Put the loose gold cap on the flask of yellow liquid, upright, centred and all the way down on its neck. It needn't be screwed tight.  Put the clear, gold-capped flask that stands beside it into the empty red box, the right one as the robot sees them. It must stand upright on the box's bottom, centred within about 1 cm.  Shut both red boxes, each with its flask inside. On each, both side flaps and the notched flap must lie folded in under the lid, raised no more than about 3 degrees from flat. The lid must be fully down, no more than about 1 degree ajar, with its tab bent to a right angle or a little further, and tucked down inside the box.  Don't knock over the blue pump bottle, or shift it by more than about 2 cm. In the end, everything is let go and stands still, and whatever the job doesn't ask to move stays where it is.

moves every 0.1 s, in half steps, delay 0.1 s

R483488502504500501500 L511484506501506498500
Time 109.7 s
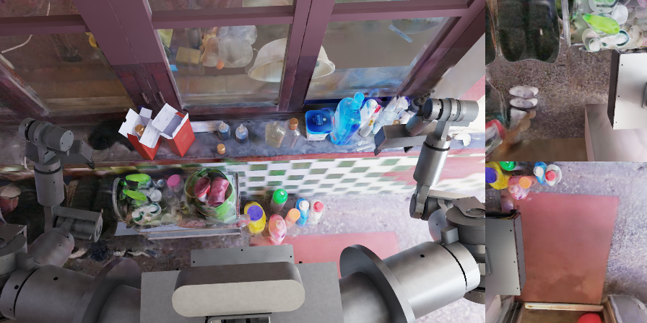C571 R621804363500600500600501509096e632787312 L357802350499600500600501504096e357786301

R469478503510500500500 L520468511503514500500
R447462505516500500500 L534446518506522499500
R430448507520500501500 L545430524504530498500
R421442508514498501500 L553424530505536497500
R417440507508498499500e453474554 L559422533507538498500
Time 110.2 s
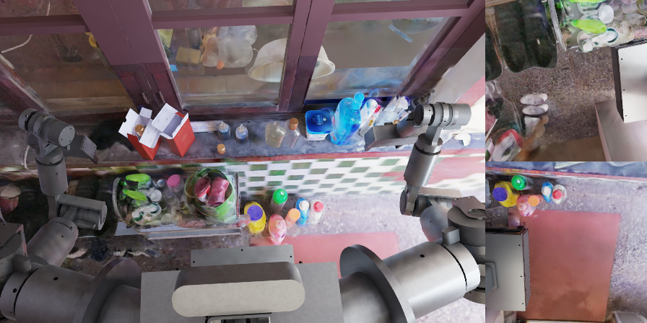C571 R609795364499599511600500509096e624786315 L365789354500600502599500484096e361780311

R413444511511500499500e450472552 L569432533506546499460
R412450513513502497500 L579444536506554499460e522452555
R407458512517502496480 L583464537503562500474
R403466514522502495480 L587480536502566501486
R399476515525502498492 L587494533500566503494
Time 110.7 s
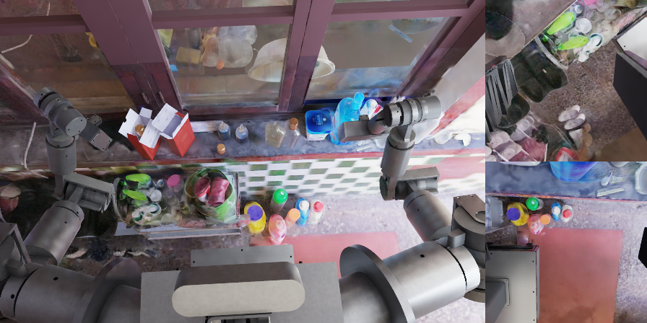C571 R585782367502597524600496507082e608780325 L385775364503600505578501438051e368769325

R398484517528500500500 L587502533499566504500
R398490514532500503500 L585506532499566504500e493462531
R398492514532500505500 L587506530499566504500e492458532
R398492514532496508500 L581506531499566504500
R399492513532494511500 L585506532500566503500
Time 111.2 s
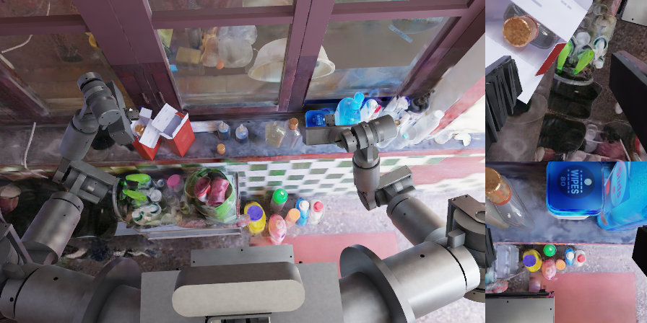C571 R558778372500586551600497505077e593782318 L409776372503600502525502403048e371759333

R403494511528496507500 L585508532499566504500
R409494510522500502500 L585506532499566504500
R432496507513502500500e474494494 L581504531499562502500
R455498504508500499500e484494500 L577506530499560502500
R478498505 L557504521500544503500
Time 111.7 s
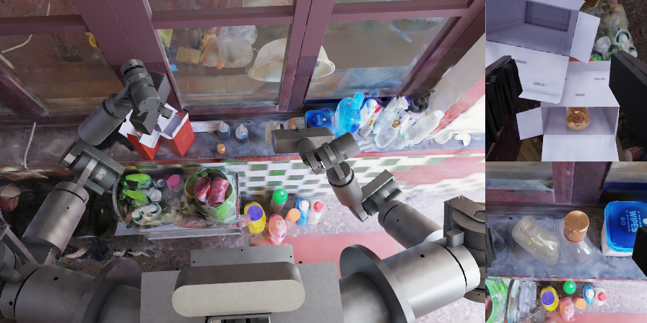C571 R537777375496574567600500506077e585784311 L430778380502600500469501405048e379749339

R494500501 L538500513500528503500
L521500507499514502500
L506500502
hold
hold
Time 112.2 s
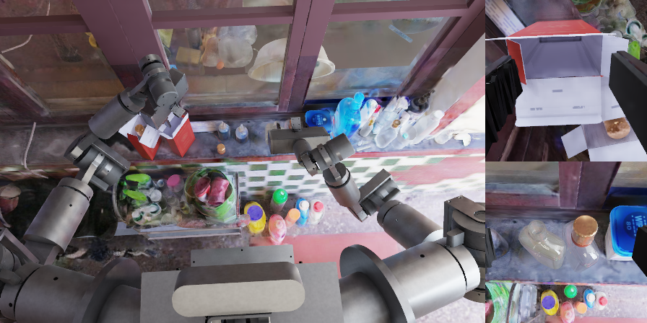C571 R534777376496573569600499507077e586784310 L439778383500600499448500415048e385743342

hold
R512512495513494503500 L492520504
R525524492526490506500 L484540510
R544542484542498496500 L484556510
R556554479556506489500 L488564508502500501500
R543558479557490500471 L493564502
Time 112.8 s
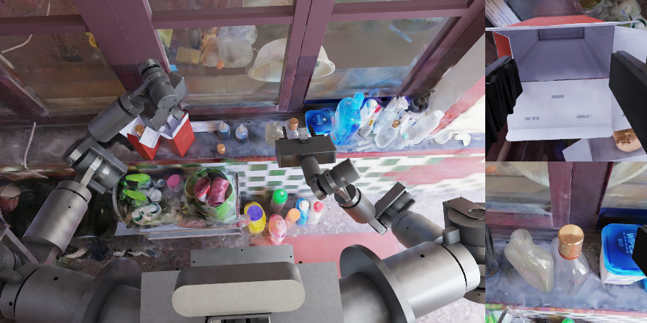C571 R541782374494552585600498508077e605792300 L437787385500600500447500415048e382747340

R531558484555472512471 L496562499
R526576490544464513490 L498552499
R514584501535460511500e662470467 L498546499
R509566505529474509500e582482464 L498526499500500500510
R506550502525490505500 L498506499500500500510
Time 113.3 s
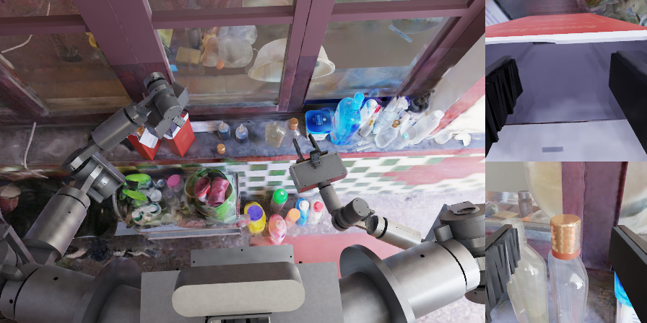C571 R546797373466507594594502534050e648794282 L437801385500600500447500415051e380753336

R499526502513496503500 L500496503500500500507
R498510499 L500492503
L503490503500500500505
L503492503
L502494504500498500506
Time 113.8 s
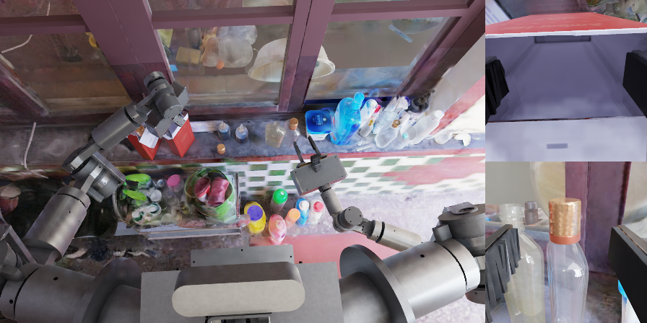C571 R546802374463499593593501537049e650794279 L437800386500600500447500415064e381753337

L502494504500498500505
Re496502486 L503494505500500500506
Re496502483 L503496505500500500505
L502482501500500500487
L500468500500500500485
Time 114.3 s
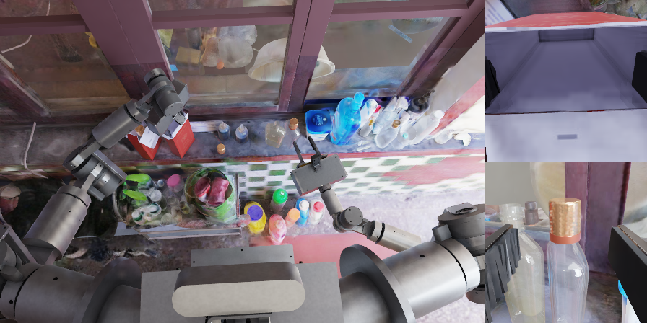C571 R546802374463499593593501537049e650794278 L437798387500600500448500415069e382751338

L502452501501500498494
L502442501
L505438494500500500488
L509438486500500500489
L510452488
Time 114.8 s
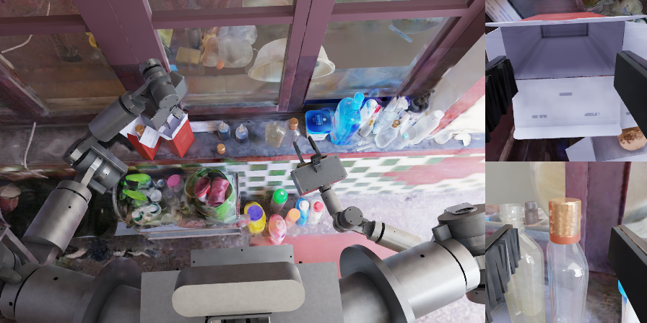C571 R546802374463499593593501537049e650794277 L438784386500600500447500415052e383746341

Re496502486 L508466491
Re496502486 L504484495
L503496500
hold
hold
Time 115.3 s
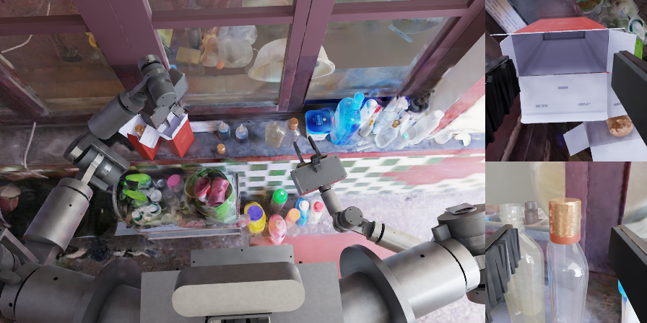C571 R546802374463499593593501537049e649795276 L439779384500600501447501415050e385743342

hold
R493508518
R486516535500500497500
R483516546
R481518552
R481510549
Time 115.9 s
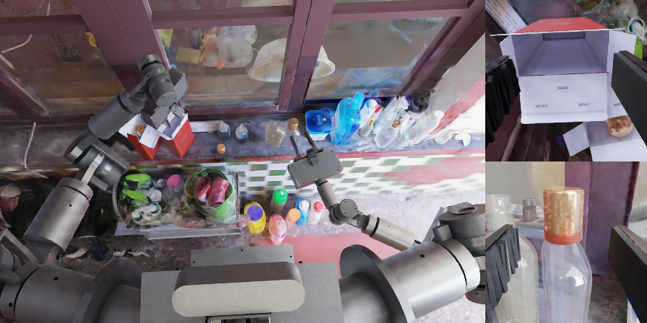C571 R543805381463500593593499537049e646795280 L439779384500600501447501415050e385743342

R483502543
R485500537
R486500535
R492498519500500500460
R498498506500500500460
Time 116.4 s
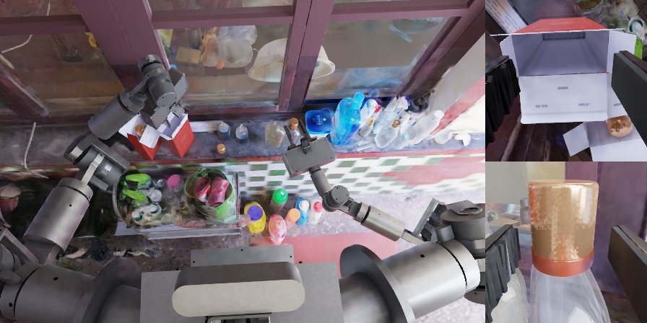C571 R539807391463500593593499537040e640796287 L439779384500600501447501415050e385743342

R500500500500500500471
R500500500500500500471
R500500500500500500471
hold
R500482500
R500464500
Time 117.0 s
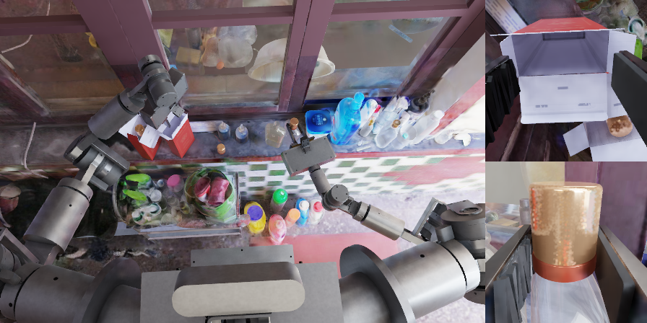C571 R539806392463500593593499537030e640796288 L439779384500600501447501415050e385743342

R500448500 L508482496
R500438500 L515464494
R502418501 L528442492
R502404501 L535428490
R502396501 L537422489
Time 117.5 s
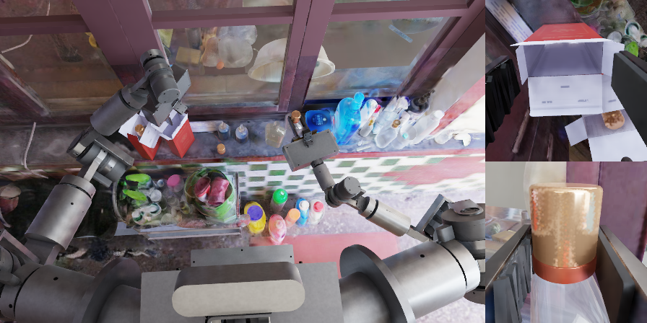C571 R539789391463500593593499537030e641794291 L443769382500600500448500415050e390738343

R499394502 L537422489
R497396500e478498526 L540424489500492500500
R496396499e468498523 L544426487500486500500
R466412490 L550440484501468498500
R437428482502498501490 L551454482501450498500
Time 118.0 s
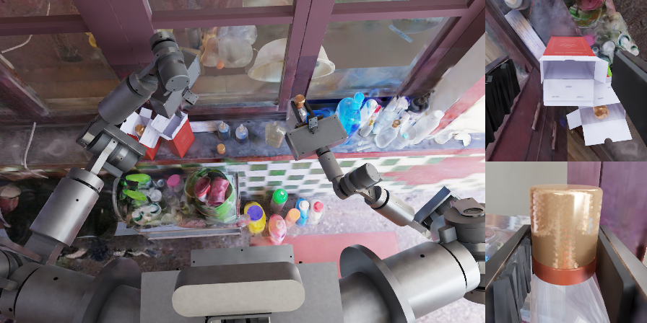C571 R538763391463500593593499537030e636793298 L454750379500600500457500410050e402724345

R414464473502494501490 L545474483500446500500
R402492471502494501490 L540488483500446500500
R399504469500494500490e409512466 L537492484498446499500
R399504469500494500490e410510462 L536492485498446499500
R402508468499494502490 L536492485500446500500
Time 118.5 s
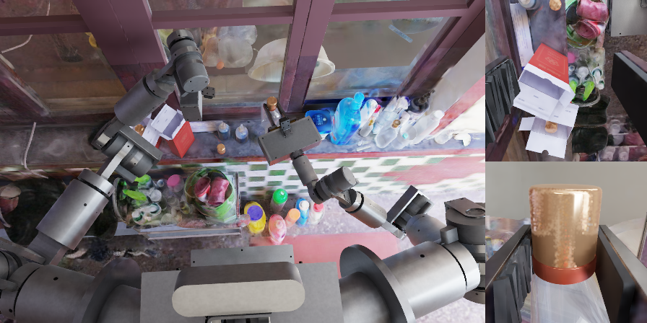C571 R514757384460499591591499540030e614795298 L465744375500600500508500400050e414719342

R400508467500494503490 L537492484500446500500e523484491
R400506467502494501490 L537492484500446500500e519480492
R397506467500494500490 L533492488500446500500
R403506470499494502490 L527494489500458500500
R410504470 L520496491500472500500
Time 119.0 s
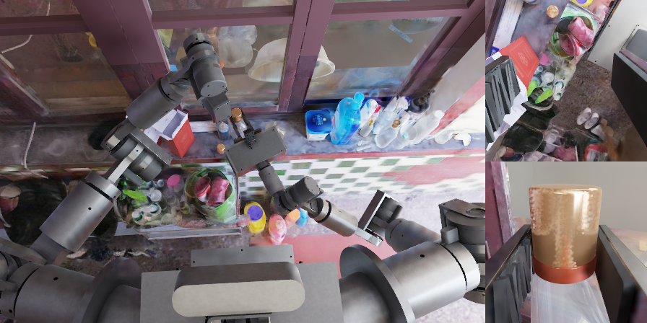C571 R488759376455499589589499545030e594794293 L474742371500600500556500417050e421716339

R433502478500496500490 L509498495500486500500
R452500483 Le485488511
R478500492 Le483488512
R493500496 L496498505
hold
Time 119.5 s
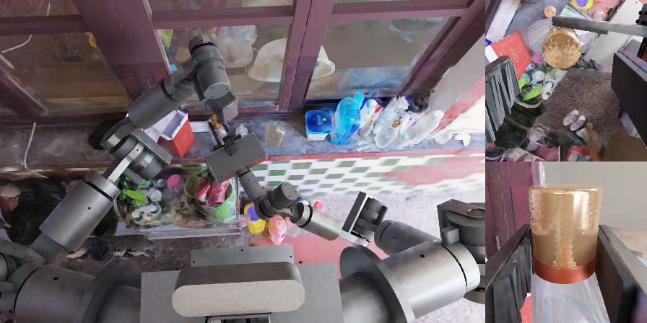C571 R475760372453499588588499547030e583791291 L476742370500600500563500423050e421714339

hold
hold
hold
hold
L500516500
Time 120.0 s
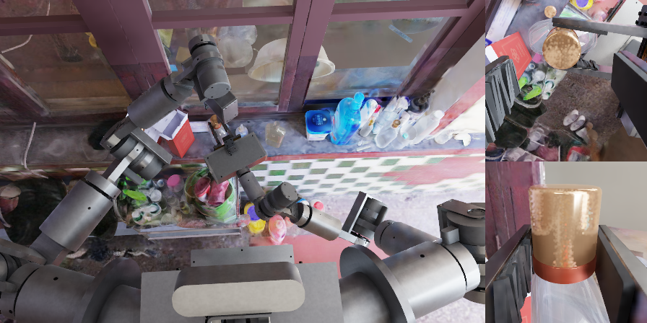C571 R475760372453499588588499547030e583791291 L476742370500600500563500423050e421714339

L499530502
L499536502500502500500
L499538502
L497536500e478514508
L498530499e477508509
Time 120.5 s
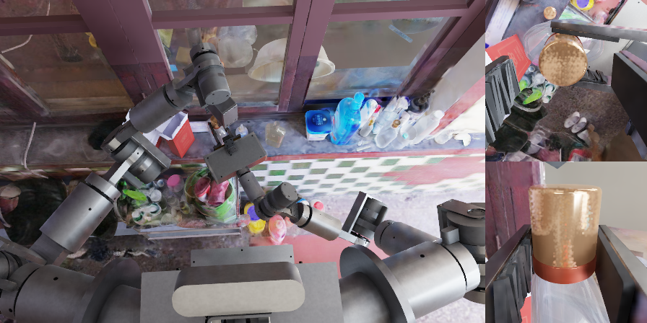C571 R475760372453499588588499547030e583791291 L476750370501600500562500422050e419720339

L497526503
L499526502
L498516499500500500460
L500504500500500500460
L500500500500500500471e492490506
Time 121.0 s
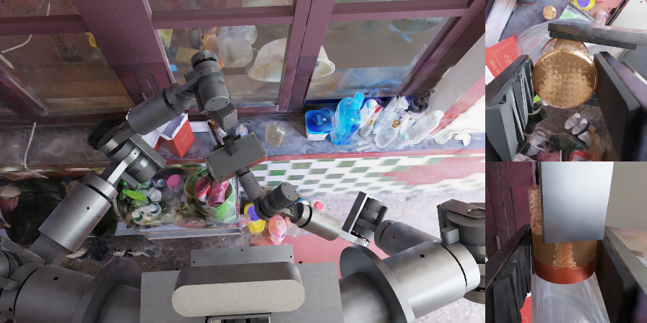C571 R475760372453499588588499547030e583791291 L475755370500600501563500422030e416723339

L500500500500500500471e492490506
L499500502500500500471
hold
hold
hold
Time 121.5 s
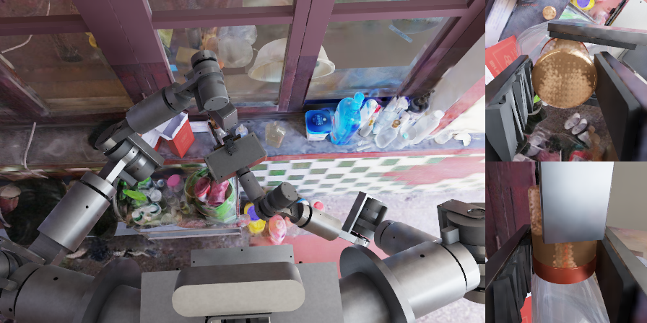C571 R475760372453499588588500547030e583791291 L475755370500600500563500422030e415722340

R500500500500500500525
R500500500500500500525
R500500500500500500515
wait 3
R511500480
R521500462
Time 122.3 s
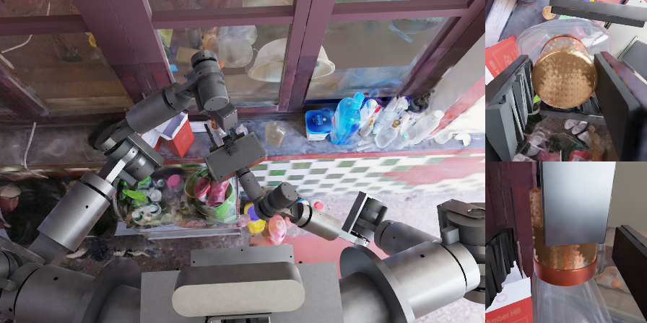C571 R475759371453499588588499547054e584791290 L475755370500600500562500422030e415721340

R529506443
R537510430498500499500
R521552453485502493500 L490492510e485482511
R501590480473506488500 L481484520e476474517
R488600498469508487500 L475456521
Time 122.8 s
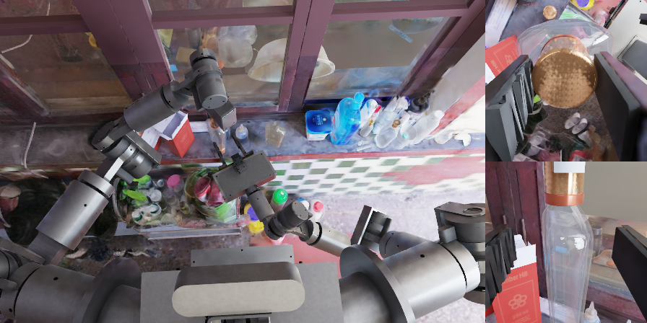C571 R482767359454507589589500546054e588794281 L474754372500600500562500422030e413719342

R484602507467508486500 L477430512
R483602512470508486500 L464432515500520500490
R481604513470508486500 L451446519500538500490
R485602519470506489500 L447472521500546500490
R489600522472506490500 L447492521500552500490
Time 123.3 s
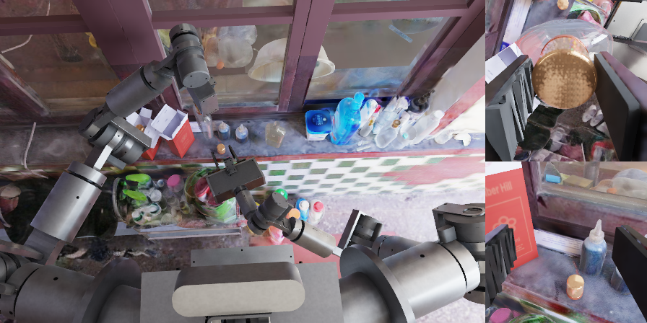C571 R478793361463536586592500539054e579792277 L466741376500600500550500414030e408710345

R496600527475508490500 L447500521500554500490
R497598532478506492500e480484543 L447500521500554500490
R499594533481506492500e488486549 L447500521500554500490
R504590537484506492500 L445500520500554500490
R501566527485504496500 L444500521500554500490
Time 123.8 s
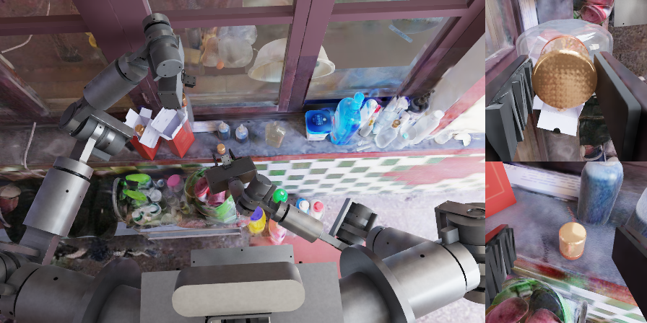C571 R477823369473559576594500533054e573788285 L450740382500600500495500400030e394710350

R502544520490502497500 L445500522500554500490
R500520510 L452504517500548500490
R500504503 L456506516502544501490
L474518510502524501490
L492530504
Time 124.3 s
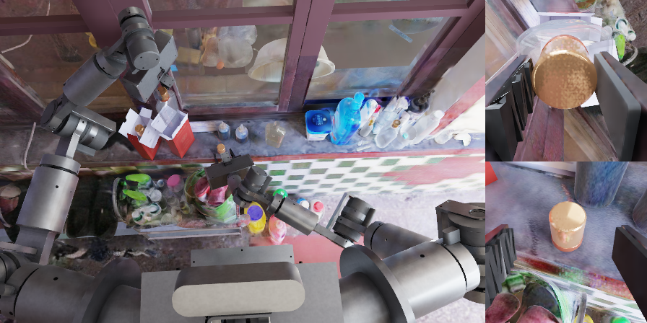C571 R477830372475564573595500532054e571786289 L438741386500600500452500412030e384711352

Re505500512 L500520500
Re505500512 L500506500
hold
hold
hold
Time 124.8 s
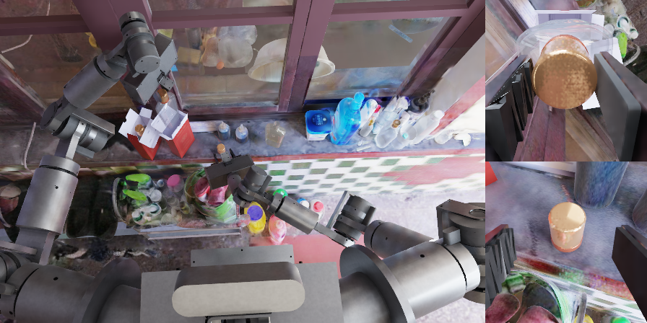C571 R477830372475564573595500532054e571786290 L437744386500600500451500413030e382713351

hold
hold
hold
hold
R497512510 L500514497500506500490
R495524522 L500530497500510500490
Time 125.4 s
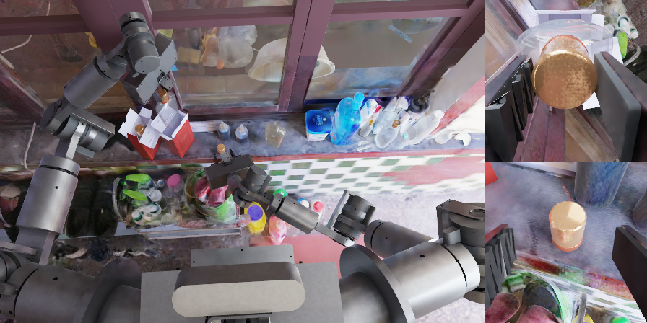C571 R477831373475564573595500532054e571785291 L437745386500600500450500413030e382714351

R494526526 L498540499498508499490
R494526526 L498544499
R492522525 L498546499
R494520523 L500548500
R493518521 L500554500
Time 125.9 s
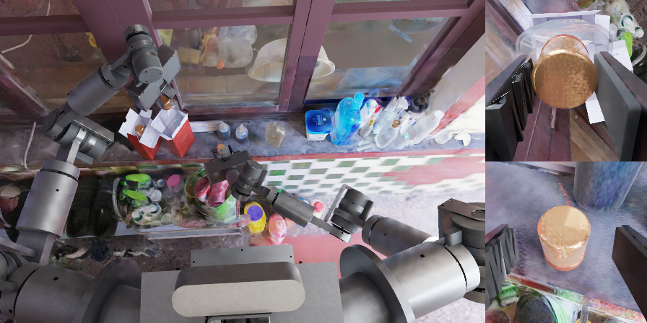C571 R475838379475564573595500532054e569783295 L437756386500600500446500416030e380721350

R492516519 L498558499
R495508512500500500460e498492519 L498566499
R499500502500500500460e503498515 L498572499
R502498501500500500470 L498574499
R500500500500500500470 L498574499e500550482
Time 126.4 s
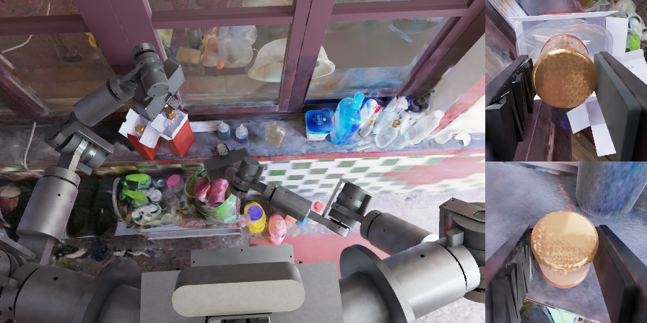C571 R474840382475564573595500532030e567781299 L437773386500600500446500416030e377731347

R500500500500500500470 L500574497e501548480
L501574496
L498574499
L498574499
L498558499
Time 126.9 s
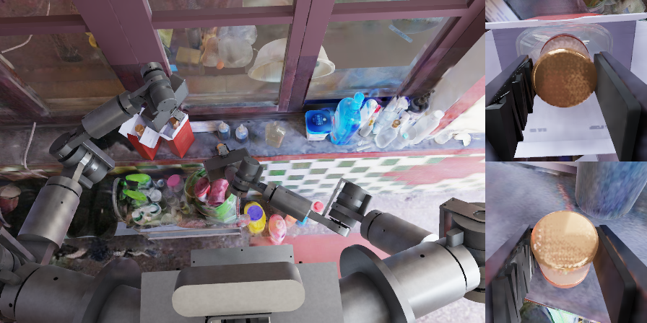C571 R474840382475564573595500532030e567781299 L438792386500600500446500416030e376742343

L497544497
L498524499
Re504498511 L498506499
Re504498511
hold
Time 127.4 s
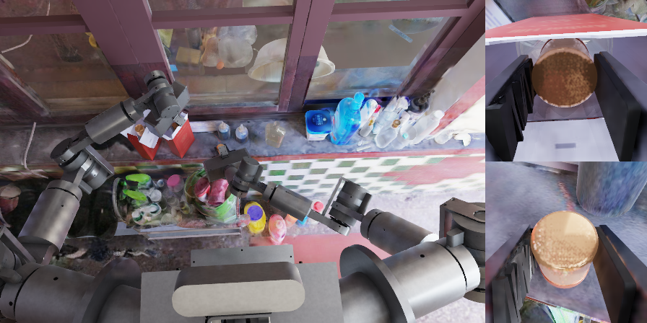C571 R474840382475564573595500532030e568781300 L437800386500600500446500416030e375746341

hold
hold
L500502500
L502504501
L500506500
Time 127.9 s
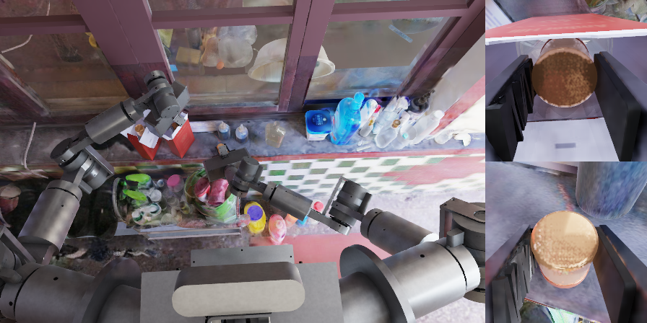C571 R474840382475564573595500532030e568781300 L437800386500600500446500416030e375746341

L500504500
L500502500
L500504500
L500506500
L500504500
L500504500
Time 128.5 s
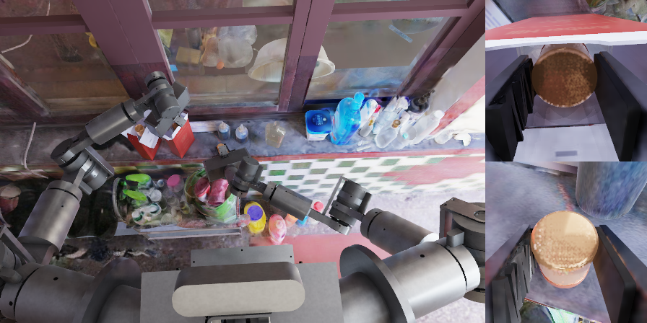C571 R474840382475564573595500532030e568781300 L437801386500600500446500416030e375747341

L500500500
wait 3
R500482500 L500500500500500500514
R500464500 L500500500500500500514
R503440500 L500480500500500500509
R504424498500502500490 L500458500
R516416493502506501490 L502434501
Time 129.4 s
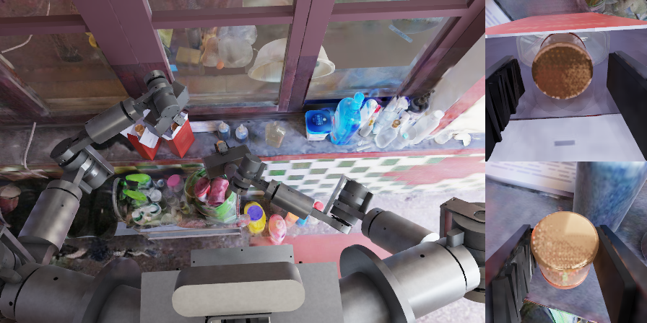C571 R474832382475564573595500532030e569781301 L437800386500600500446500416045e375746341

R527412489502510501490 L502418501
R538414485500514500490 L505430504502474491532
R542412480500516500490 L506446505504452485532
R548416480500516500490 L503470505505442481510
R552420481500516500490e501498508 L503488505507436479500
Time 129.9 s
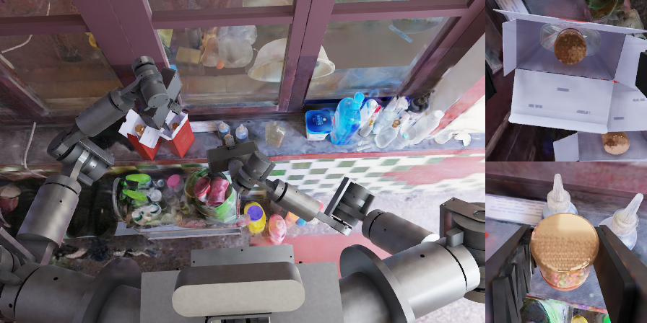C571 R483809378484564575598500521030e569781300 L438782386505600502463503407077e375741344

R566436482502518501490e512504510 L502494504504434480500e491548477
R580448485503520500490 L503494505504434480500e498548475
R590470488500520500490 L506494502504436480500
R596486491500518500490 L505494504504436480500
R596498494500516500490 L503494505504434480500
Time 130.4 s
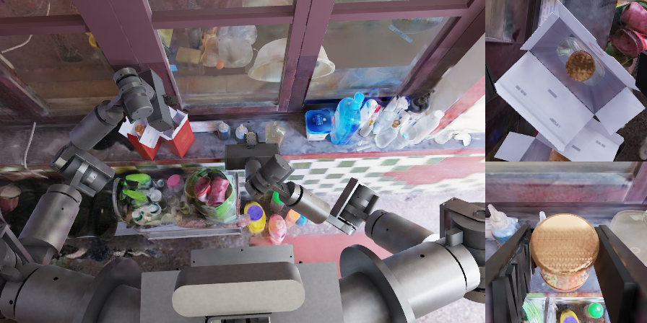C571 R505793374499564577600500502030e573784300 L439779388520597517533509406077e372753337

R590502494500516500490 L503494505504434480500
R568502496501512498490 L505494504505438481500
R545502498500508500490 L503494503505442481500
R521502499 L503496503503458487500
R506500499 L503498500502470491500e522520482
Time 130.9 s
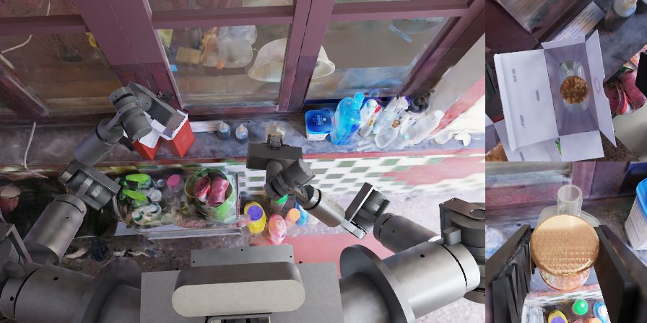C571 R523793372507563577600500491030e582788298 L439777390522591534580503440077e374762331

L503498500501484496500e515512489
hold
hold
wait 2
R503500521
R505498541
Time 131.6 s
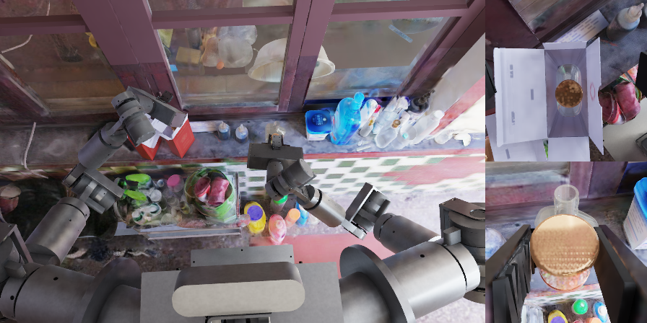C571 R523793373507564577600501490030e582788299 L439777390521591536586501448077e377764329

R506496552
R507496558
R507498558
R507500555
R505512532
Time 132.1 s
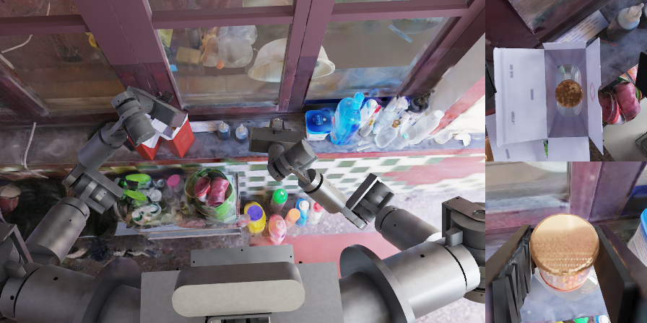C571 R525793387507564577600501490030e583786305 L439777390521591536586501448077e377764329

R504522511
R502526501
R500526500
R500524500
R500522500
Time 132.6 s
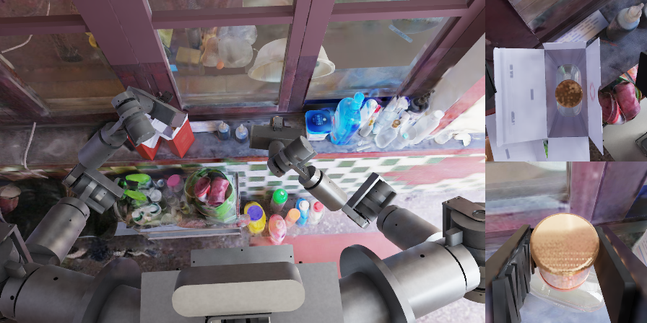C571 R525798390507563577600500490030e585786306 L439777390521591536586501448077e377764329

R500514500
R501504498
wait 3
R498502499
R498504499
R500506500
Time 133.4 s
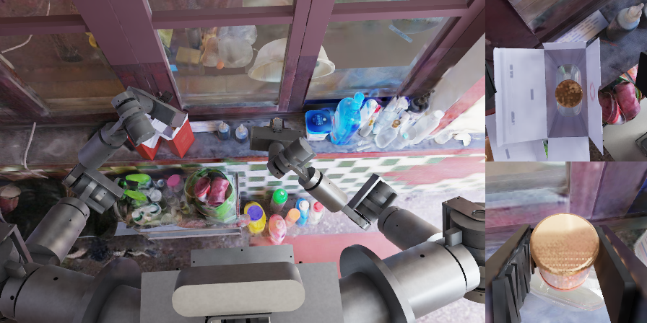C571 R525801390507563577600500490030e586787305 L439777390521591536586501448077e377764329

R500506500
R500504500
hold
R500504500
R500504500
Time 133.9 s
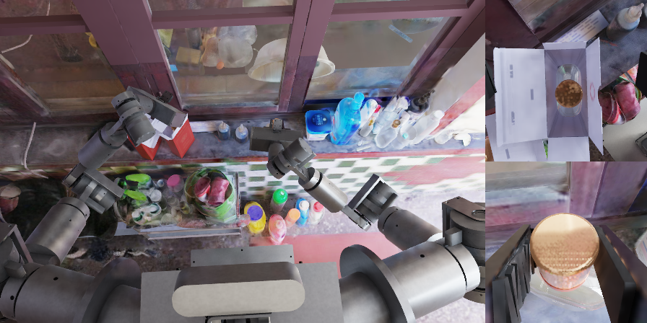C571 R525802390507563577600500490030e586787305 L439777390521591536586501448077e377764329

R500504500
hold
R500504500
R500500500
hold
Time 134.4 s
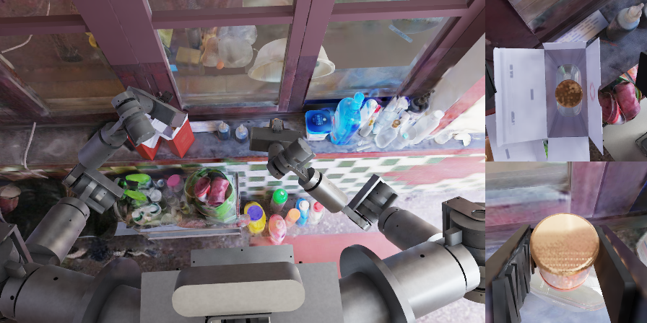C571 R525802390507563577600501490030e586787305 L439777390521591536586501448077e377764329

hold
R500498500
R500496500
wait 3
R498498499
R498496499
R500494500500498500490
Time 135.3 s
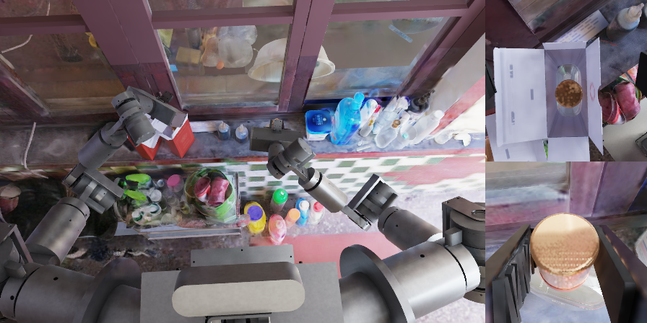C571 R525802390507564577600500490030e586787305 L439777390521591536586501448077e377764329

R500494500
R500496500
R500496500500498500490
R500496500
R500496500500480500490
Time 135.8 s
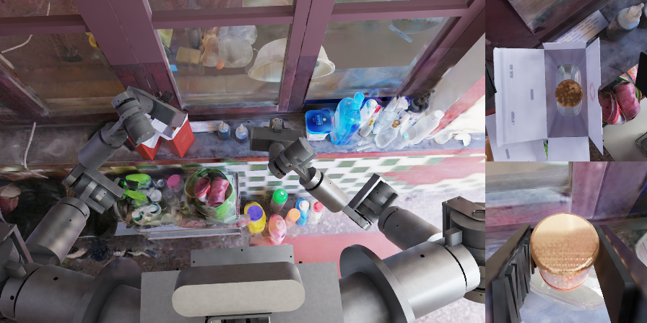C571 R525800390506564577600500492030e588788305 L439777390521591536586501448077e377764329

R497498500500462500490
R504502501500454500490
R503502500500448500490
R506502502501458498490
R507504504501470498490
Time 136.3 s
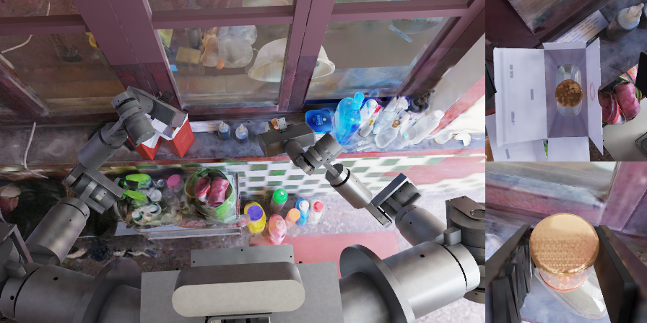C571 R524800389476564573595501531030e605791308 L439777390521591536586501448077e377764329

R504504501500486500490
R504506501
R500506500
R500506500
R500504500
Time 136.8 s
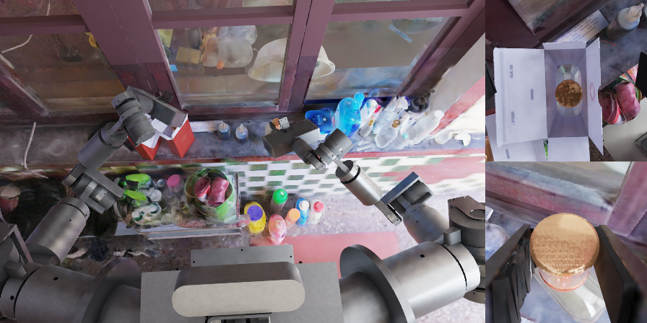C571 R524801390469563571592501540030e612791309 L439777390521591536586501448077e377764329

R500504500
R500504500
R501504498
R501504498
R500504500
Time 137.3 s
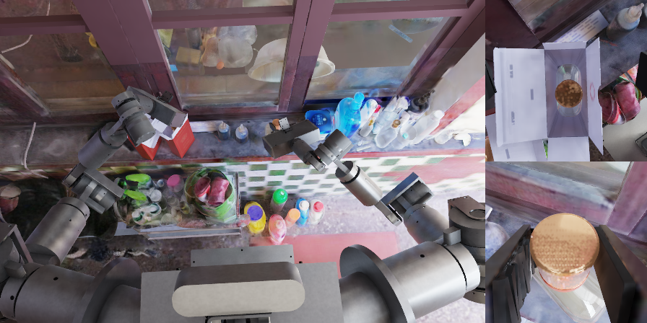C571 R524802390469563571592500540030e613791309 L439777390521591536586501448077e377764329

R500504500
R500500500
hold
hold
hold
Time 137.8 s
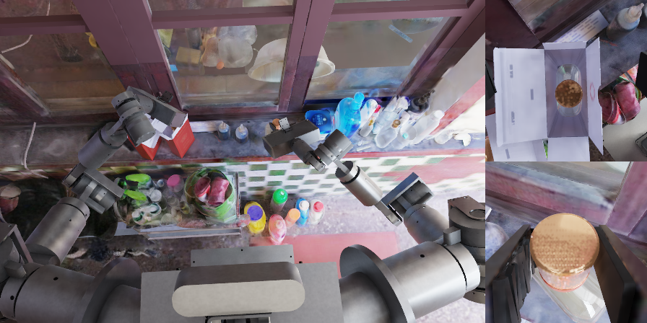C571 R524802390469563571592500539030e613791309 L439777390521591536586501448077e377764329

R500498500
R500494500
R500494500
R500494500
R500494500
R500494500
R500494500
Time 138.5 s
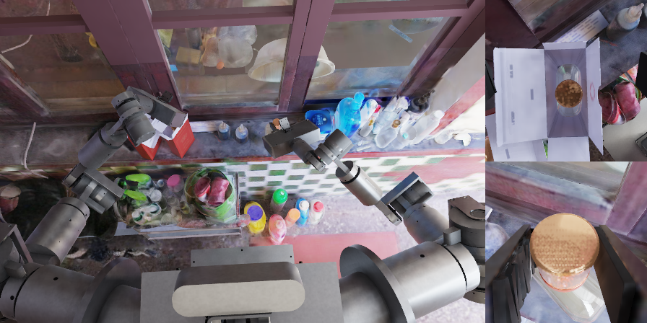C571 R524801389469564571592501539030e612791309 L439777390521591536586501448077e377764329

R499496502
R502496501500512500490
R502494501500524500490
R496498499500516500490
R496502499500508500490
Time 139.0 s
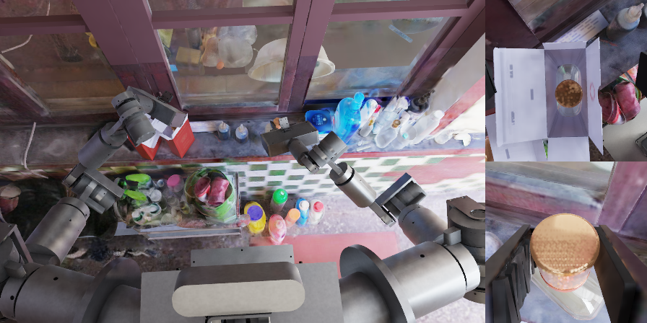C571 R525800390477564574596501530030e607791308 L439777390521591536586501448077e377764329

R500504500500508500490
R500502500500506500490
R500502500
R500504500
R500504500
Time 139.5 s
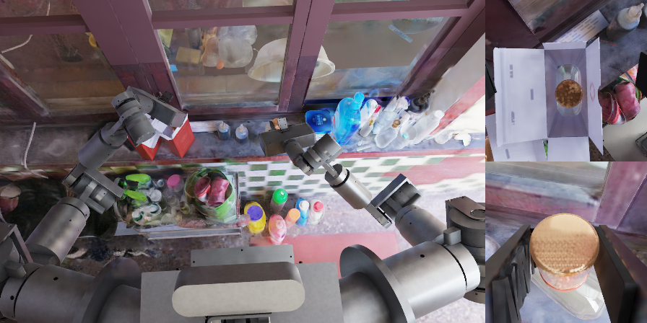C571 R525801390480564575597501525030e604791307 L439777390521591536586501448077e377764329

R500504500
Re498504490
R500502500e498504490
R500502500
R502502501
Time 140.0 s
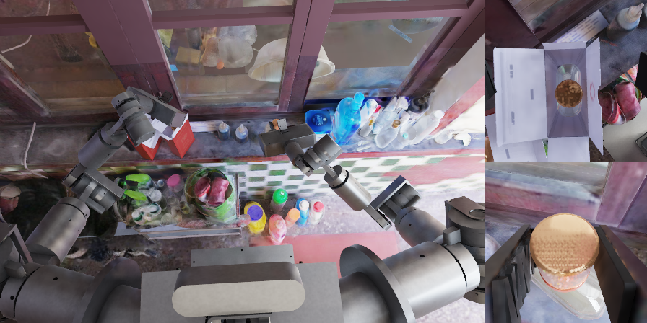C571 R524802390480564575597501525030e604791306 L439777390521591536586501448077e377764329

R502502501
R500504500
R500500500
R500500500
R500500500
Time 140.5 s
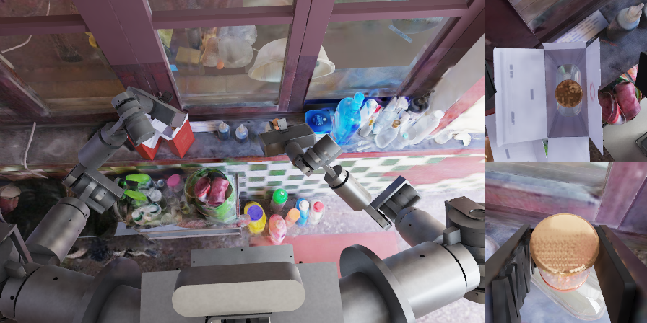C571 R524802390480563575597501525030e604791306 L439777390521591536586501448077e377764329

R500496500
R501496498
R501496498
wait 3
R499496502
R499494502
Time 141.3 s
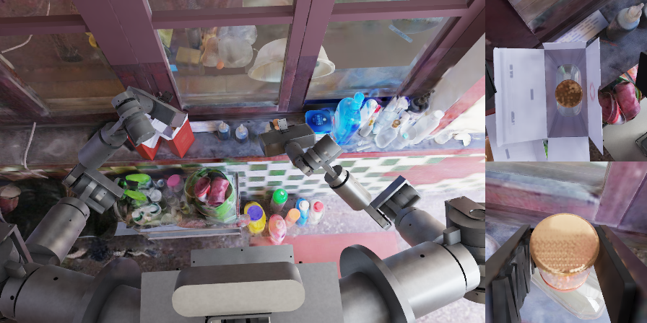C571 R525802390481564575597501525030e604791306 L439777390521591536586501448077e377764329

R500494500
R500494500
R500494500
R500494500500498500490
R500496503
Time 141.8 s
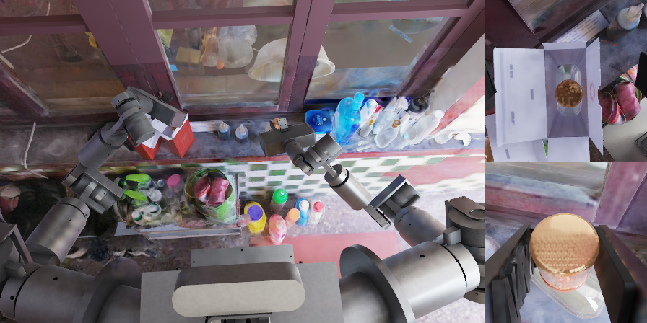C571 R525800390481564575597501525030e603791306 L439777390521591536586501448077e377764329

R500498503503484500490
R498498499503468500490
R503500500500460500490
R503500503498454499490
R506500502501456498490
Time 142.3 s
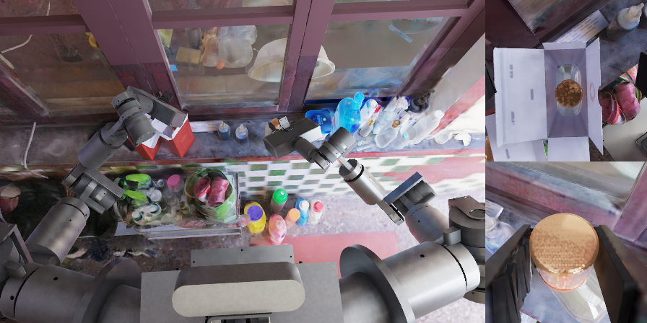C571 R523800389464563569589501546030e614791310 L439777390521591536586501448077e377764329

R507500504501460498490
R506504505500476500490
R505504507500494500490e508500496
R501506498e496504492
R498506499500496500490
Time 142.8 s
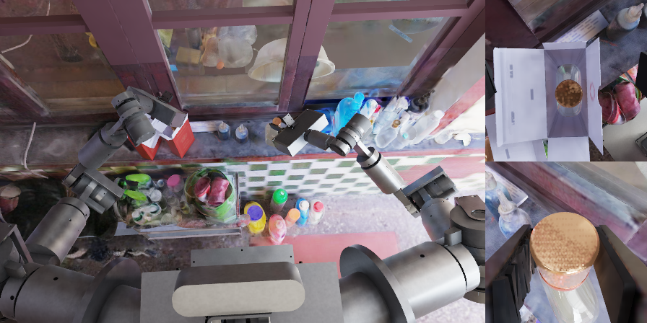C571 R524800390446563556573500569030e628788315 L439777390521591536586501448077e377764329

R500504500
R502504501
R500504500
R500504500
hold
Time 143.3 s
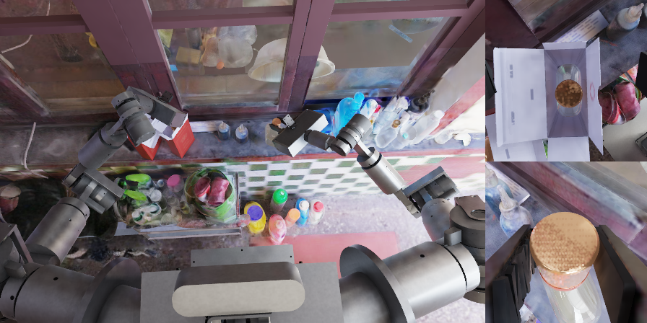C571 R524801390445563555571501570030e629788314 L439777390521591536586501448077e377764329

R500502500
R500504500
R500504500
R500504500
R500504500
R502504501
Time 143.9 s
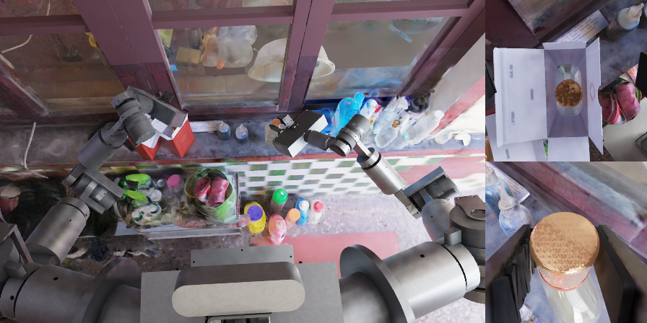C571 R524802390445563555571501570030e629788314 L439777390521591536586501448077e377764329

R502504501
hold
R501504498
hold
R500504500
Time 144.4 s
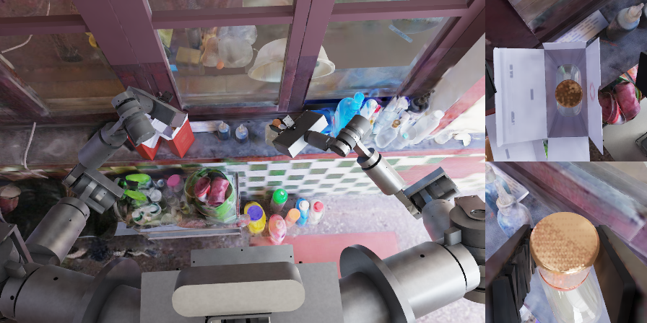C571 R524803390445563555571501570030e630788314 L439777390521591536586501448077e377764329

hold
hold
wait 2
R500498500
R500496500
hold
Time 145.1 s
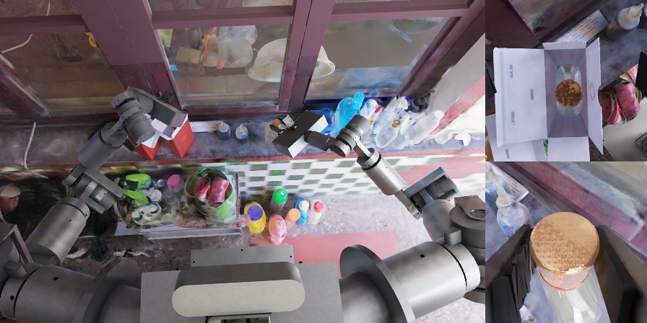C571 R524803390446563555571500570030e630788314 L439777390521591536586501448077e377764329

hold
hold
R500500500500500500525 L509512515500500500460
R500500500500500500525 L517522530501502498460
R512486489500500500515 L521530538500502500460
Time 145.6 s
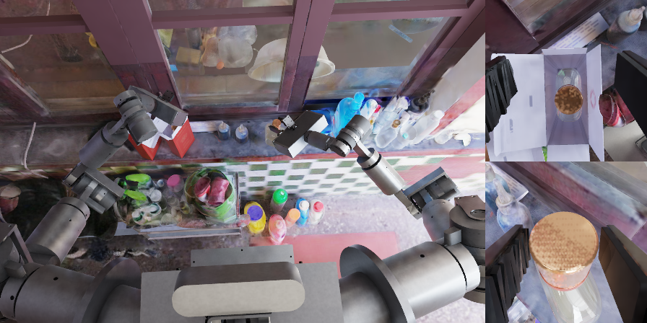C571 R524803390446563555571500570046e630788314 L441779392522590537585500448048e377764329

R522474477 L524536543500500500460
R527468470500500500516 L520540532500500500476
R530466467500500500516 L510544519
R530466457 L502540504
R528464448 L495534493
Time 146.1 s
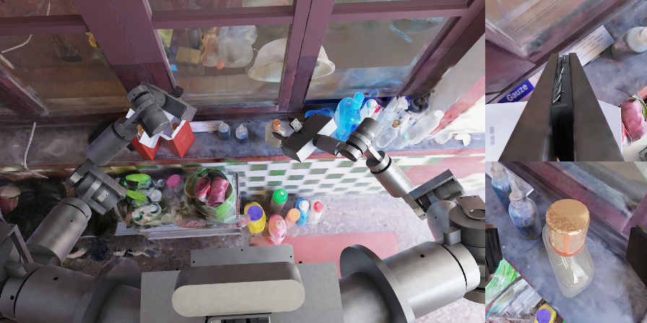C571 R530795382446563555571500570070e634788313 L445789400522590537585500448000e378764328

R523470454e506510477 L488520483
R518478463e499510476 L485506474
R507490479 L485510474
R501498496 L487516479
L488520483
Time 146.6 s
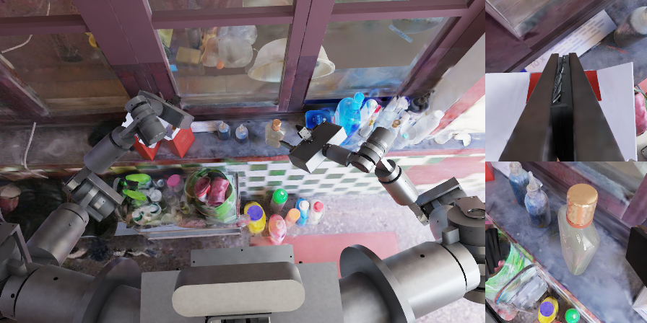C571 R534790373445563555571500570070e635789309 L443793395522590537585500447000e375769325

L492520488
L495512493
Re496504492
Re496504492
hold
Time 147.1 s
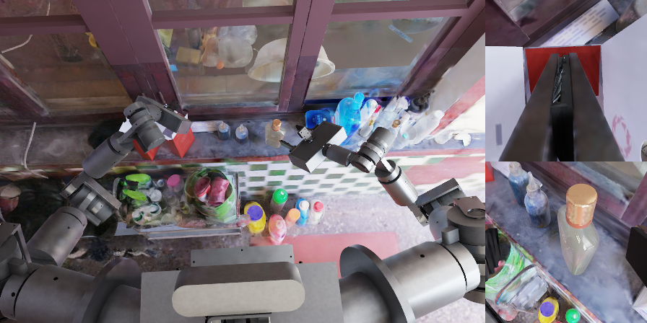C571 R534790373446563555571500570070e635789308 L441796393522590536585500447000e373771322

hold
L500502500
L500504500
L500504500
hold
L500502500
L500504500
L500506500
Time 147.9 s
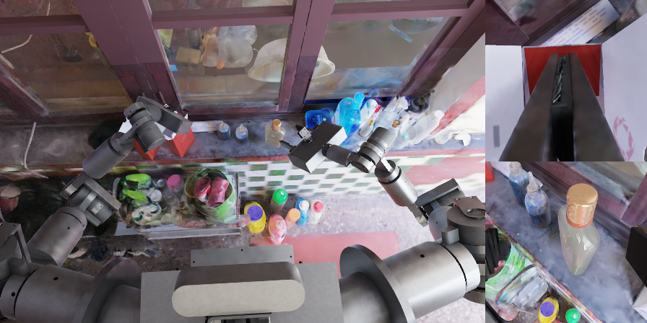C571 R534790373445563555571500570070e635789308 L441797393522590536585500448000e373771322

L500504500
L500500500
hold
L500498500
L501498498
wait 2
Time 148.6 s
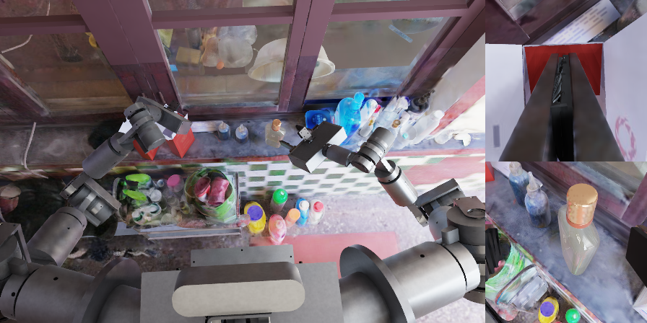C571 R534790373445563555571500570070e635790308 L441797393522590536585500448000e372771322

L495480491
L488462483
L473464457
L459474433
L456484425
L454488423
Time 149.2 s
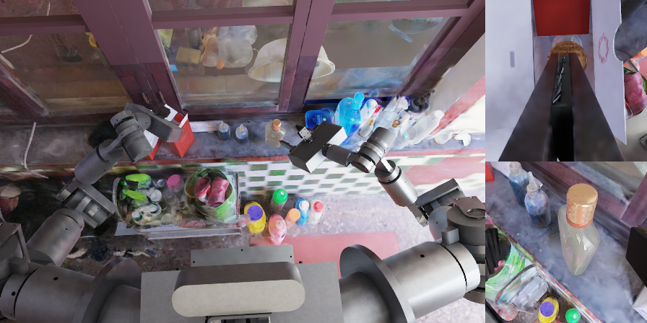C571 R534790373445563555571500570070e635790308 L436790384522590536585500448000e370773320

L461512440
L472536456e482538446
L488534483e501528462
L506522505
L513506519
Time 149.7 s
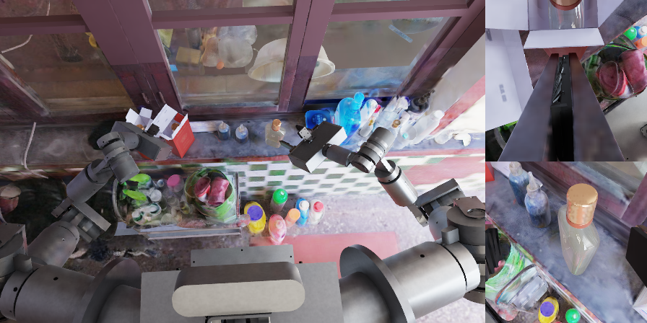C571 R534790373445563555571500570070e635790308 L428794371522590536585500448000e364780310

L517496524
L517494527
L517494527
L517498527e526494509
L517504527e526496506
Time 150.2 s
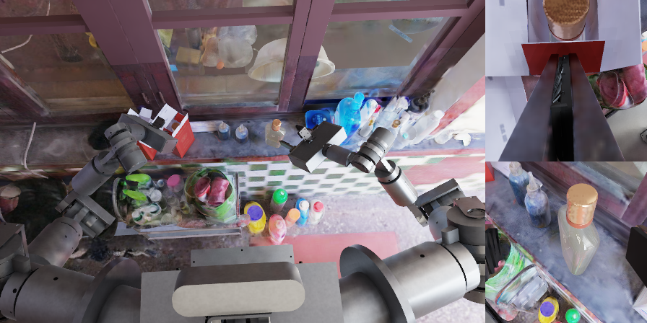C571 R534790373445563555571500570070e635790308 L432794377522591536585500448000e368778313

L517510524
L514512524
L509512515
L503510505
L503490503
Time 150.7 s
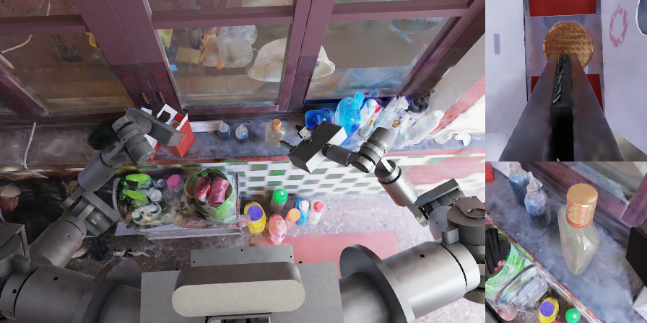C571 R534790373445563555571500570070e635790308 L435796383522590536585500448000e372777315

L506468502
L518444500
L529430496
L543458486
L553490476
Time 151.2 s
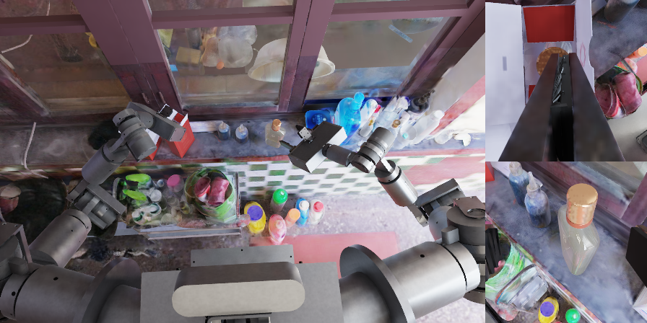C571 R534790373445563555571500570070e635790308 L440786382522591536585500448000e377773319

L528518484e525514482
L501534498e501520477
L484524507
L473508514
L473508517
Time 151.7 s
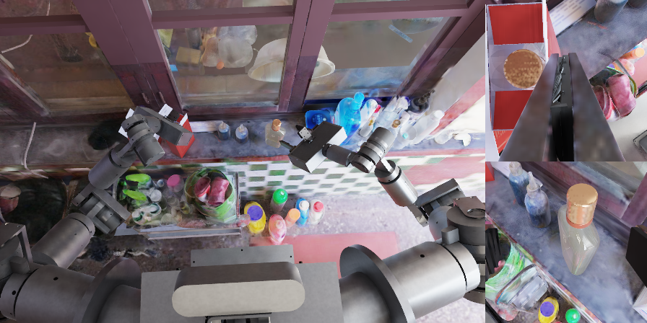C571 R534790373445563555571500570070e635790308 L442790381522590536585500448000e380775317

L473512517
L476518514
L477520512
L482520509
L488518505
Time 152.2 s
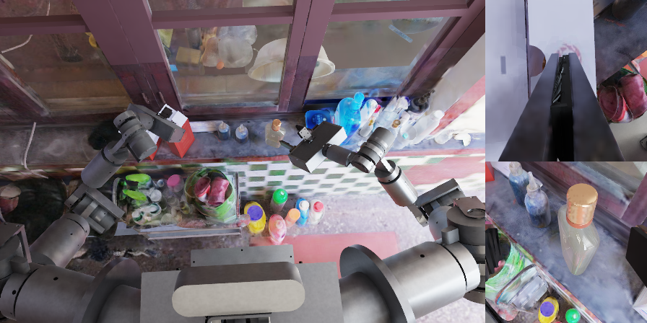C571 R534790373446563555571500570070e635790308 L436793385522590537585500448000e375776316

L495510503
hold
hold
hold
L500502500
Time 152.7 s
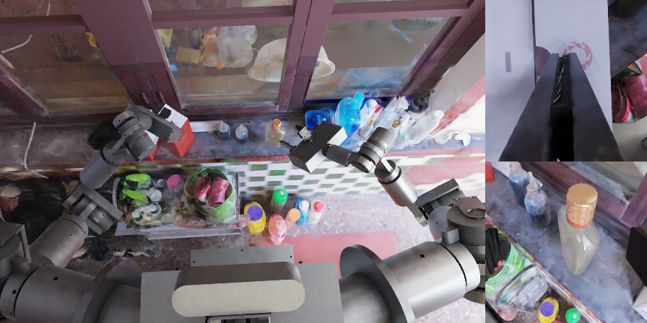C571 R534790373446563555571500570070e635790308 L435795385522590536585500448000e373777315

L500504500
L498504499
hold
L500504500
L500504500
L500504500
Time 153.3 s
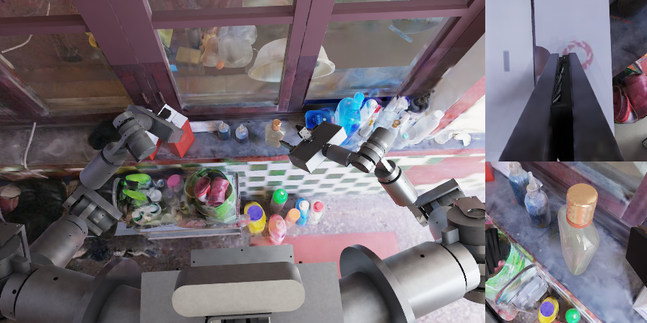C571 R534790373446563555571500570070e635790308 L435796385522590536585500448000e373777315

L500504500
L500504500
L500500500
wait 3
L492482506
L484464510498500499500
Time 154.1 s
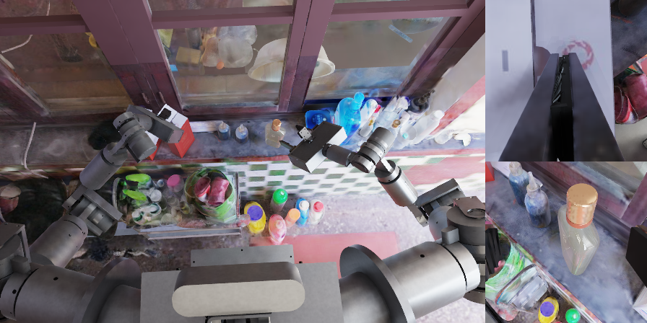C571 R534790373446563555571500570070e635790308 L435796386522591536585500448000e372777315

L461454525493500486500
L441452537486500476500
L434476542485498474500
L439500540485498474500
L464530522491498485500
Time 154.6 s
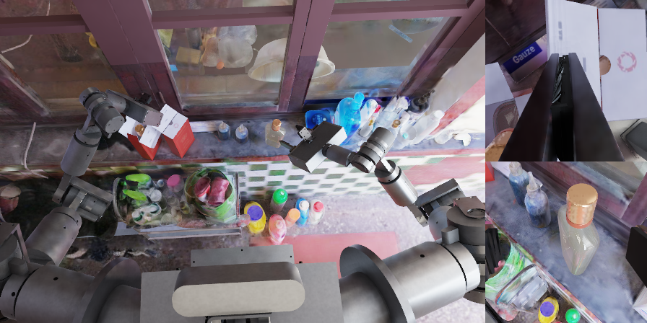C571 R534790373446563555571500570070e635790308 L423788393537589527583481448000e365773320

L486552507
L502548494
L509534492
L513508490
L513486490
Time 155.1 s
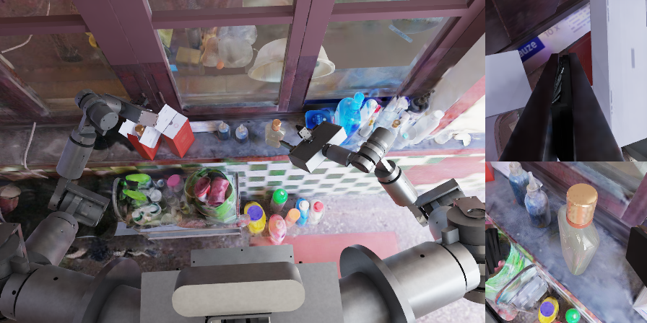C571 R534790373446563555571500570070e635790308 L421797394541588525583476449000e362776316

L514476493
L512474495
L512476495
L514476493
L515480491
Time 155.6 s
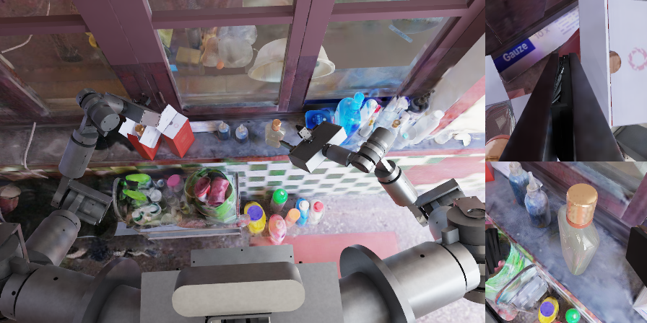C571 R534790373446563555571500570070e635790308 L424792392540588525583476449000e364775318

L518482491502500504500
L512488495505500509500
L508494496507500511500
L505496497507500511500
L505496497507500511500
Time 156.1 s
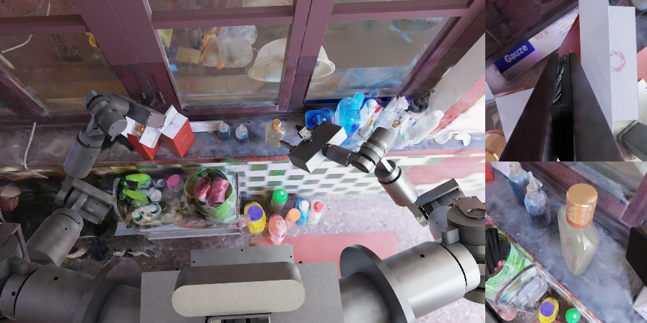C571 R534790373446563555571500570070e635790308 L427789390535589528584484449000e368774319

L505496497507500511500
L505496497508500512500
L507498498508500512500
L507498498507500511500
L497482500505500507500
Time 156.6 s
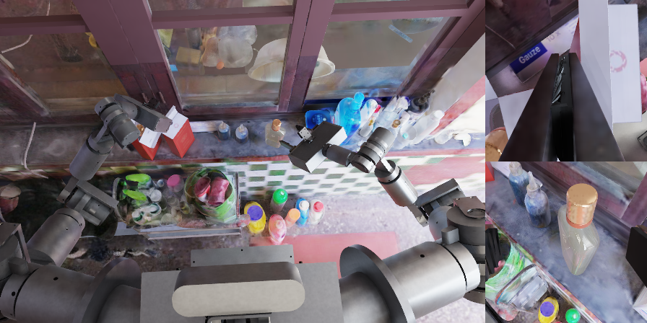C571 R534790373446563555571500570070e635790308 L428788390525590535585497448000e370773320

L492466504502500504500
L499462502e520486517
L508464499e525488513
L508480499
L502492501
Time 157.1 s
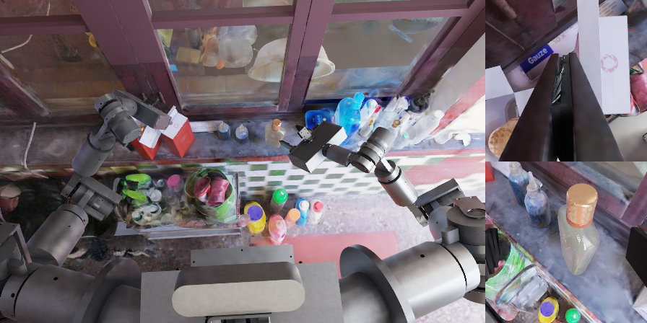C571 R534790373446563555571500570070e635790308 L428781390522591536585500448000e374770323

hold
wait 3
L512504492
L524510486
L524516486
L520518488502498501500
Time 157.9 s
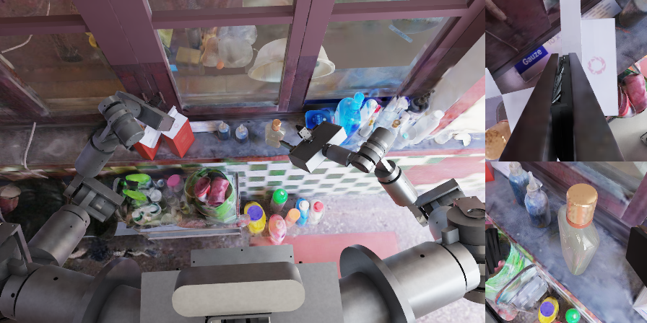C571 R534790373446563555571500570070e635790308 L431781388522591536585500448000e375771323

L512518492
L507518495
L503514497
L501510498
L500504500
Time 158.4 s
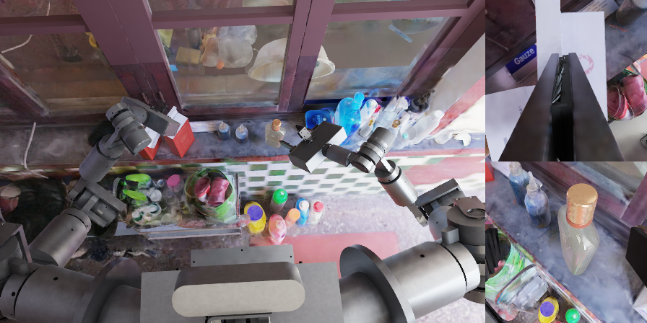C571 R534790373446563555571500570070e635790308 L434785386521590537586501448000e376773320

hold
L491490505
L484480510
L473494517
L464512522
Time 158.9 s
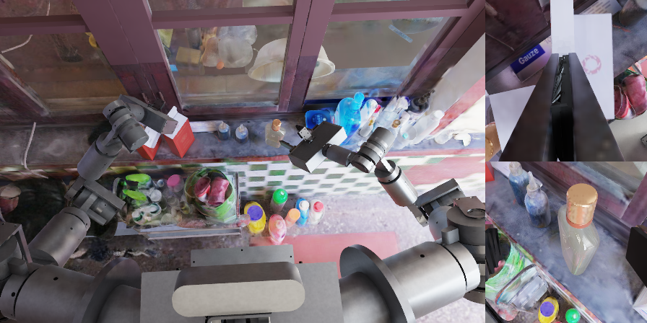C571 R534790373446563555571500570070e635790308 L432784387521591537586501449000e376772321

L482518509
L505516497
L518510491
L520506488
L521508487
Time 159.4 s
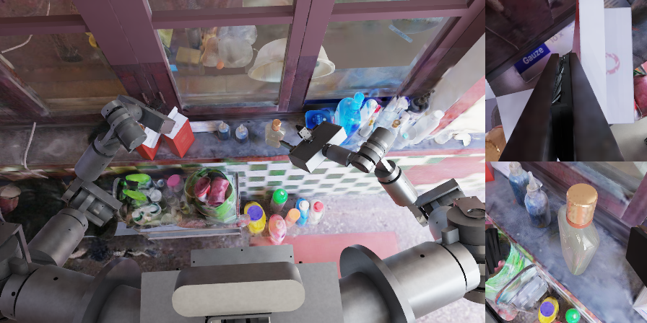C571 R534790373446563555571500570070e635790308 L430787389521590537586501449000e373773320

L521510487
L520518488
L519524490e514516480
L513528490e511516478
L509530492
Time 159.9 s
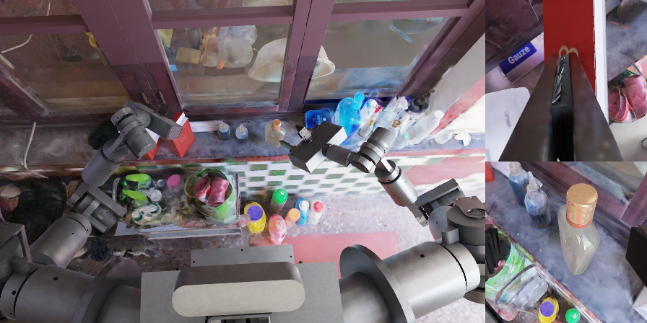C571 R534790373446563555571500570070e635790308 L435791386521590537586501449000e376776317

L504526495
L501518498
L500510500
hold
hold
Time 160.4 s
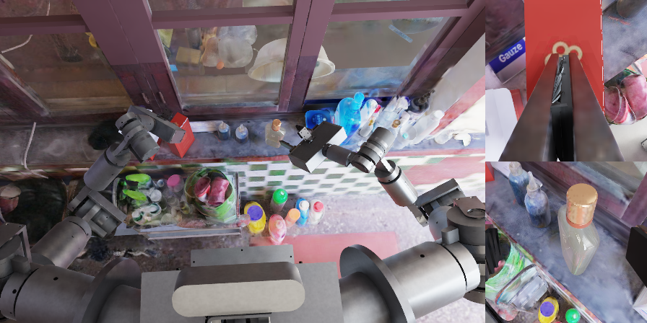C571 R534790373446563555571500570070e635790308 L436796385521590537586501449000e376778314

hold
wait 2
L500504500
L500506500
hold
L500500500
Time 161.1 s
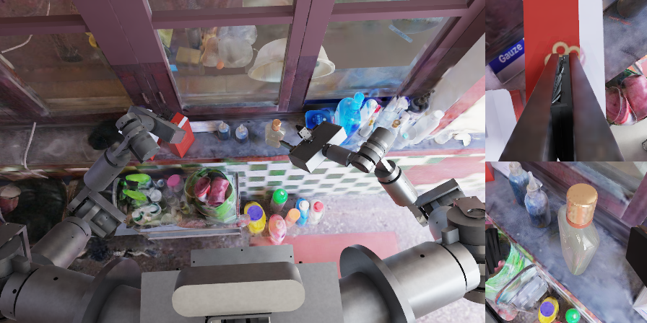C571 R534790373446563555571500570070e635790308 L436796385522590537586501449000e376778314

hold
L500498500
L500496497
L500498497
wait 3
L500480503
L499462504
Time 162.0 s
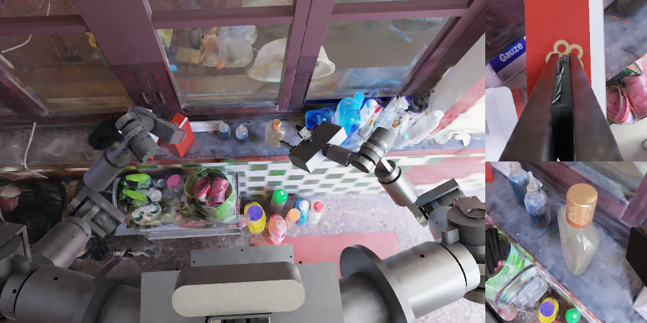C571 R534790373446563555571500570070e635790308 L436795385521591537586501448000e376778314

L485442509500498497540
L471428510500496497540
L440444510500488500540
L411464510500480500536
L406476508500480500522
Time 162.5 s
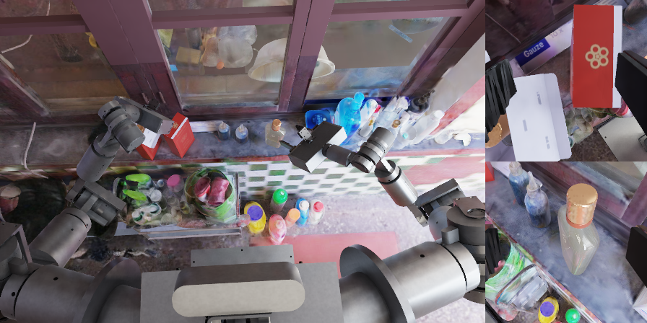C571 R534790373446563555571500570070e635790308 L426782386519591537589500454063e375773320

L411478507501482498505
L434484505501486498500
L453488503500490500500e493502499
L477494502e504502498
hold
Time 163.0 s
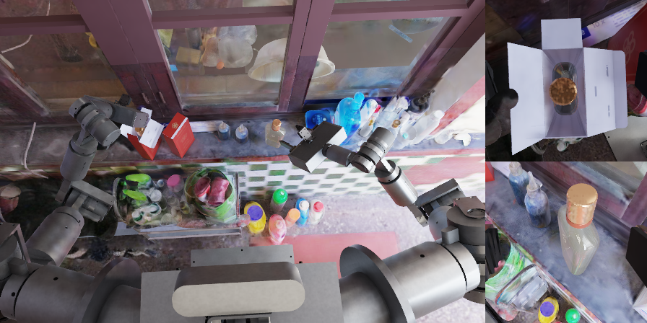C571 R534790373446563555571500570070e635790308 L408777388514591540594500466076e368773321

hold
hold
L514512509500500516460
L527524517503498531460
L542534524503498544460
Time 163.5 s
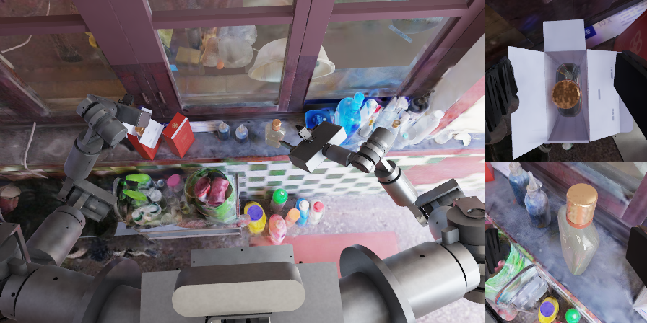C571 R534790373446563555571500570070e635790308 L410779389507591540594508467047e372771322

L553542530502496551460
L553542530504496552477
L550542528503498549500
L525542523501498530500
L503542518501500511500
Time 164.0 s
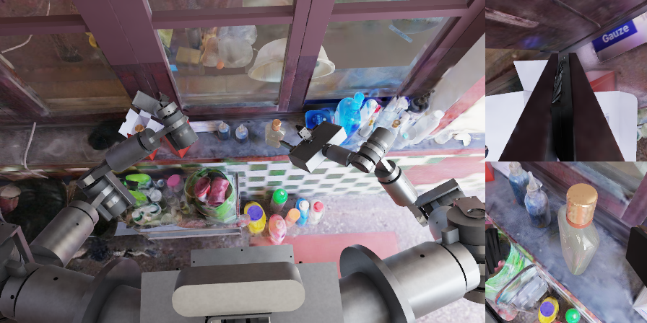C571 R534790373446563555571500570070e635790308 L421790397467584542583548470000e387765327

L491546514
L487546513
L481526510
L476506507
L482490503
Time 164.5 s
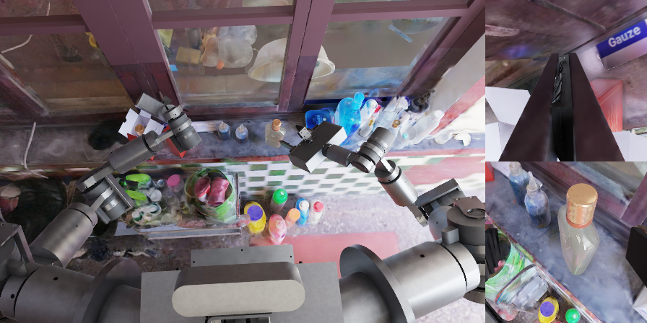C571 R534790373446563555571500570070e635790308 L419799400464583543581551470000e386766326

L487482500
L487480497498500493500
L487480494496500489500
L485484493496500486500
L485490490494500482500
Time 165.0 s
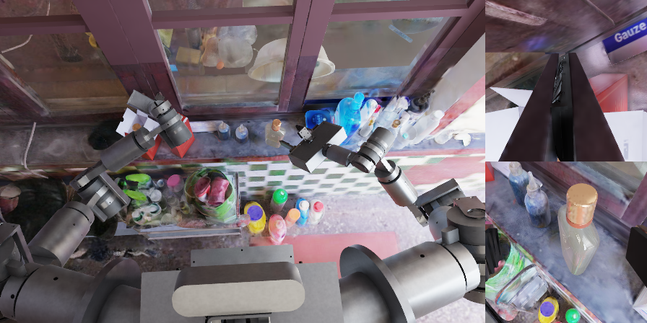C571 R534790373446563555571500570070e635790308 L415795400469586541584545469000e382766326

L486494489495500481500
L488494490497500479500
L490496490497500479500
L492498491499502479500
L492498491499502479500
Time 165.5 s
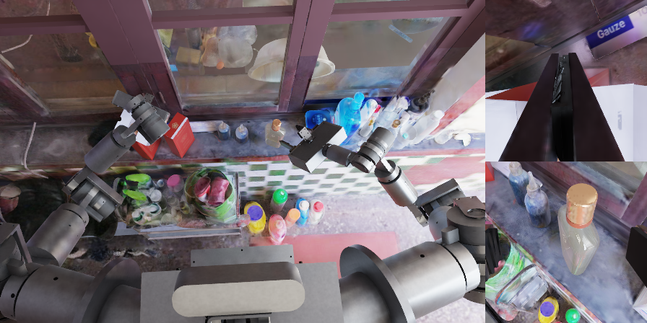C571 R534790373446563555571500570070e635790308 L412793397486592538590527467000e374769324

L490498490499500479500
L490498490499502479500
L490500490499502479500
L492504488502500478500
L493510486504500480500
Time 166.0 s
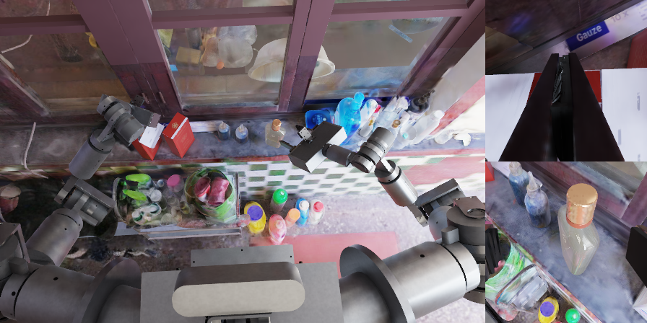C571 R534790373446563555571500570070e635790308 L410793394504593538593510466000e368773320

L491516485503500487500
L491520485504500493500
L495512491e499516479
L498504496e508506494
hold
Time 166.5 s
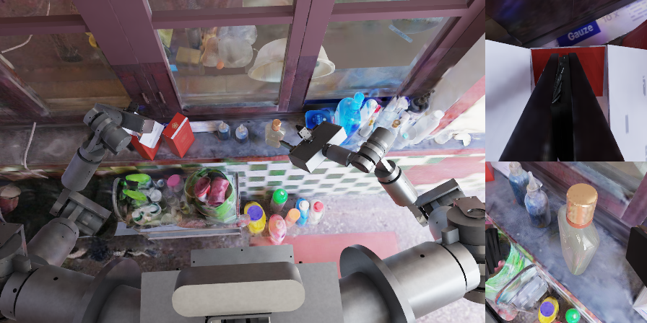C571 R534790373446563555571500570070e635790308 L409796391514590541594501466000e363779312

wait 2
L500502500
L500504500
L500506500
hold
L500502500
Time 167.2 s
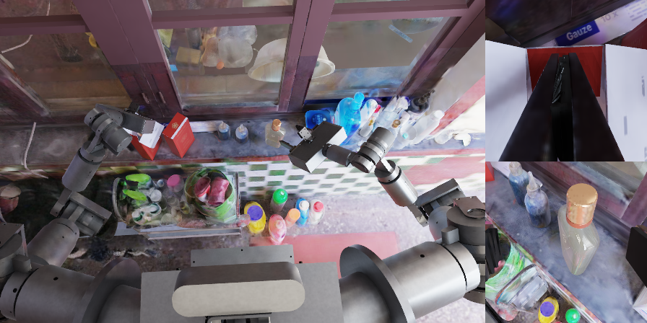C571 R534790373446563555571500570070e635790308 L409797391514590540594501466000e363780311

L500504500497500500500
L498504499
L500504500
L500504500
L500500500
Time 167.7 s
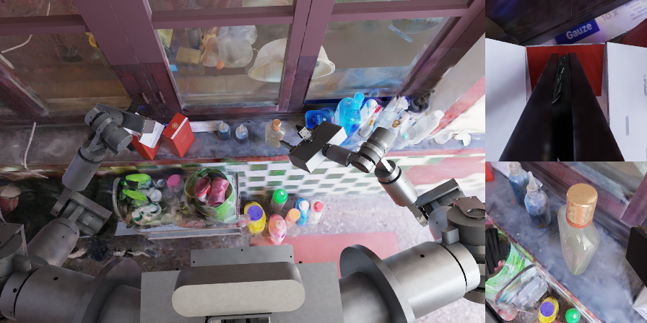C571 R534790373446563555571500570070e635790308 L409797391514591540594500466000e363780311

hold
L500498500
hold
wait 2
L496482492
L496464483501500498500
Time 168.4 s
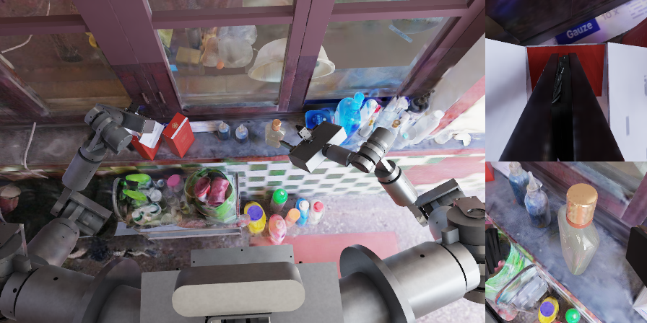C571 R534790373446563555571500570070e635790308 L409797391514591539594501466000e363780311

L488460461
L478464438
L474478427
L473490426
L479516444e498530449
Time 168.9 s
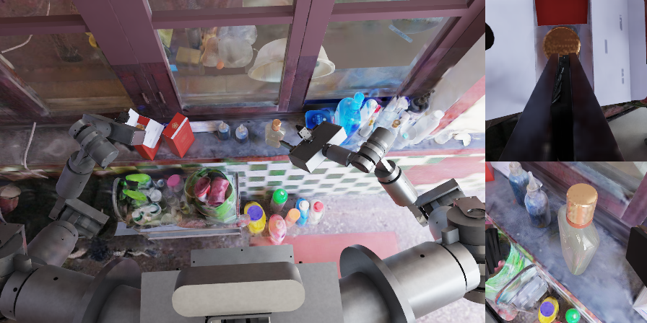C571 R534790373446563555571500570070e635790308 L404788377515591540594500465000e362782308

L486536463e500532443
L499530486
L504516508
L506506521
L510500526
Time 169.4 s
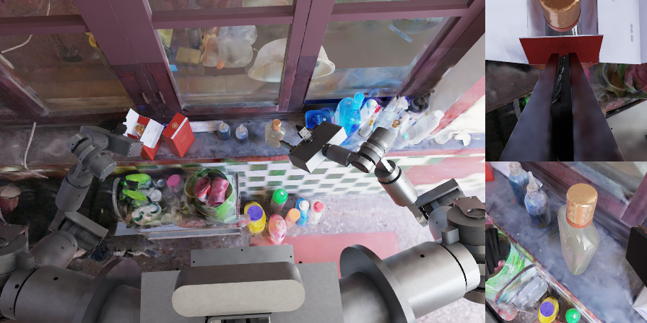C571 R534790373446563555571500570070e635790308 L402794372515591540594500466000e361786300

L511502527e522496511
L508504528e523498506
L509508523
L508512522
L504512514
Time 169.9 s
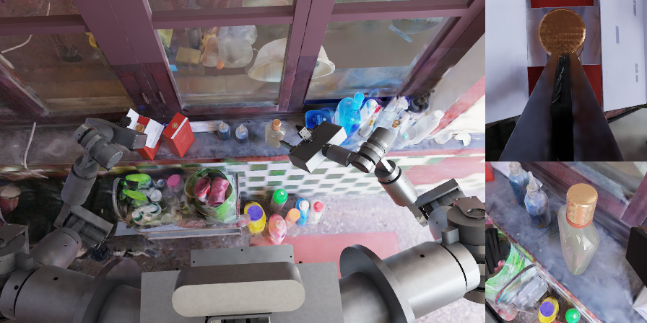C571 R534790373446563555571500570070e635790308 L405795379515591540594500466000e365785303

L501510506
L499488504
L498466506
L482448516e516480537
L466438526e510472544
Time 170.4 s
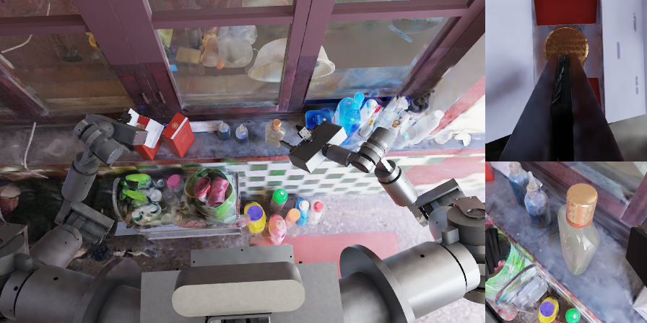C571 R534790373446563555571500570070e635790308 L404792381514591540594500466000e365783306

L450462529
L437490529
L460520514
L489538504
L512524495
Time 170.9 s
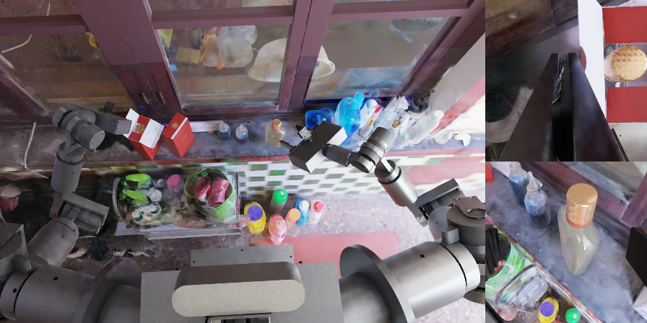C571 R534790373446563555571500570070e635790308 L394787387515590540594500466000e362780311

L526504488
L533496488e534506497
L533496488e537504496
L533502488
L532510490
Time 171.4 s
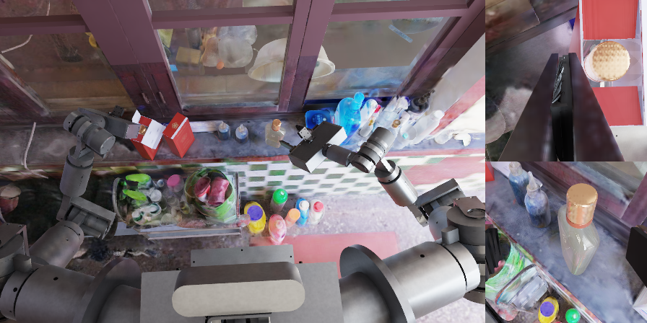C571 R534790373446563555571500570070e635790308 L400790384514591540594500466000e367783308

L529516490
L523520491
L516520493
L512518495
L507510498
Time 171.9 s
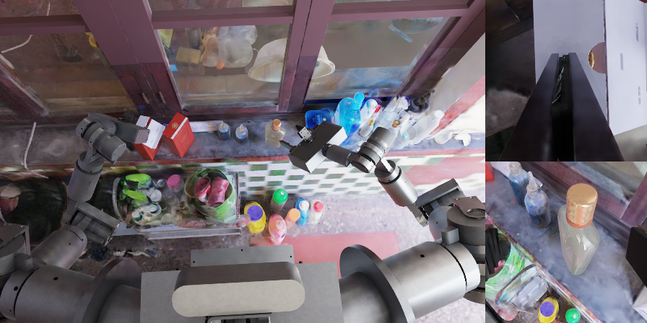C571 R534790373446563555571500570070e635790308 L406794382515591540594500466000e370785305

L501504498e511504493
Le509502495
hold
hold
L500502500
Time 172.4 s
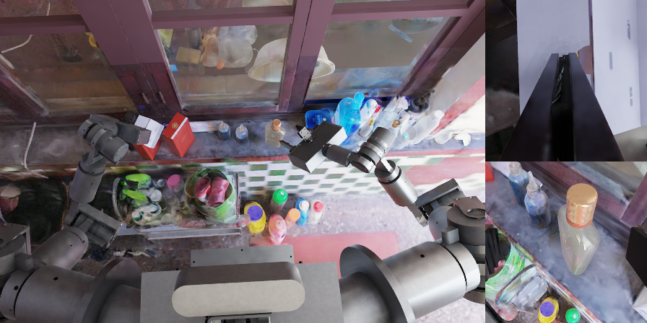C571 R534790373446563555571500570070e635790308 L407795382515591540594500466000e371785303

L500504500
L500504500
hold
L500504500
L500504500
L500504500e511504493
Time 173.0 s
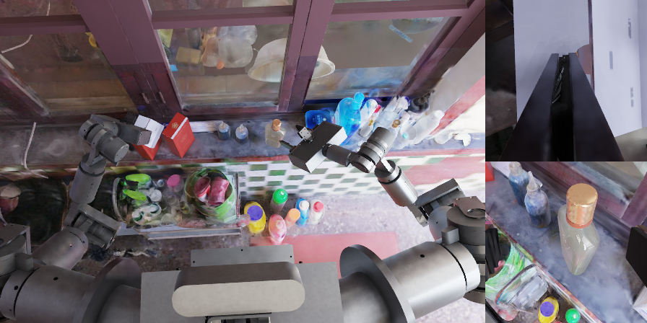C571 R534790373446563555571500570070e635790308 L407796382515591540594500466000e371786303

L500504500502498501500e514504493
L500500500500500500500
hold
L500498500
hold
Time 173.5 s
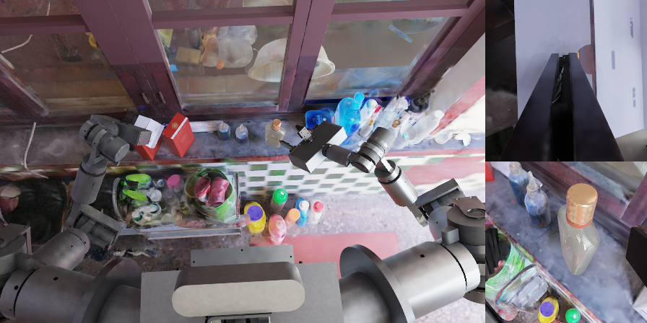C571 R534790373446563555571500570070e635790308 L407796382514591540594500466000e373786302

hold
L507486495504492501500
L515470491506486499500
L522476479513468497500
L523484469521452497500
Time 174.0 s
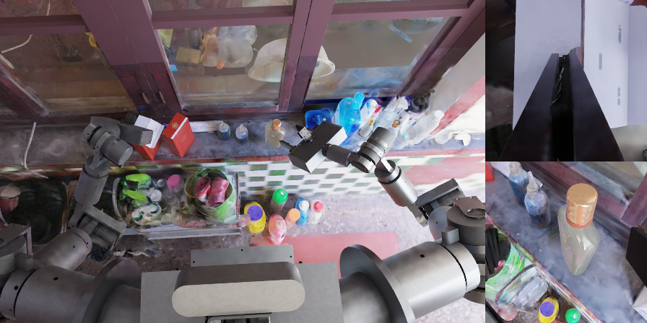C571 R534790373446563555571500570070e635790308 L408793380510589545597501476000e376787300

L527500458527452499500
L528510453532454503500e544534396
L528520448532456505500e539530387
L529524446535456505500
L524534455538468508500
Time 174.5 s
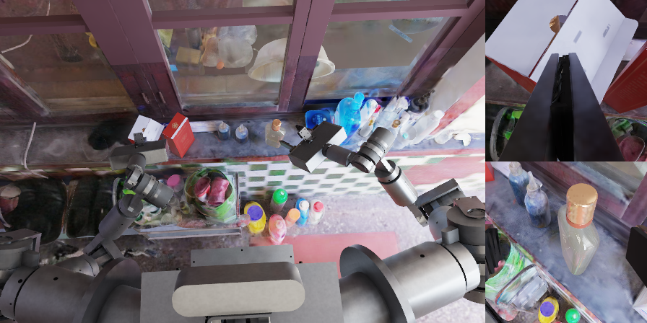C571 R534790373446563555571500570070e635790308 L414793370483572568597502522000e385794278

L518544463541480510500
L504558483540498512500
L496568499537516515500
L483548517524516512500
L476528532511512506500
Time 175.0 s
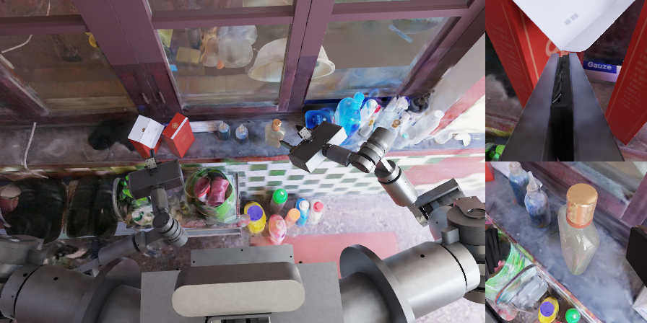C571 R534790373446563555571500570070e635790308 L417805366474541587596500528000e371797261

L485502531506510502500
L492488522504506501500
L502478510
L507470501500496500500
L507468498496494499500
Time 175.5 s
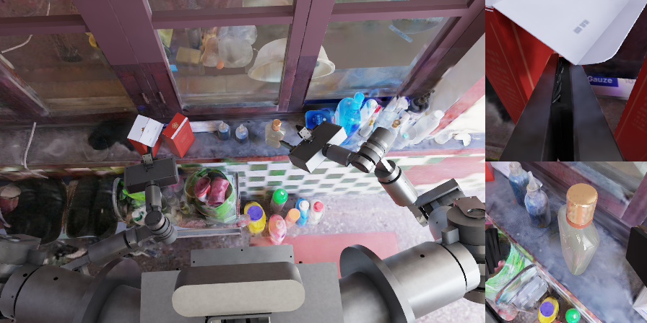C571 R534790373446563555571500570070e635790308 L415804371478537590597501523000e364797263

L506466499494492498500
L503466503490494497500
L503468503484498494500
L502474504482500493500
L502480507481504495500
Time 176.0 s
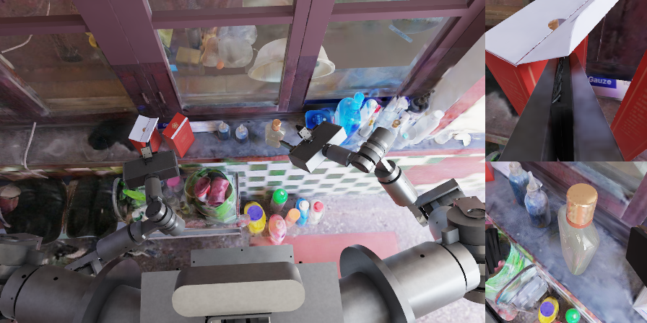C571 R534790373446563555571500570070e635790308 L415796371476547585596501527000e374797267

L501482506481508495500
L501482506481508495500
L499486507483510496500
L499486507485514496500
L496488507484514497500e518496520
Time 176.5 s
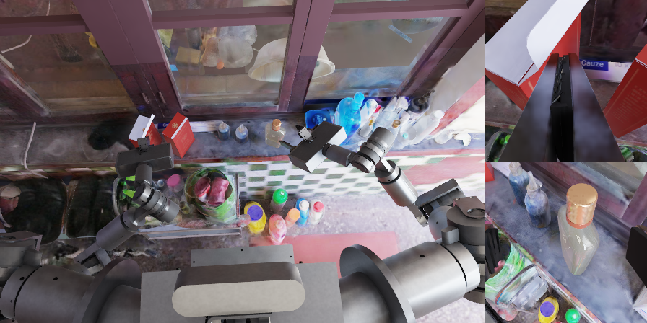C571 R534790373446563555571500570070e635790308 L416793372485562577598501518000e380795274

L496490507484514497500e522494521
L499490507484514497500
L498490509484514497500
L498490509488514498500
L498492506490512500500
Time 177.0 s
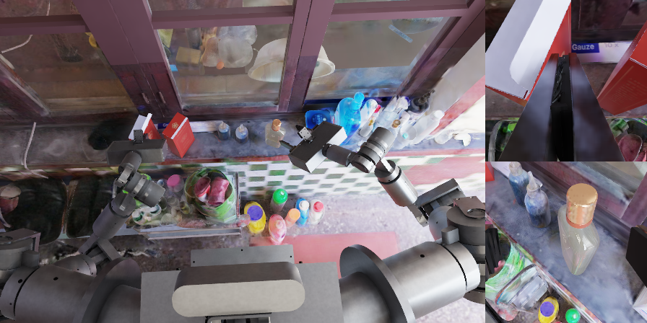C571 R534790373446563555571500570070e635790308 L415790374496574567600501504000e383793282

L496496505490510500500e514494517
L498494506490510500500e516494516
L499496504490510500500
L498496506493512499500
L498496506492512501500
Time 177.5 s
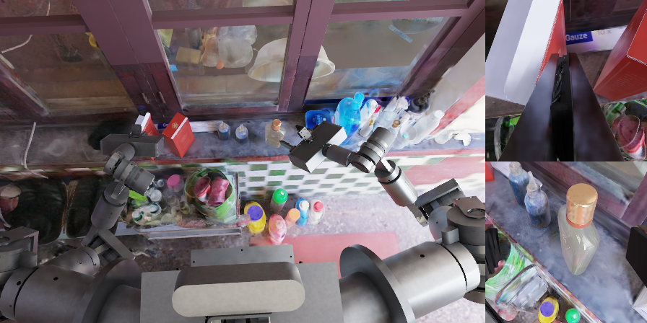C571 R534790373446563555571500570070e635790308 L415790375502579561600501495000e385791287

L495496506492510501500
L496494507492510501500e515490520
L496496505492510501500e519490518
L505490507490514500500
L506486508487518503500
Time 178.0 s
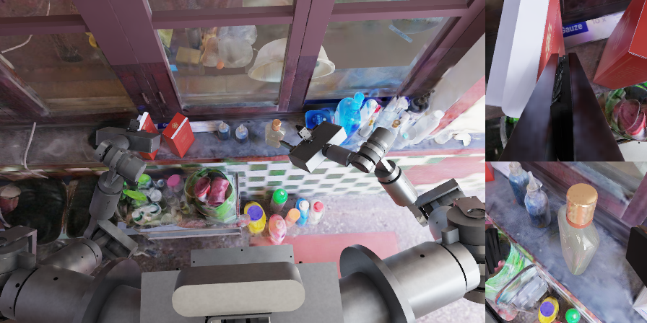C571 R534790373446563555571500570070e635790308 L414789376509585552598501483000e387788295

L507474514486522504500
L507464516483526504500
L500462516490514502500
L494464511
L496482505e514492509
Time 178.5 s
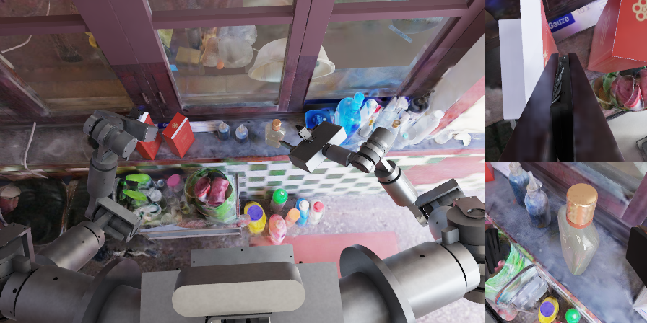C571 R534790373446563555571500570070e635790308 L415781379513591540594501467000e390780309

L500494503e511498499
hold
hold
hold
L485504506
L470508511500498500500
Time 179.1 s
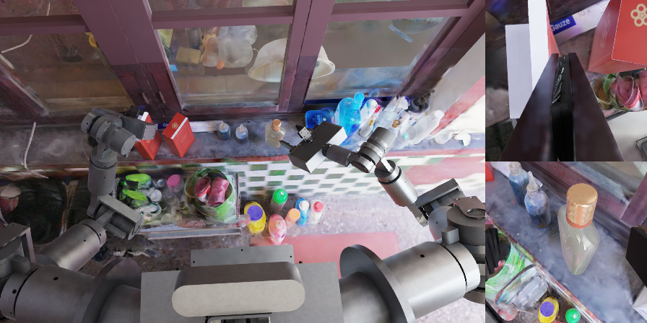C571 R534790373446563555571500570070e635790308 L414780380514590540594501467000e391779310

L472516508
L483520504
L487520503
L490518502
L494514501
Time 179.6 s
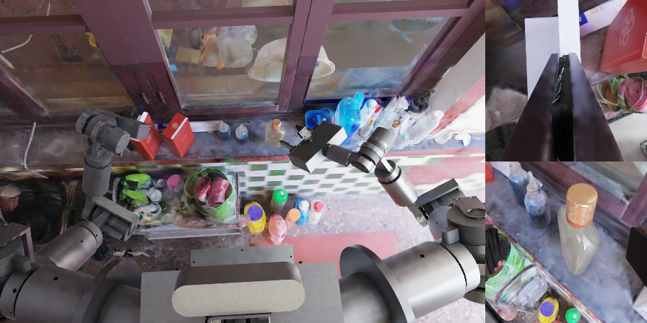C571 R534790373446563555571500570070e635790308 L409784381513590541595501467000e387781308

L498510499e509506489
L500506500e512504492
hold
L507490498
L514480496
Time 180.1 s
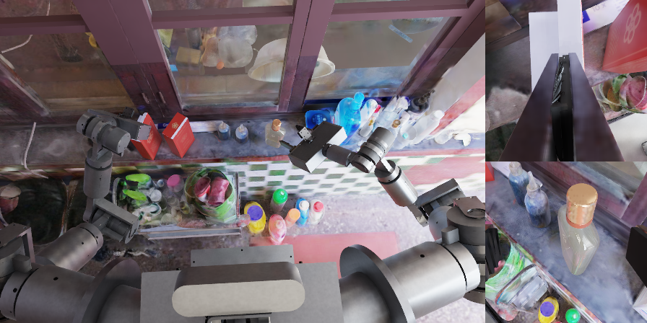C571 R534790373446563555571500570070e635790308 L408786381513590540595501467000e387782307

L530492491
L544508484
L523516491
L496520502
L482514506
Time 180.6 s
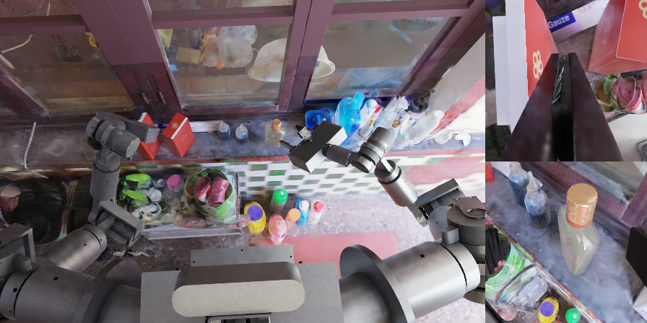C571 R534790373446563555571500570070e635790308 L415786379513590541595501467000e391782305

L479506506e499504494
L479508506e499504494
L479512506
L478520505
L481524505
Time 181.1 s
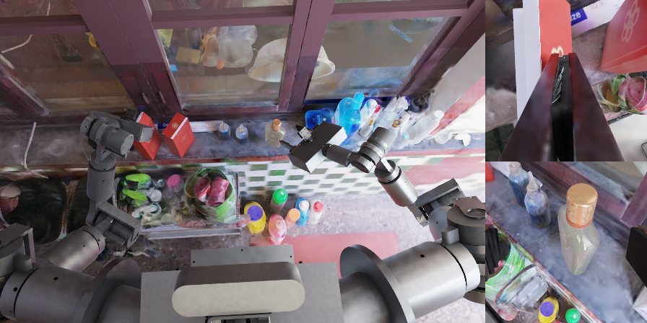C571 R534790373446563555571500570070e635790308 L409789381513590541595501467000e389784304

L486526504
L490528502
L494524501
L497518500
L498508499
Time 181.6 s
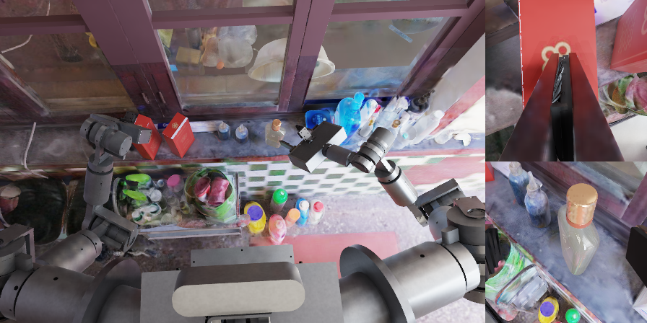C571 R534790373446563555571500570070e635790308 L407795382513590541595501467000e386786300

hold
hold
hold
L500502500
L499504502
L499506502
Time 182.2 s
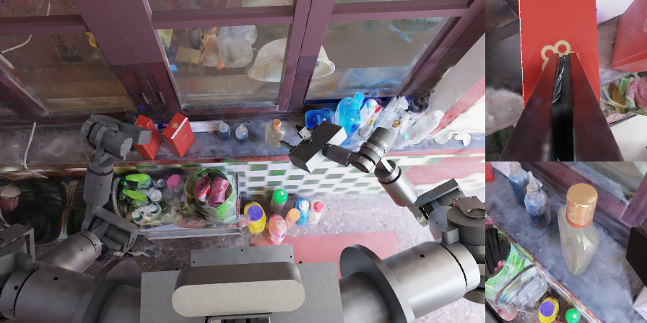C571 R534790373446563555571500570070e635790308 L407796382513590540595501467000e385787300

hold
L500500500
hold
L500498500
hold
hold
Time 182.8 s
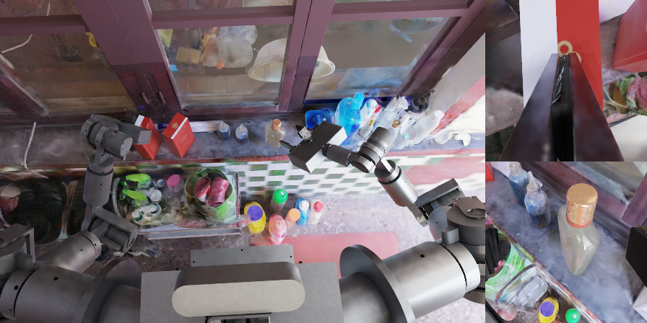C571 R534790373446563555571500570070e635790308 L406796382513591540595501467000e385787300

hold
L500480500
L500460497
L514438493504492498540
L529424487507482498540
L545422483508476496540
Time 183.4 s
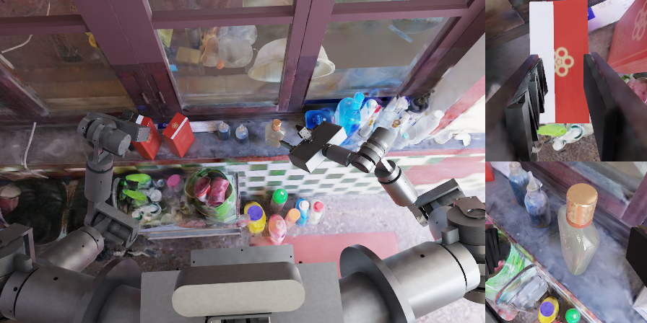C571 R534790373446563555571500570070e635790308 L408787381511590542596501472030e389784304

L556424479511472496540
L544444482510478498540
L530462489507486498522
L515482494503492500506
L506496499
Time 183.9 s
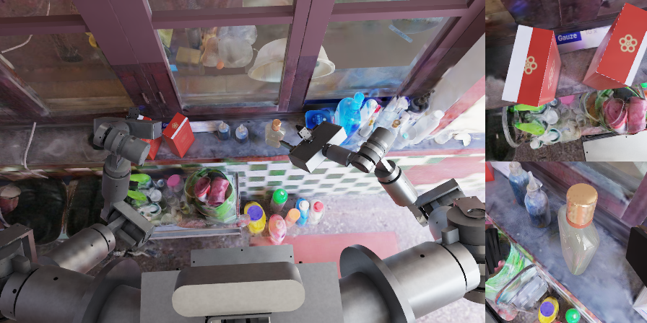C571 R534790373446563555571500570070e635790308 L418772376504586550600500491095e402778306

hold
hold
hold
hold
hold
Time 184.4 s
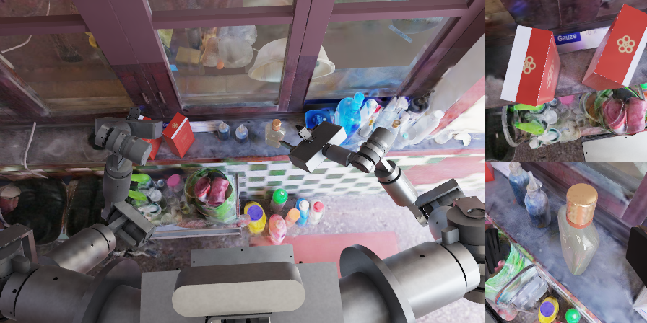C571 R534790373446563555571500570070e635790308 L418772376504586550600501491096e403778306

hold
hold
hold
hold
hold
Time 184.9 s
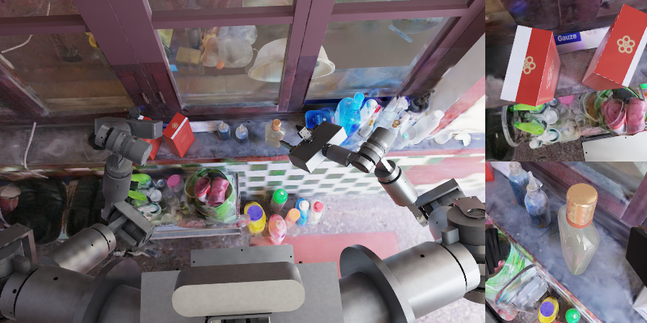C571 R534790373446563555571500570070e635790308 L418772376504586550600500491096e403778306

hold
hold
hold
hold
hold
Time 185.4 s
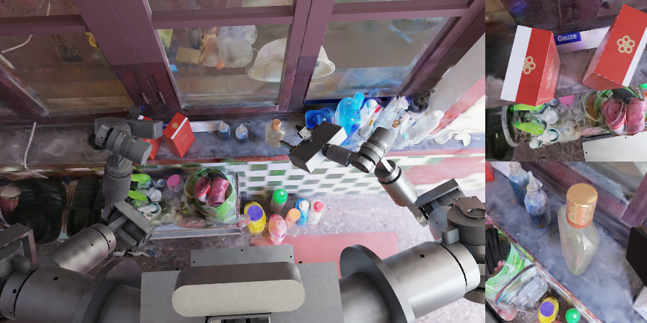C571 R534790373446563555571500570070e635790308 L418772376504586550600500491096e403778306

done
